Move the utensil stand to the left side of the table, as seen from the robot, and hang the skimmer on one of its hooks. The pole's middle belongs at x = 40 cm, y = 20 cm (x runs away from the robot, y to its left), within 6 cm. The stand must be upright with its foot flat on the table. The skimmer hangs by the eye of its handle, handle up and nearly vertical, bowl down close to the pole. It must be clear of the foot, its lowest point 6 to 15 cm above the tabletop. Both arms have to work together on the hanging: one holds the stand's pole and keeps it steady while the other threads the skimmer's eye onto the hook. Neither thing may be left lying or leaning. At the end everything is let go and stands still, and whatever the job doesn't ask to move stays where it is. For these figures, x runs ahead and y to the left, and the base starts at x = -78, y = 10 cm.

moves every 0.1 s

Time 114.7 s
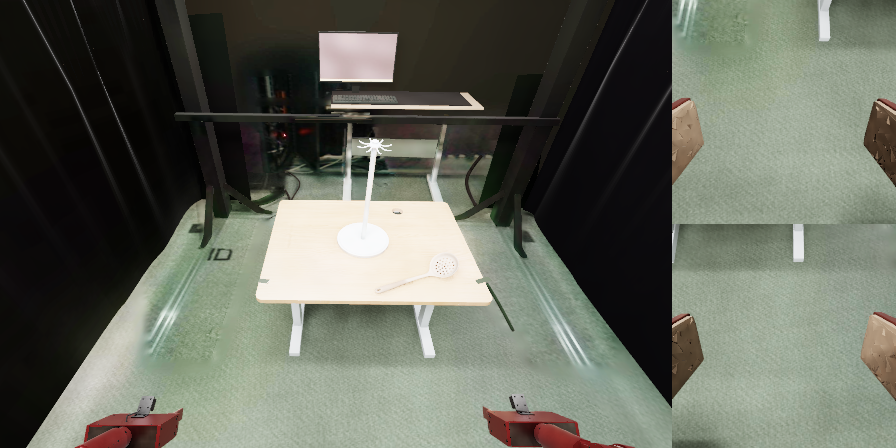C538 R598703331498581558600503500074e604642217 L400704330502581559600498500074e392642215 E500538

R493499497498495498500 L508495502501502499500 B500500502
R488502490495490495500 L518487506504505499500
R475499484491482492500 L533476508507510497500
R464496479487474489500 L547467510510513496500
R460495478487471487500 L552464511511514496500
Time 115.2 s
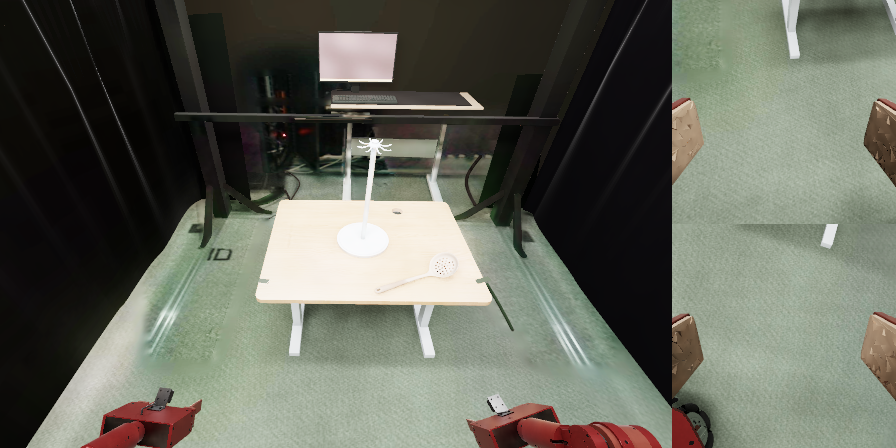C538 R584700325492589544594492533074e604642223 L416694333515574566598495484074e392642215 E500538

R459495478487470487500 L553463511510515495500
R458494477488469488500 L553462512510515495500
R457493477489468489500 L553462512511515496500
R457494477490468489500 L554462511511515495500
R457493478491468490500 L554461511511515495500
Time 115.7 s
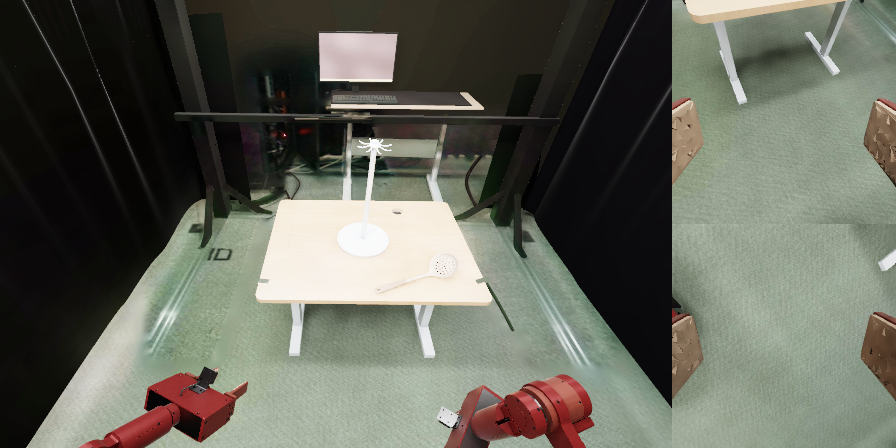C538 R559695314492597521555486583074e599640238 L445676338541559570589491455074e391641220 E500538

R456493477491467491500 L553461512511515496500
R456493477492466492500 L553461511511515495500
R455493477493466493500 L554460511511515495500
R456493477494467494500 L553461511511515495500
R457493478495468496500 L551462511511515495500
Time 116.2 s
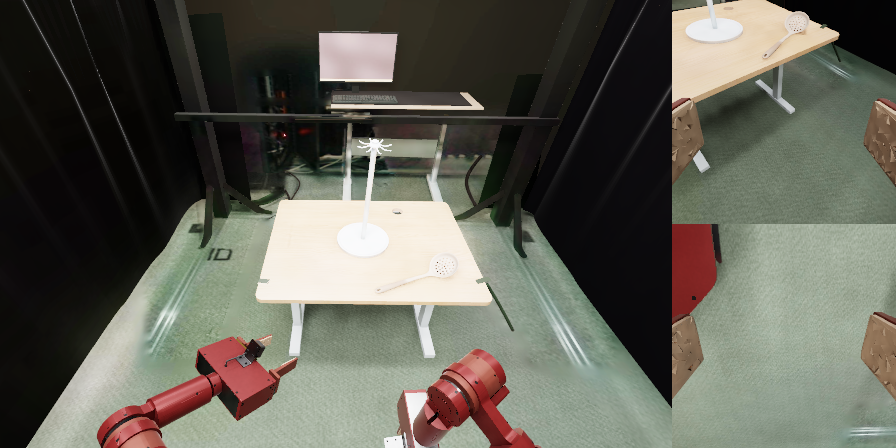C538 R533689303496600506491494599074e586636251 L475655343566540564571495430074e390639235 E500538

R459493479495468496500 L549463510510514496500
R473496485496478497500 L534472507507510497500
R485499490497488498500 L521482505505506498500
R495502494498494498500e491500497 L510490503503502499500
R502503497e496502494 L503494501
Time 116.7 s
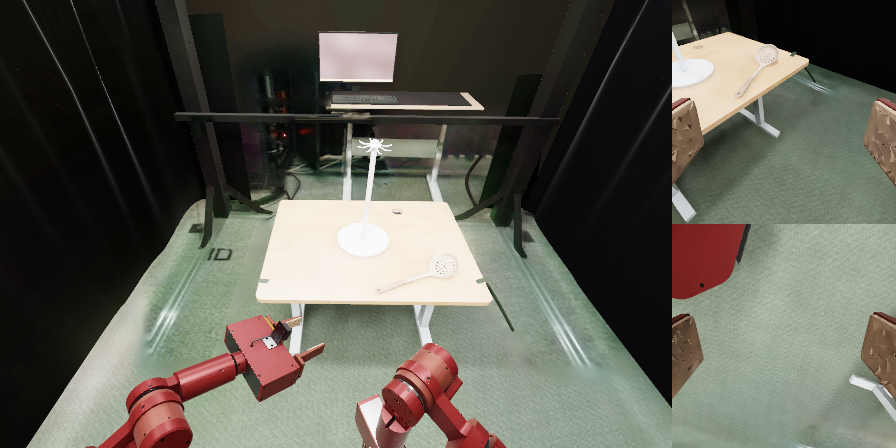C538 R520686298498600501461498592074e576632256 L487646346575533558561499421074e390635247 E500538

R504504496 L502497500
R504504497 L501497500
R504504497 L501497501
R504504497 L501498501
R503503498
R502502499
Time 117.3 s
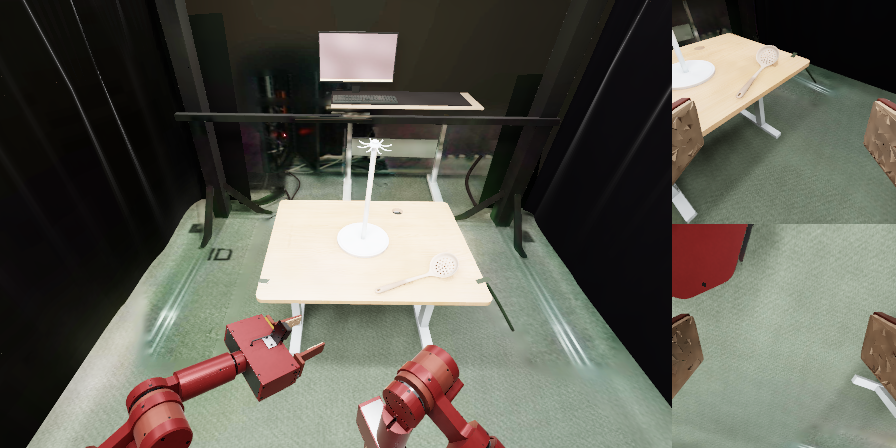C538 R521687298499600500462499592074e576632255 L487646346575532558562499421074e390635247 E500540

hold
hold
E500597
E500597
E500549
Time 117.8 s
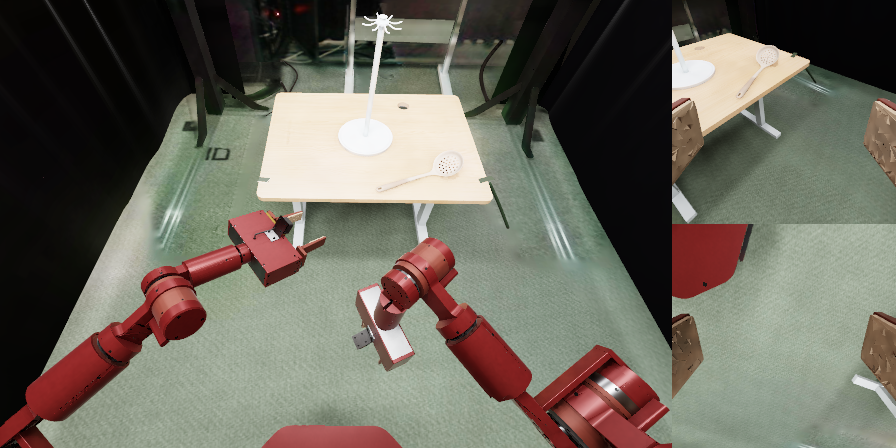C556 R521681296499600500462499592074e576626254 L487640344575532558562499421074e390628246 E500556

E500510
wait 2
B505499500
B510499500
B515498500
B518497500
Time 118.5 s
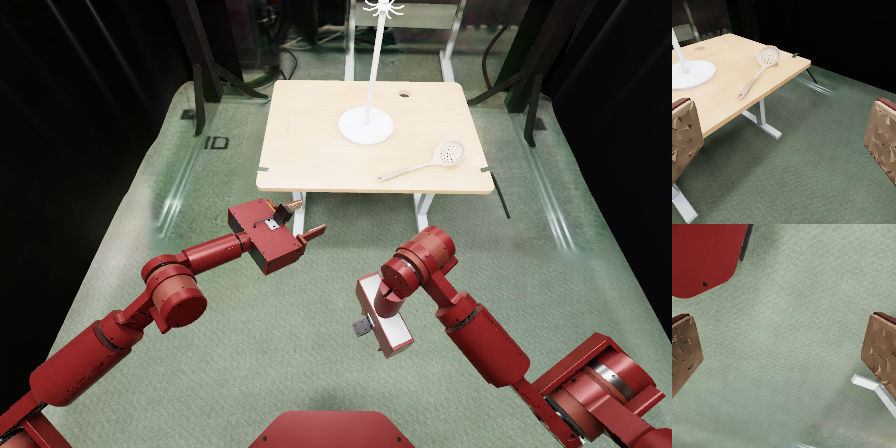C557 R521680296499600500462499592074e576626253 L487639344575532558562499421074e390628245 E500557

B519497500
B519497500
B519497500
B518497500
B518497500
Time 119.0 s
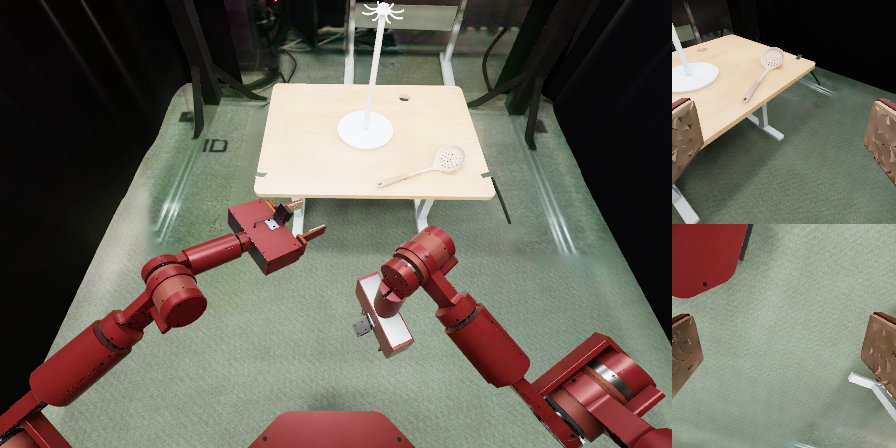C557 R521680296499600500462499592074e576626253 L487639344575532558562499421074e390628245 E500557

B518497500
B519497500
B519497500
B519497500
B519497500
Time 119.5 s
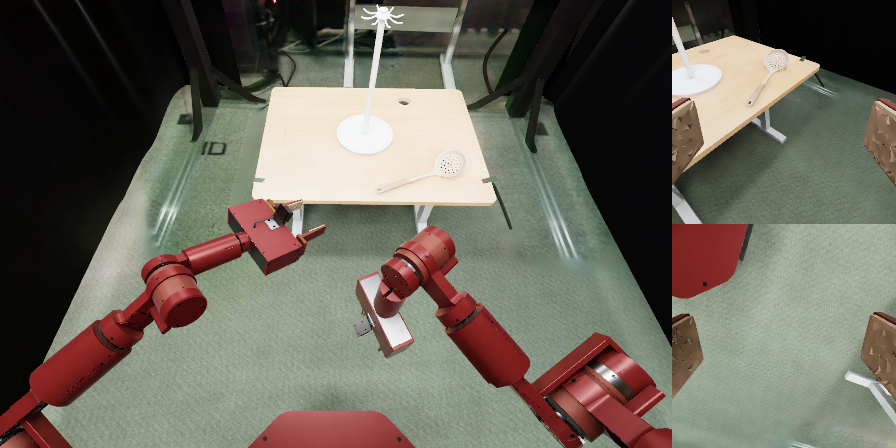C557 R521680296499600500462499592074e576626253 L487639344575532558562499421074e390628245 E500557

B519497500
B519496500
B519496500
B519496500
B519497500
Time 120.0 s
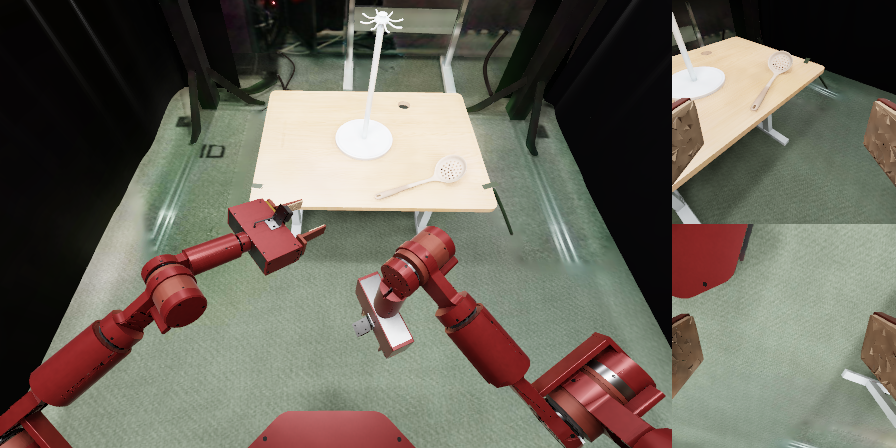C557 R521680296499600500462499592074e576626253 L487639344575532558562499421074e390628245 E500557

B519497500
B519497500
B519497500
B519497500
B519497500
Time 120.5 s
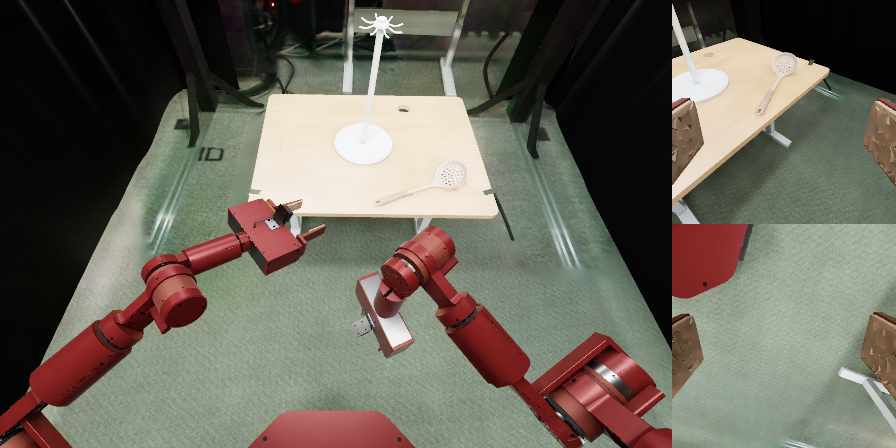C558 R521680296499600500462499592074e576626253 L487639344575532558562499421074e390628245 E500557

B519497500
B518497500
B518497500
B518497500
B519497500
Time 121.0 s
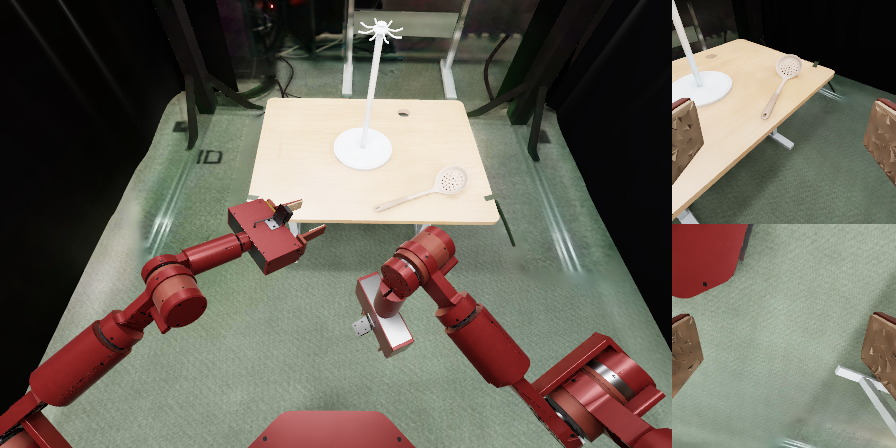C558 R521680296499600500462499592074e576626253 L487639344575532558562499421074e390628245 E500557

B519497500
B519497500
B519497500
B519497500
B519497500
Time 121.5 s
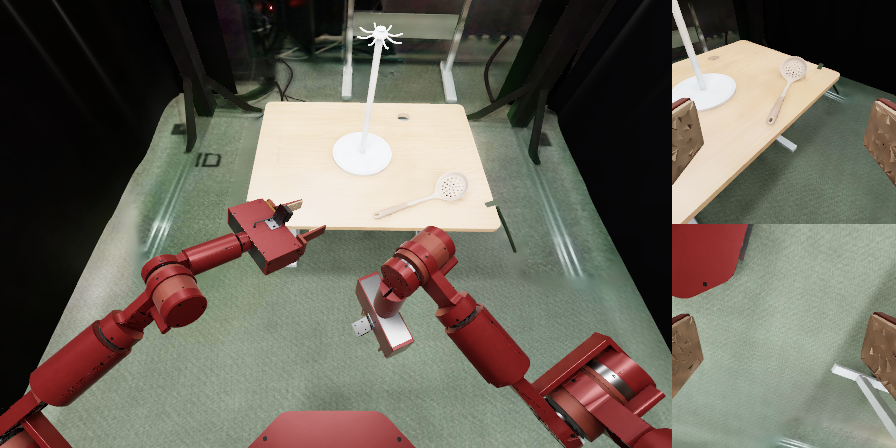C558 R521680296499600500462499592074e576626253 L487639344575532558562499421074e390628245 E500557

B519497500
B519497500
B519496500
B519496500
B519496500
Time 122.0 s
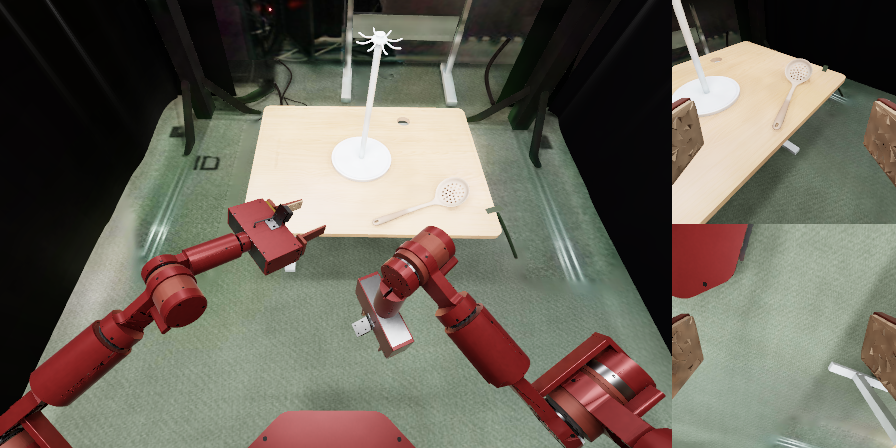C558 R521680296499600500462499592074e576626253 L487639344575532558562499421074e390628245 E500557

B519497500
B518497500
B518497500
B518497500
B519497500
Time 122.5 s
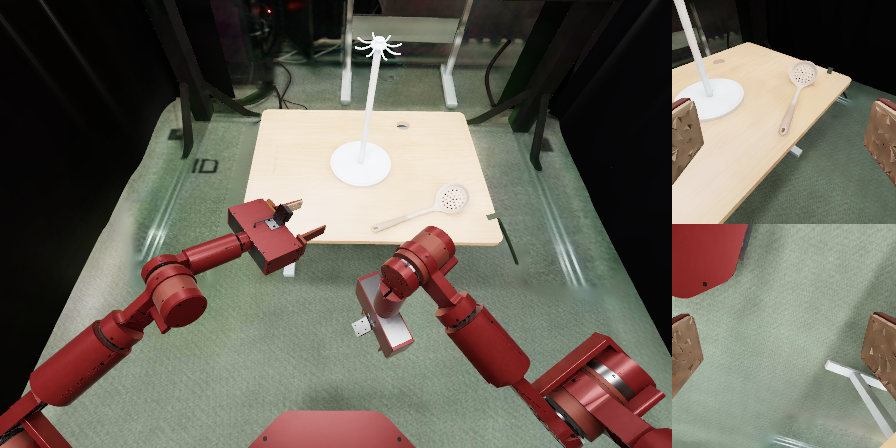C558 R521680296499600500462499592074e576626253 L487639344575532558562499421074e390628245 E500557

B519497500
B519497500
B519497500
B519497500
B519497500
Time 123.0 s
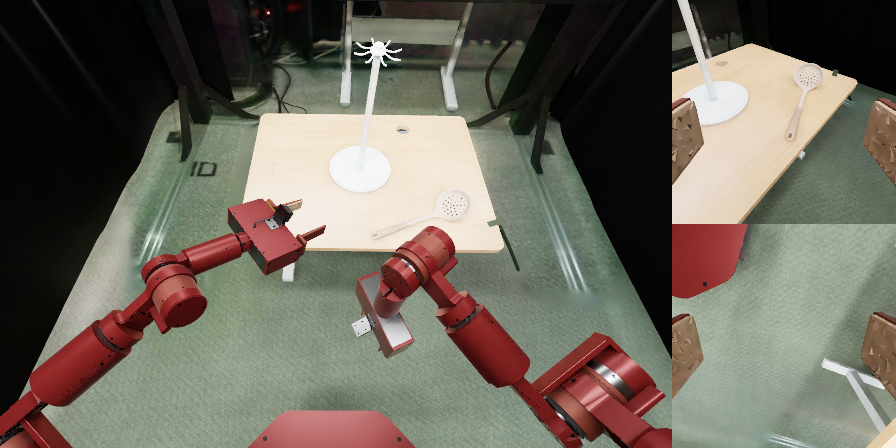C558 R521680296499600500462499592074e576626253 L487639344575532558562499421074e390628245 E500557

B519497500
B519497500
B519497500
B519497500
B519497500
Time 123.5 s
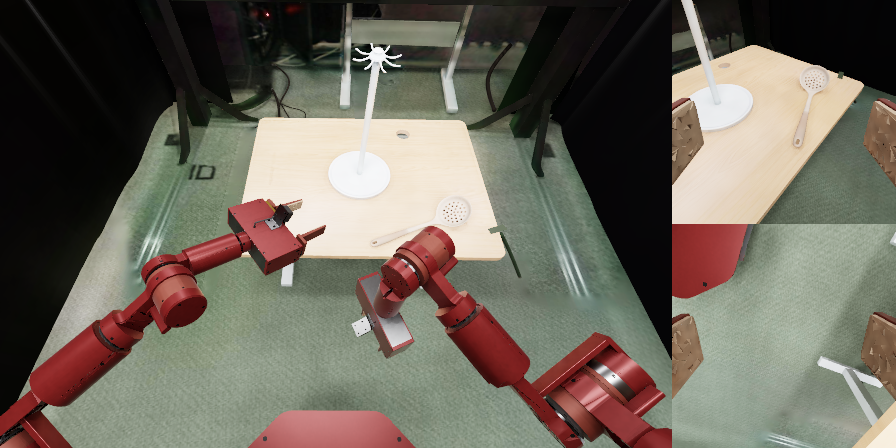C558 R521680296499600500462499592074e576626253 L487639344575532558562499421074e390628245 E500557

B519497500
B519497500
B519497500
B518497500
B518496500
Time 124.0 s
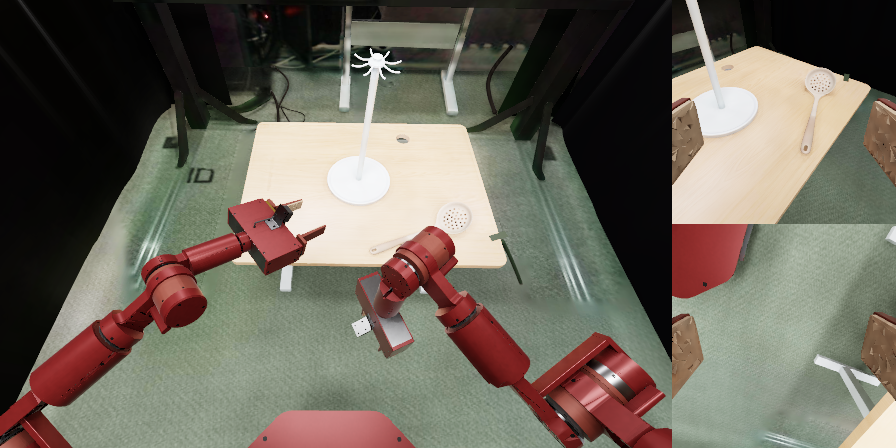C558 R521680296499600500462499592074e576626253 L487639344575532558562499421074e390628245 E500557

B518496500
B519497500
B519497500
B519497500
B519497500
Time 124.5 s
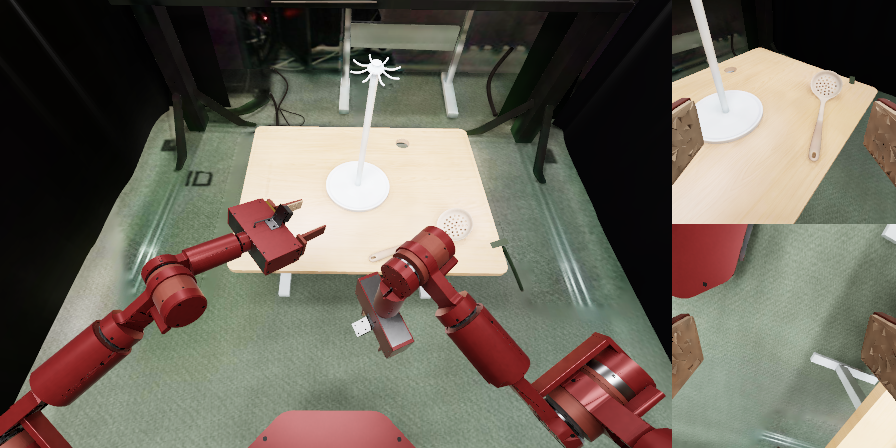C558 R521680296499600500462499592074e576626253 L487639344575532558562499421074e390628245 E500557

B519497500
B519497500
B519497500
B519497500
B519497500
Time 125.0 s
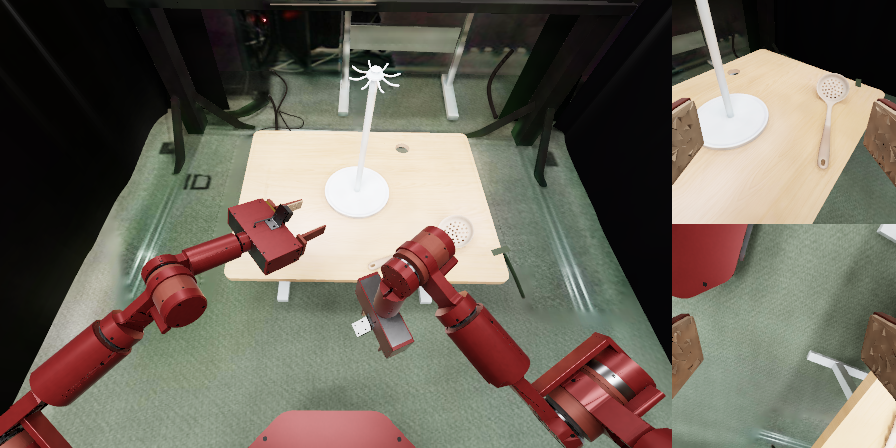C558 R521680296499600500462499592074e576626253 L487639344575532558562499421074e390628245 E500557

B519497500
B519497500
B519497500
B519497500
B519496500
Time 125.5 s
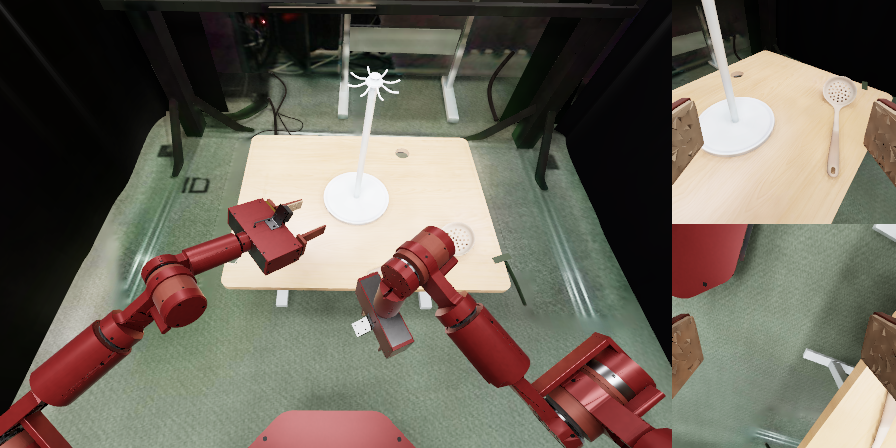C558 R521680296499600500462499592074e576626253 L487639344575532558562499421074e390628245 E500557

B518496500
B518496500
B519497500
B519497500
B519497500
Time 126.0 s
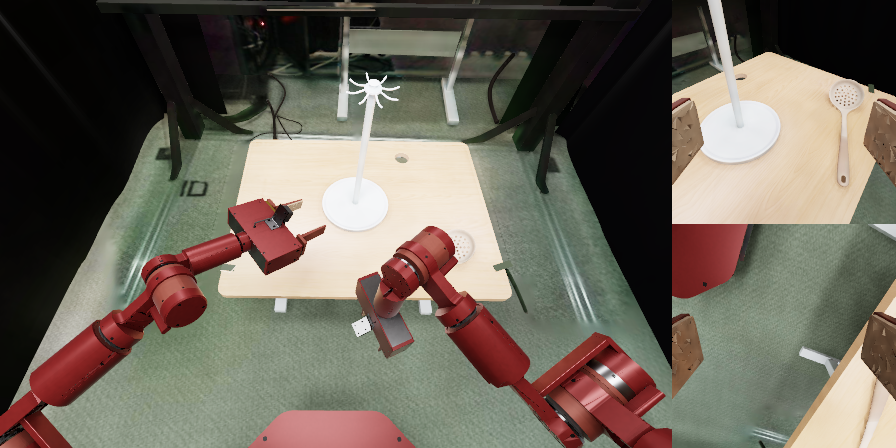C558 R521680296499600500462499592074e576626253 L487639344575532558562499421074e390628245 E500557

B519497500
B519497500
B519497500
B519497500
B519497500
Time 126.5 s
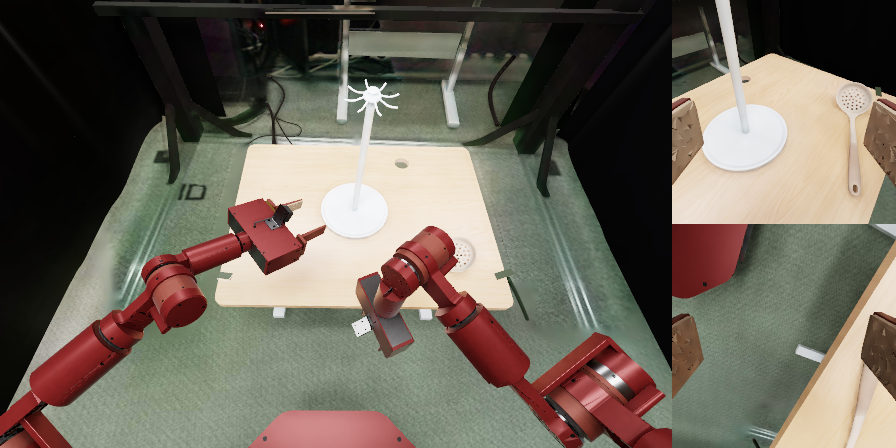C558 R521680296499600500462499592074e576626253 L487639344575532558562499421074e390628245 E500557

B519497500
B519497500
B519497500
B518497500
B518497500
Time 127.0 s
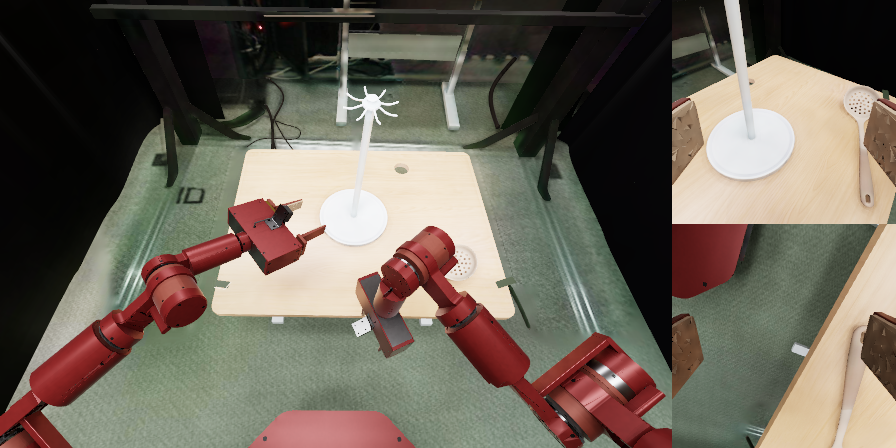C558 R521680296499600500462499592074e576626253 L487639344575532558562499421074e390628245 E500557

B518497500
B519497500
B519497500
B519497500
B519497500
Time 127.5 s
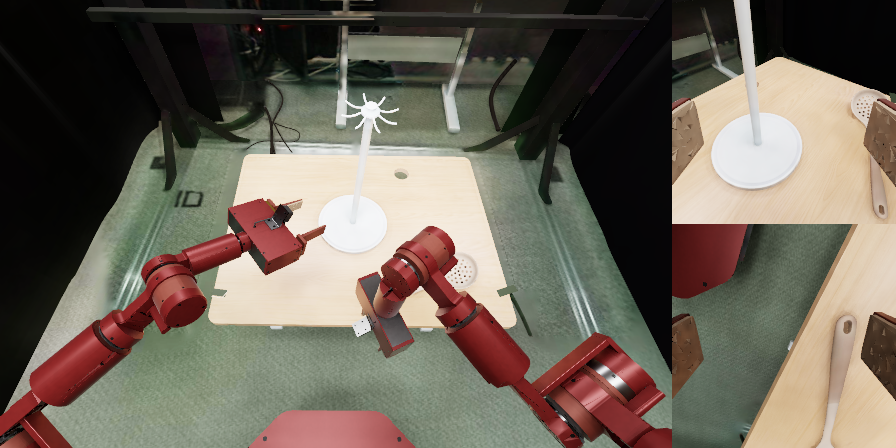C558 R521680296499600500462499592074e576626253 L487639344575532558562499421074e390628245 E500557

B519497500
B519496500
B519496500
B519497500
B519497500
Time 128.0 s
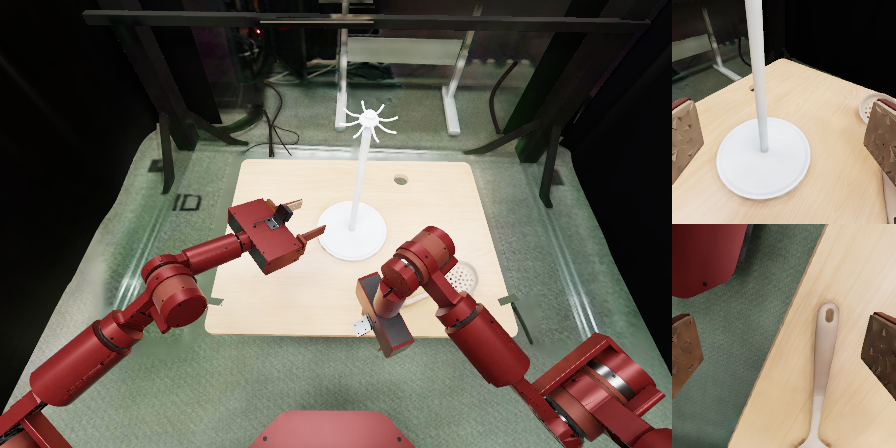C558 R521680296499600500462499592074e576626253 L487639344575532558562499421074e390628245 E500557

B519497500
B519497500
B519497500
B519497500
B518497500
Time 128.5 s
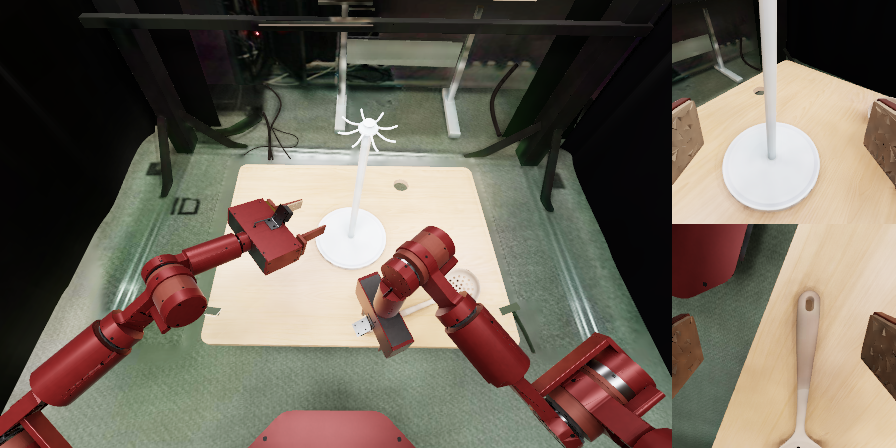C558 R521680296499600500462499592074e576626253 L487639344575532558562499421074e390628245 E500557

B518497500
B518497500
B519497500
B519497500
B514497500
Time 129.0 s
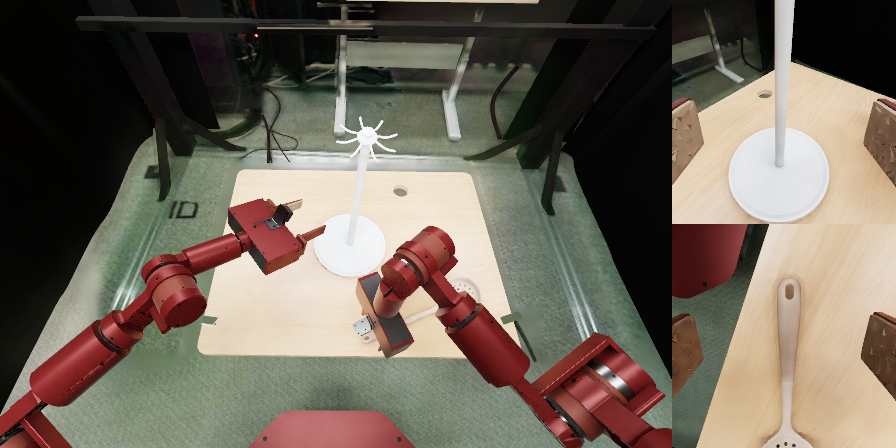C558 R521680296499600500462499592074e576626253 L487639344575532558562499421074e390628245 E500557

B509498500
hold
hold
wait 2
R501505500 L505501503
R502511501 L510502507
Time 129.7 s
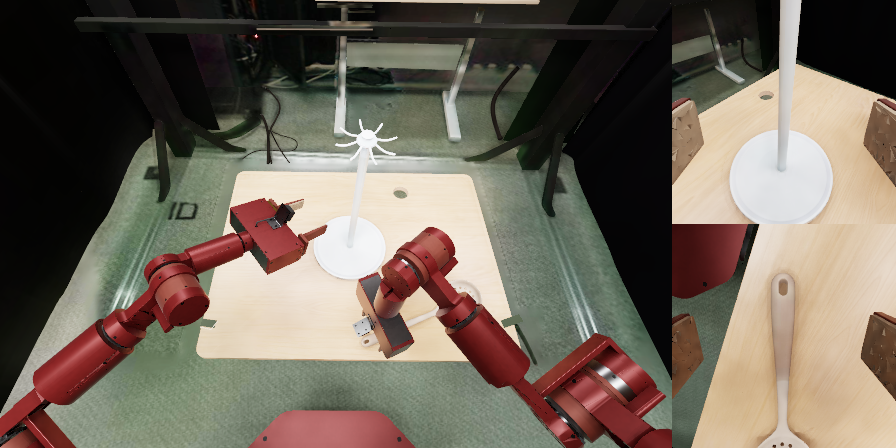C558 R522682296499600500462500592074e577626253 L488640345575532558562499421074e392628247 E500557

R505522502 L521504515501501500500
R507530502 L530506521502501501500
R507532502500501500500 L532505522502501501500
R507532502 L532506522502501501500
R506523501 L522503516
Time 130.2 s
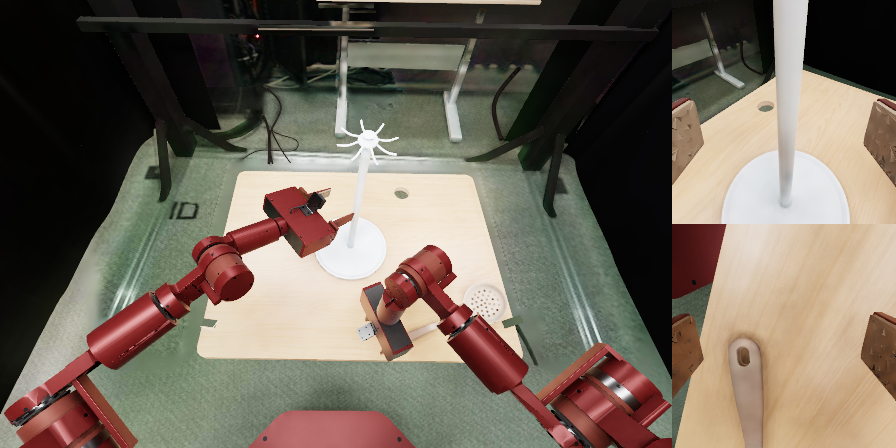C558 R525697298499600500463500593074e579628250 L503644356575532558560503420074e403624257 E500557

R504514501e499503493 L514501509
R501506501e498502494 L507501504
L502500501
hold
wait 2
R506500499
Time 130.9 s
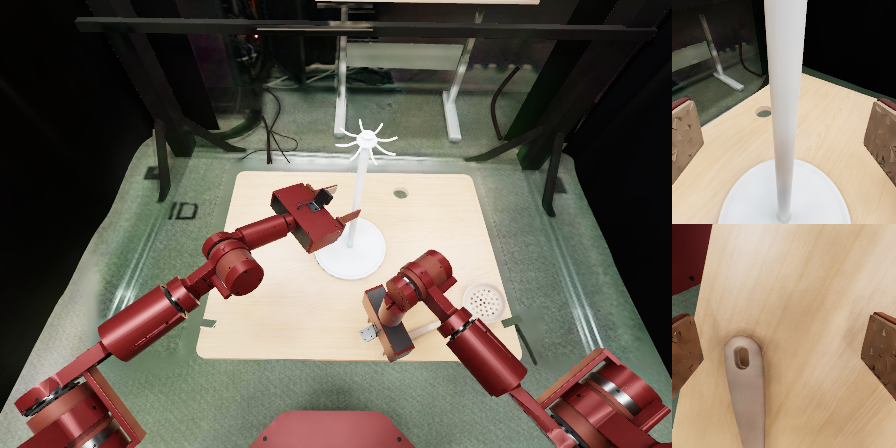C558 R526700298500600500462500593074e580629248 L506643358575531558560503420074e406622259 E500557

R513500499
R525501499
R533501498501499500500
R526502498
R517502498
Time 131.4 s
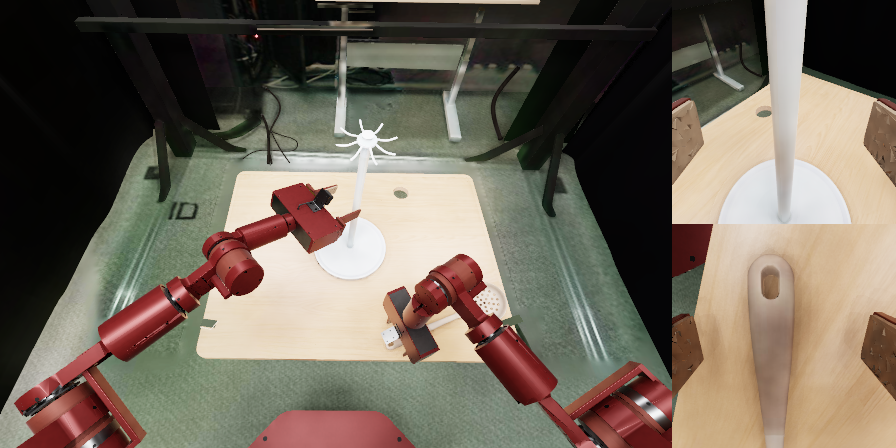C558 R539700297500600501462499592074e589631245 L506643358575531558560503420074e406622259 E500557

R508500499
hold
hold
hold
R502504500 L503502502
R504507500 L506504504
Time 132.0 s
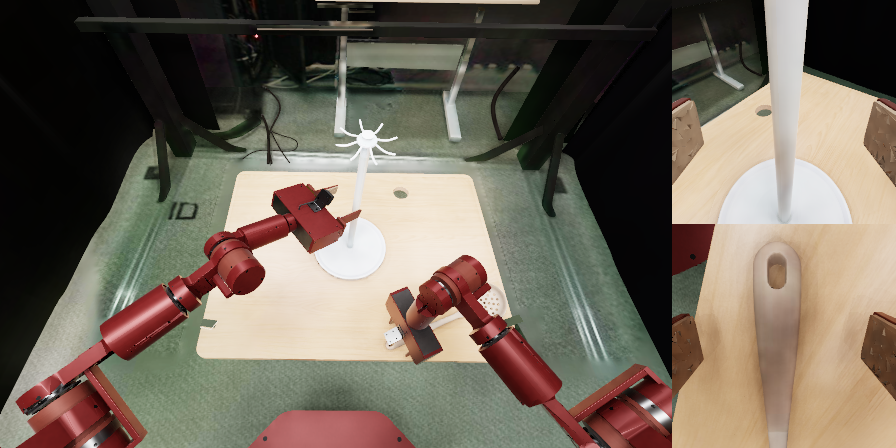C558 R540701297499600501462499592074e590631245 L506644358575532558560503420074e407621260 E500557

R504509500499501500500 L510505507500501500500
R504510500 L513506509
R502509500 L513505510
R500507500 L514504510
R500505500 L511503508
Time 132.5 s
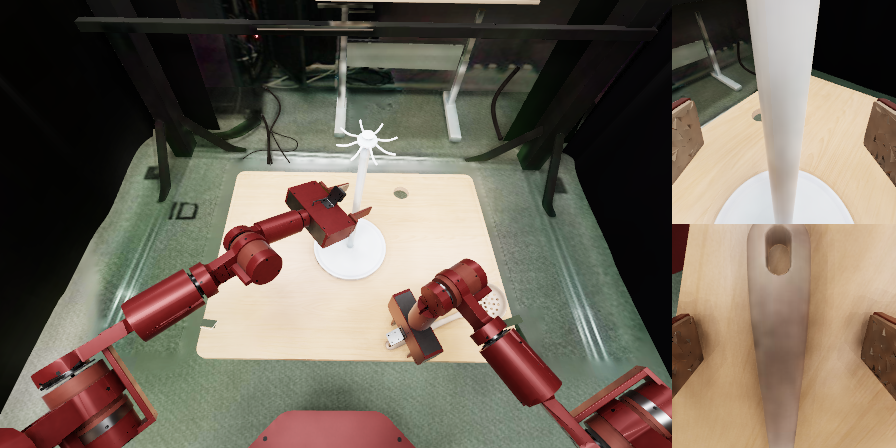C558 R542705298499600500463499593074e590632244 L513648363575532557560503420074e412617266 E500557

R500503500 L507502506
L504501503
hold
hold
hold
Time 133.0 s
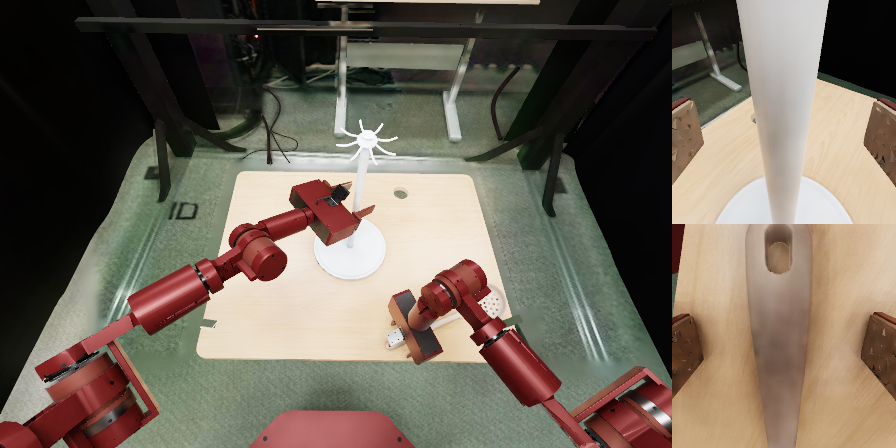C558 R542706298499600500463499593074e590632244 L514648364575532557560503420074e414615268 E500557

R500502500500500500460 L500500500500500500460
R500503500500500500460 L500500500500500500460
R500502500500500500460 L500500500500500500460
R500501500500500500463 L500500500500500500463
R501501499500500500477 L500500500500500500483
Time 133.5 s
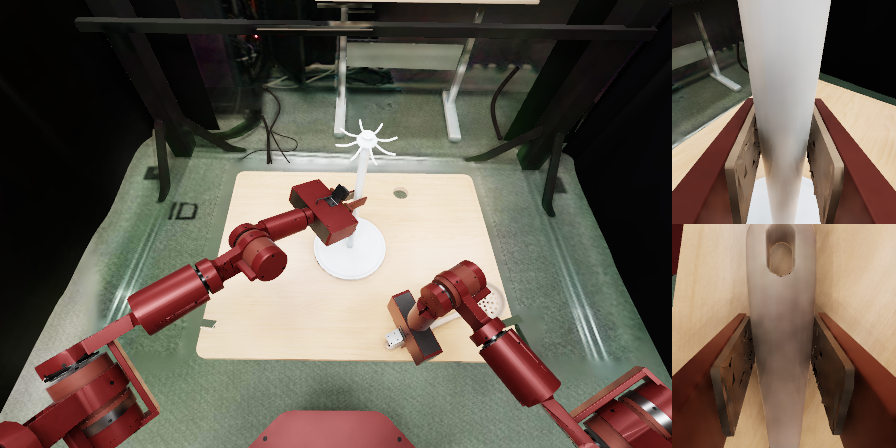C558 R541707297499600500463499593025e590632244 L514648364575532557560503420019e414615268 E500557

R501499499500500500477 L500500500500500500483
R500500500500500500477 L500500500500500500483
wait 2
R500491500 L500493500
R500482500 L499485500
R498466501500501503490 L486478498
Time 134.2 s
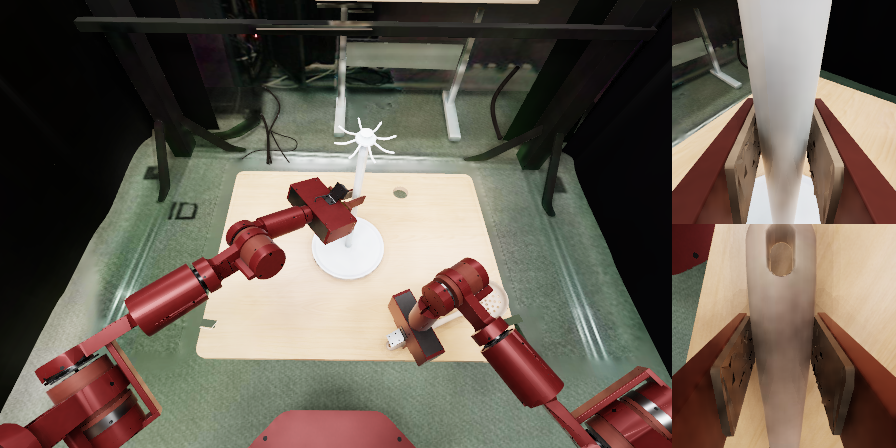C558 R541701296498600500462500592025e591632244 L513645364575533557560503420019e411616266 E500557

R495451503501503505490 L474472496
R490446505501505509490 L462484495
R486445506501506512490 L453495494
R484446507502508515490 L451500493
R482446508502508518490 L451499493
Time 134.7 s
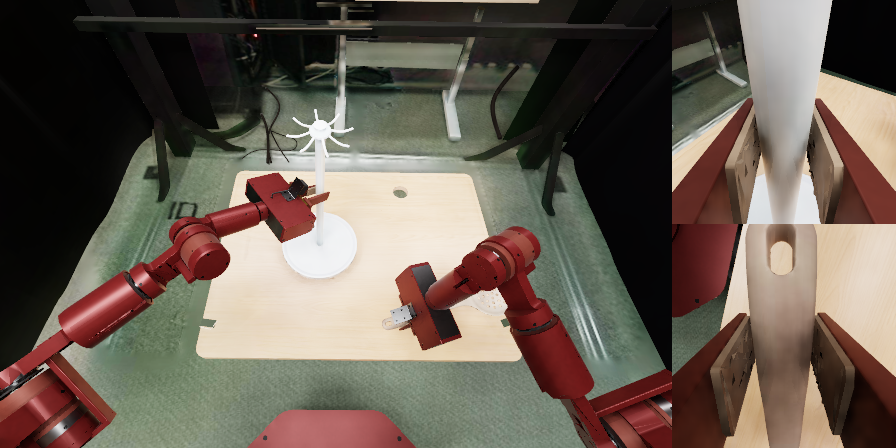C558 R534671300476597504474490596025e592630246 L490640360575533557560503420018e392619262 E500557

R480446508502509519490 L452498493
R478446510502510520490 L451499494e451491492
R477447510502509521490 L451500494e451488492
R476448510502510521490 L451500494
R473450511502511522490 L461509495
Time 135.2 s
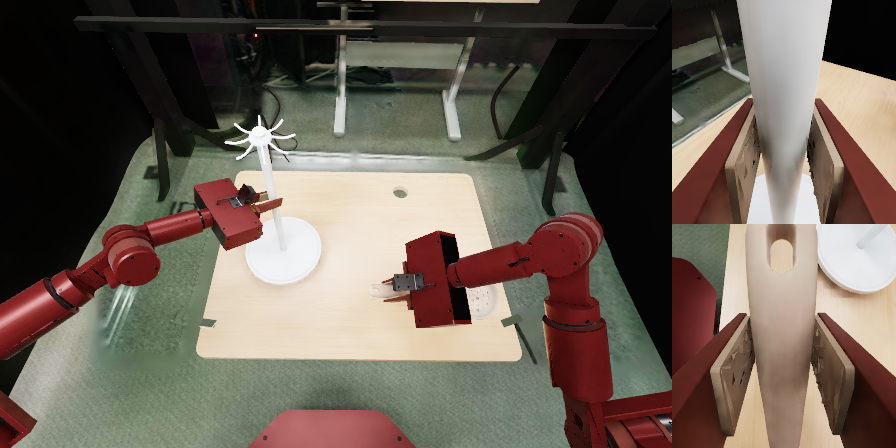C558 R522642305443580515499480598025e587630245 L465641356575533557559503420018e369615258 E500557

R470451513503511523490 L472519497
R466454515502511524490 L486516499
R463457517502511525490 L496511501
R460462519503512525490 L500508501
R458467520502512525490 L500506501
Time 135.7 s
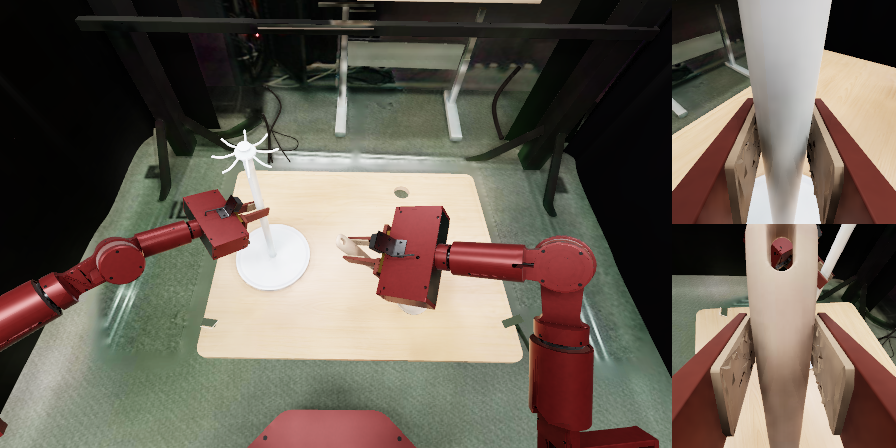C558 R503618315418545535530482594025e573631235 L460648356575533557560503420019e363612257 E500557

R456473521502512526490e478500473 L500503500
R455476522503512526490e481500474 L500502500
R457480521502511524490
R457481521501511523490
R469486514501508517490e492498496
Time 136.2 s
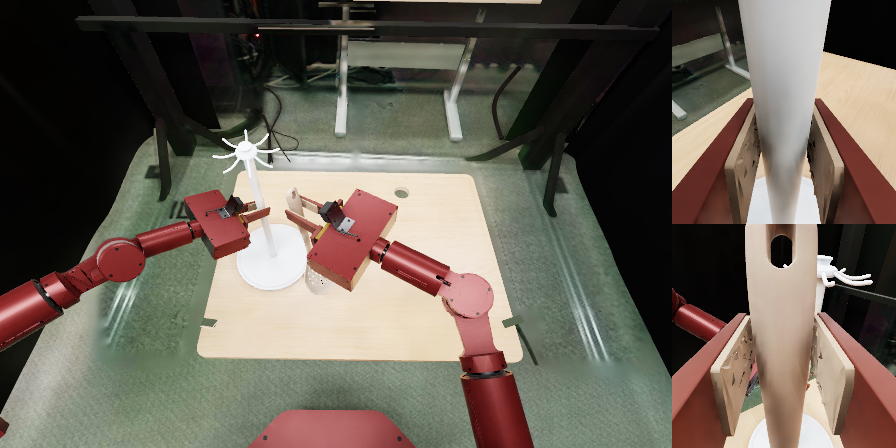C558 R480607327416505554554497584025e559629223 L460648356576532557560503420019e363612257 E500557

R482491508500504510490e509504506
R494497505500502504490
R499499501
hold
hold
R500501504
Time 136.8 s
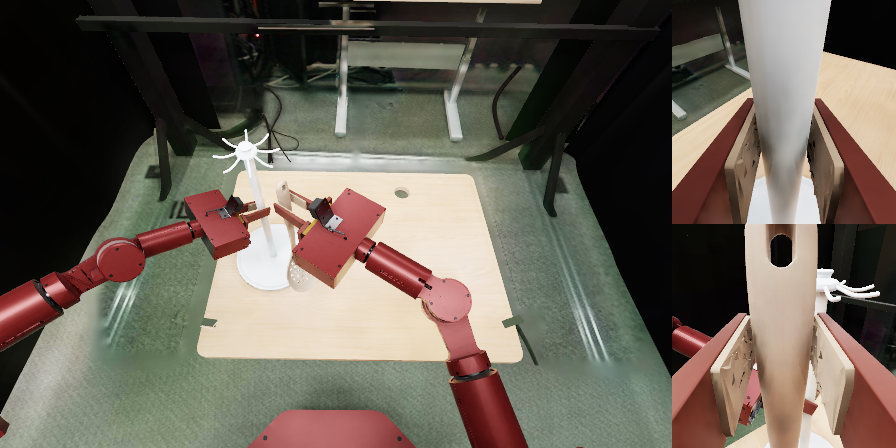C558 R477606329418500557557501582025e562629225 L460648356576532557560503420019e363612257 E500557

R500504508
R502508516501499500490e518503523
R502511522e523503531
R502512525501499499490
R499512525500498500490
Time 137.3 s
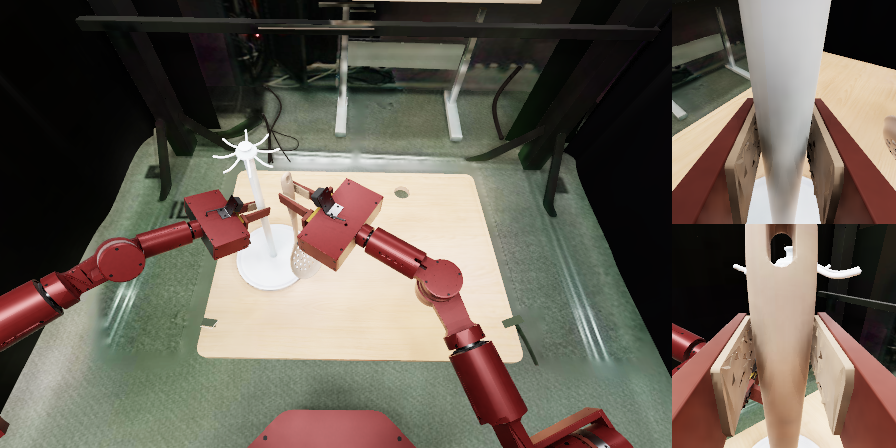C558 R477611339417499555555500583025e567630235 L460648356576532557560503420019e363612257 E500557

R494507519
R489502514
R489499509e502496515
R492499505e506498513
R495499503
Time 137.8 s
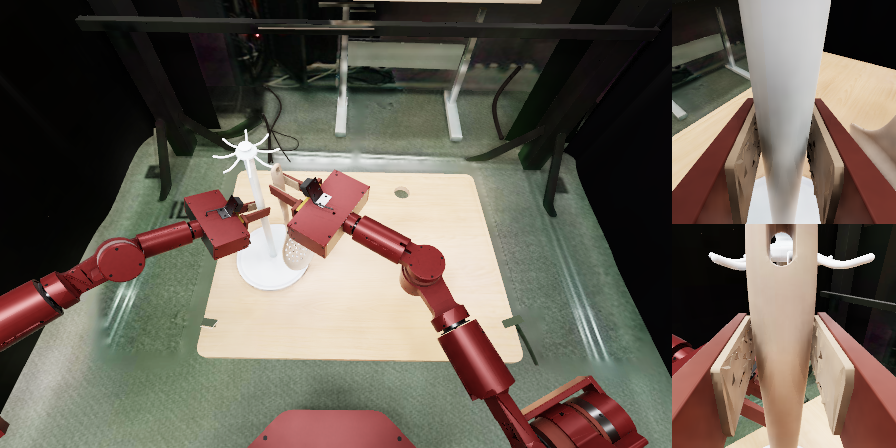C558 R472613345416499554554500584025e567627243 L460648356576532557560503420019e363612257 E500557

R497499502
hold
hold
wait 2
R500500502
R500499503
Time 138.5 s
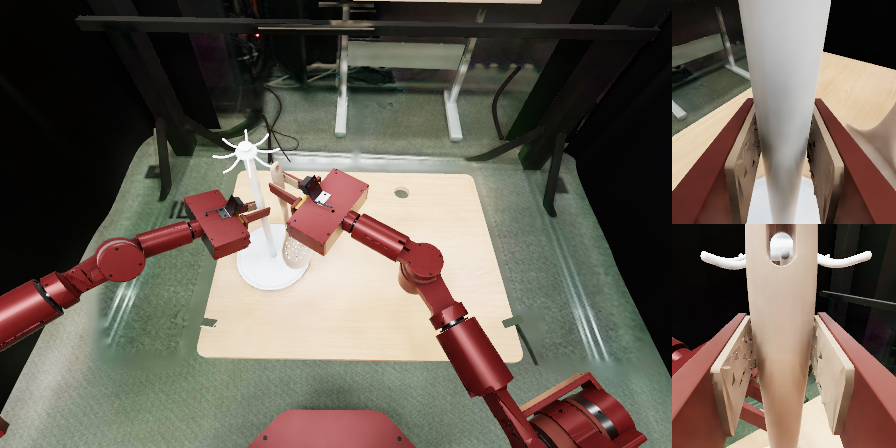C558 R472613345416499554554500584025e567627244 L460648356576532557560503420019e363612257 E500557

R498499503
R496499503e504498509
R494499503e504498510
R494501504
R494502504
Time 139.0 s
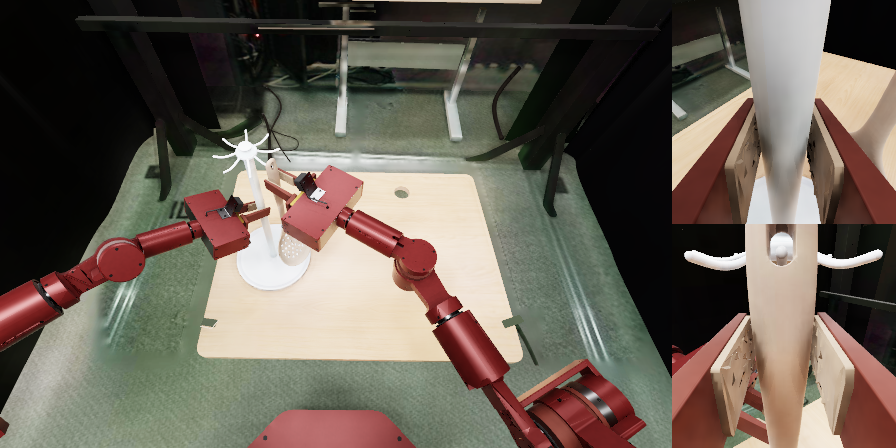C558 R469613347416499554554500584025e567626247 L460648356576532557560503420019e363612257 E500557

R493501504
R494501504
R495501503
R497502501e503499505
R499503500e505500505
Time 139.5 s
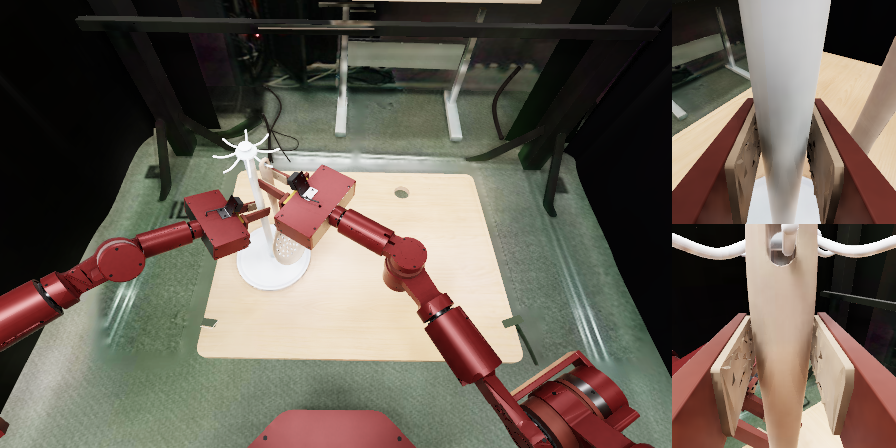C558 R467614349416499554554500584025e565624249 L460648356576532557560503420019e363612257 E500557

R500502501
hold
hold
hold
hold
R501499500500499500539
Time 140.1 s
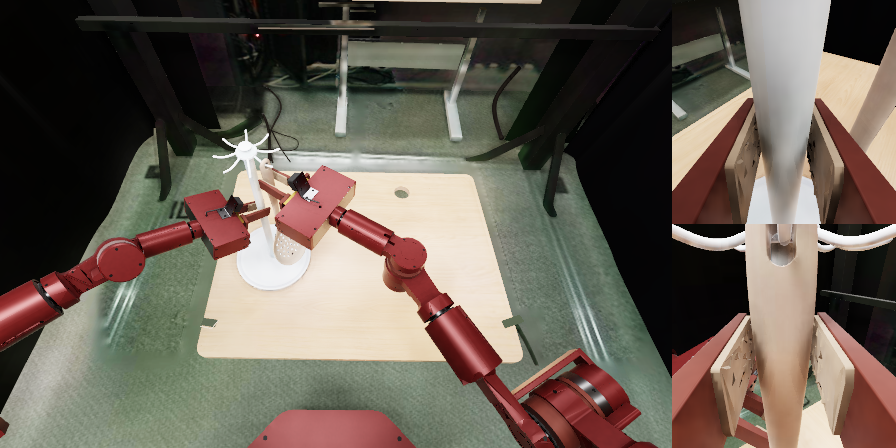C558 R467614349416499554554500584033e566624249 L460648356576532557560503420019e363612257 E500557

R501499500500499500539
R500500500500500500521
hold
hold
hold
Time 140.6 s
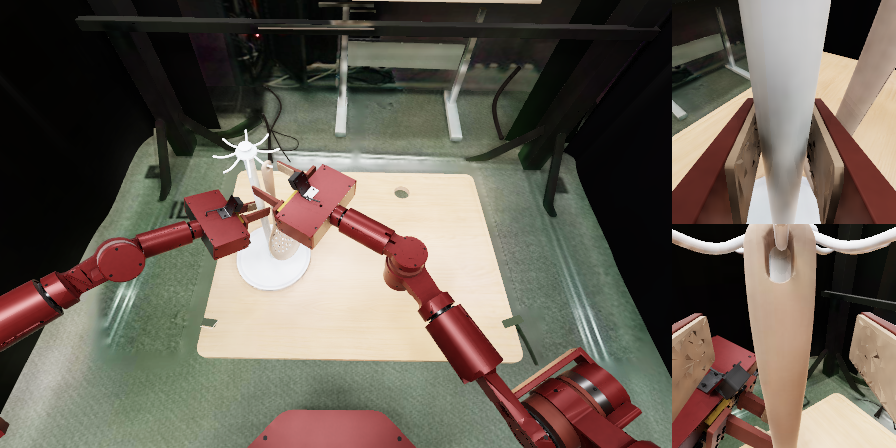C558 R467614349416499554554500584063e566624250 L460648356576532557560503420019e363612257 E500557

hold
hold
hold
hold
hold
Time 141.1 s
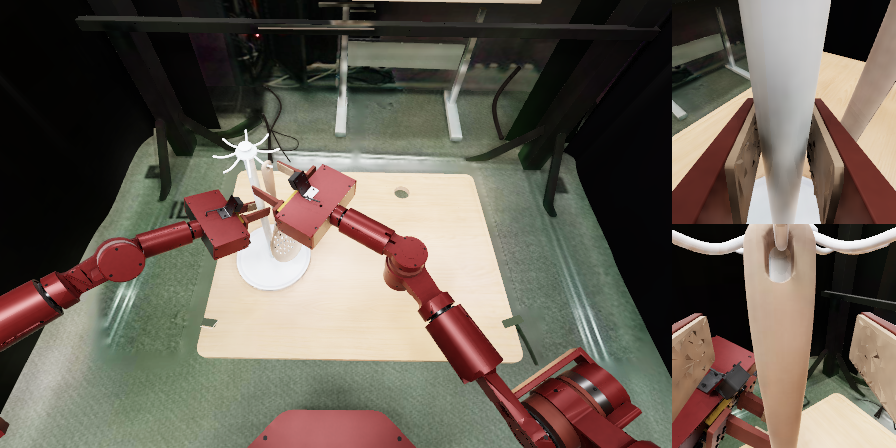C558 R467614349416499554554500584063e567624249 L460648356576532557560503420019e363612257 E500557

hold
R506500497500500500512 L501500500501500500520
R511500493500500500512 L501500500501500500520
R522501486 L500500500499500500507
R531500481
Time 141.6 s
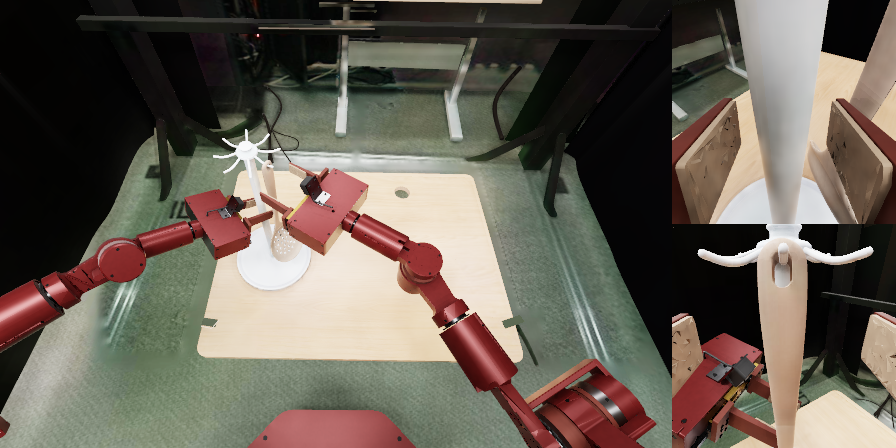C558 R474613345416498554554501584075e573628246 L460648356576531557560503420039e363612256 E500557

R535501479 L494496495
R537501478 L488494490
R535502479 L475490481
R533502480 L464486473
R524502485 L460487471
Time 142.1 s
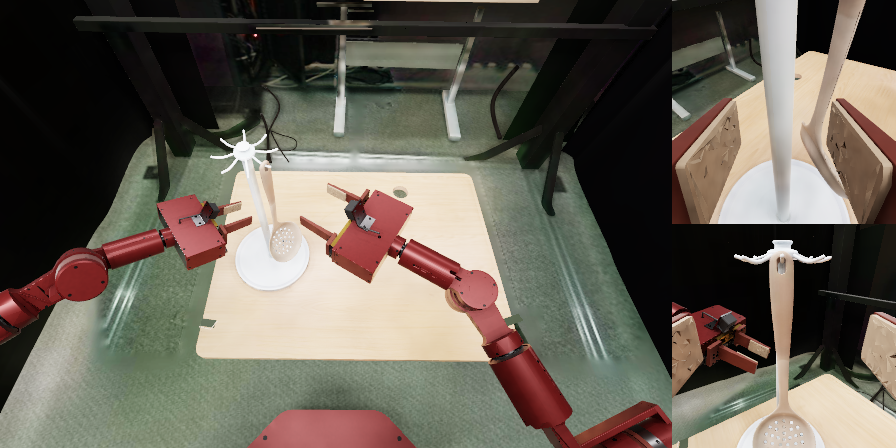C558 R491614333416499553553500584075e588634235 L449642347576531557559504420039e352609248 E500557

R515502492 L461487471
R506501497 L472491479
R501500499 L483495488
L492497494
L498500498
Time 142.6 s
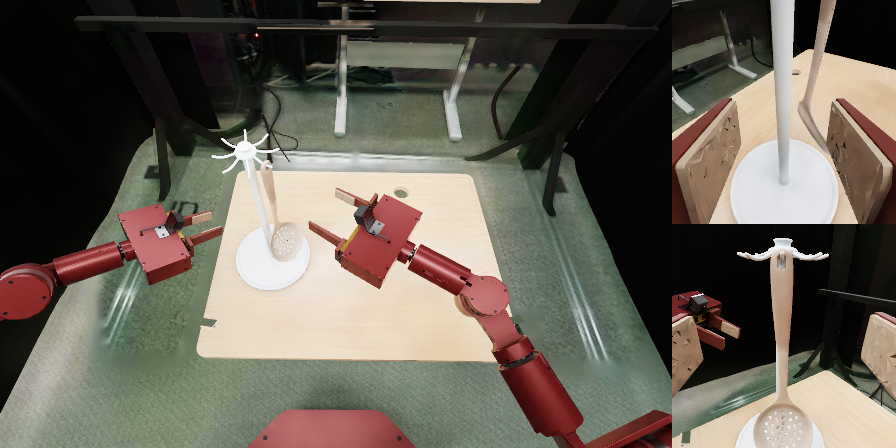C558 R494614331416499553553499584075e590635233 L438638339575531558560503420039e342605239 E500557

Le502503498
hold
hold
hold
hold
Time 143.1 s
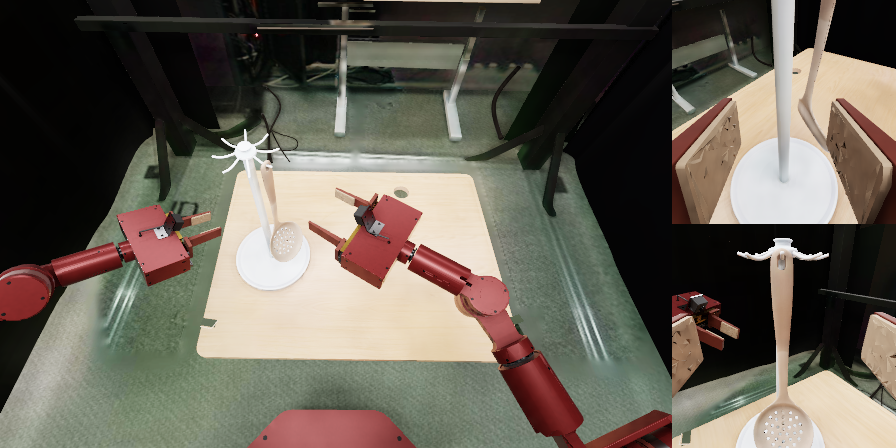C558 R494614331415499553553500585075e590635233 L438639339575532558560503420039e342605238 E500557

hold
hold
hold
hold
hold
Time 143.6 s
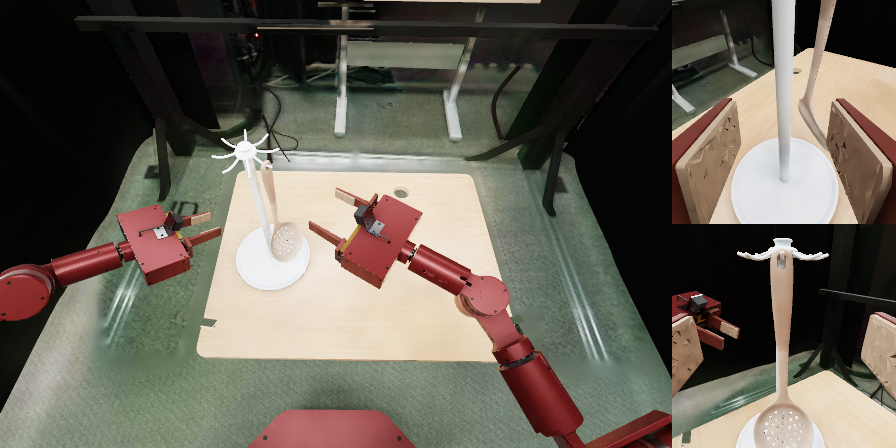C558 R494614331416499553553500584075e590635233 L437639339575532558560504420039e342605238 E500557

hold
hold
hold
hold
hold
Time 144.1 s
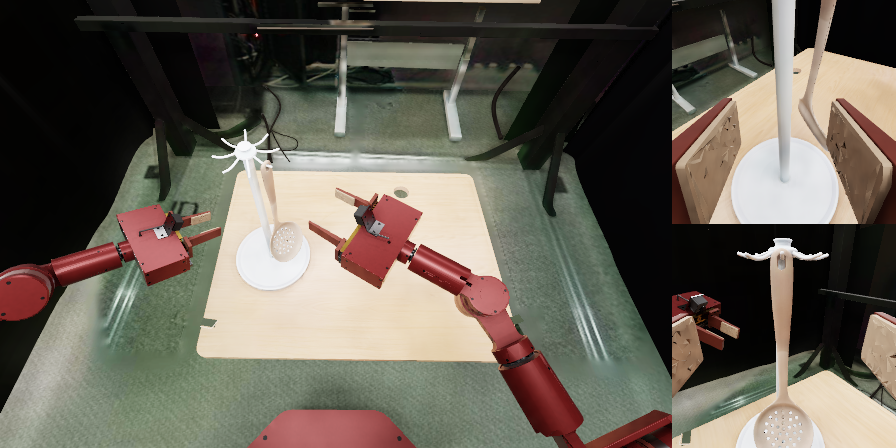C558 R494614332416499553553500584075e590635233 L437639339575532558560504420039e342605238 E500557

done
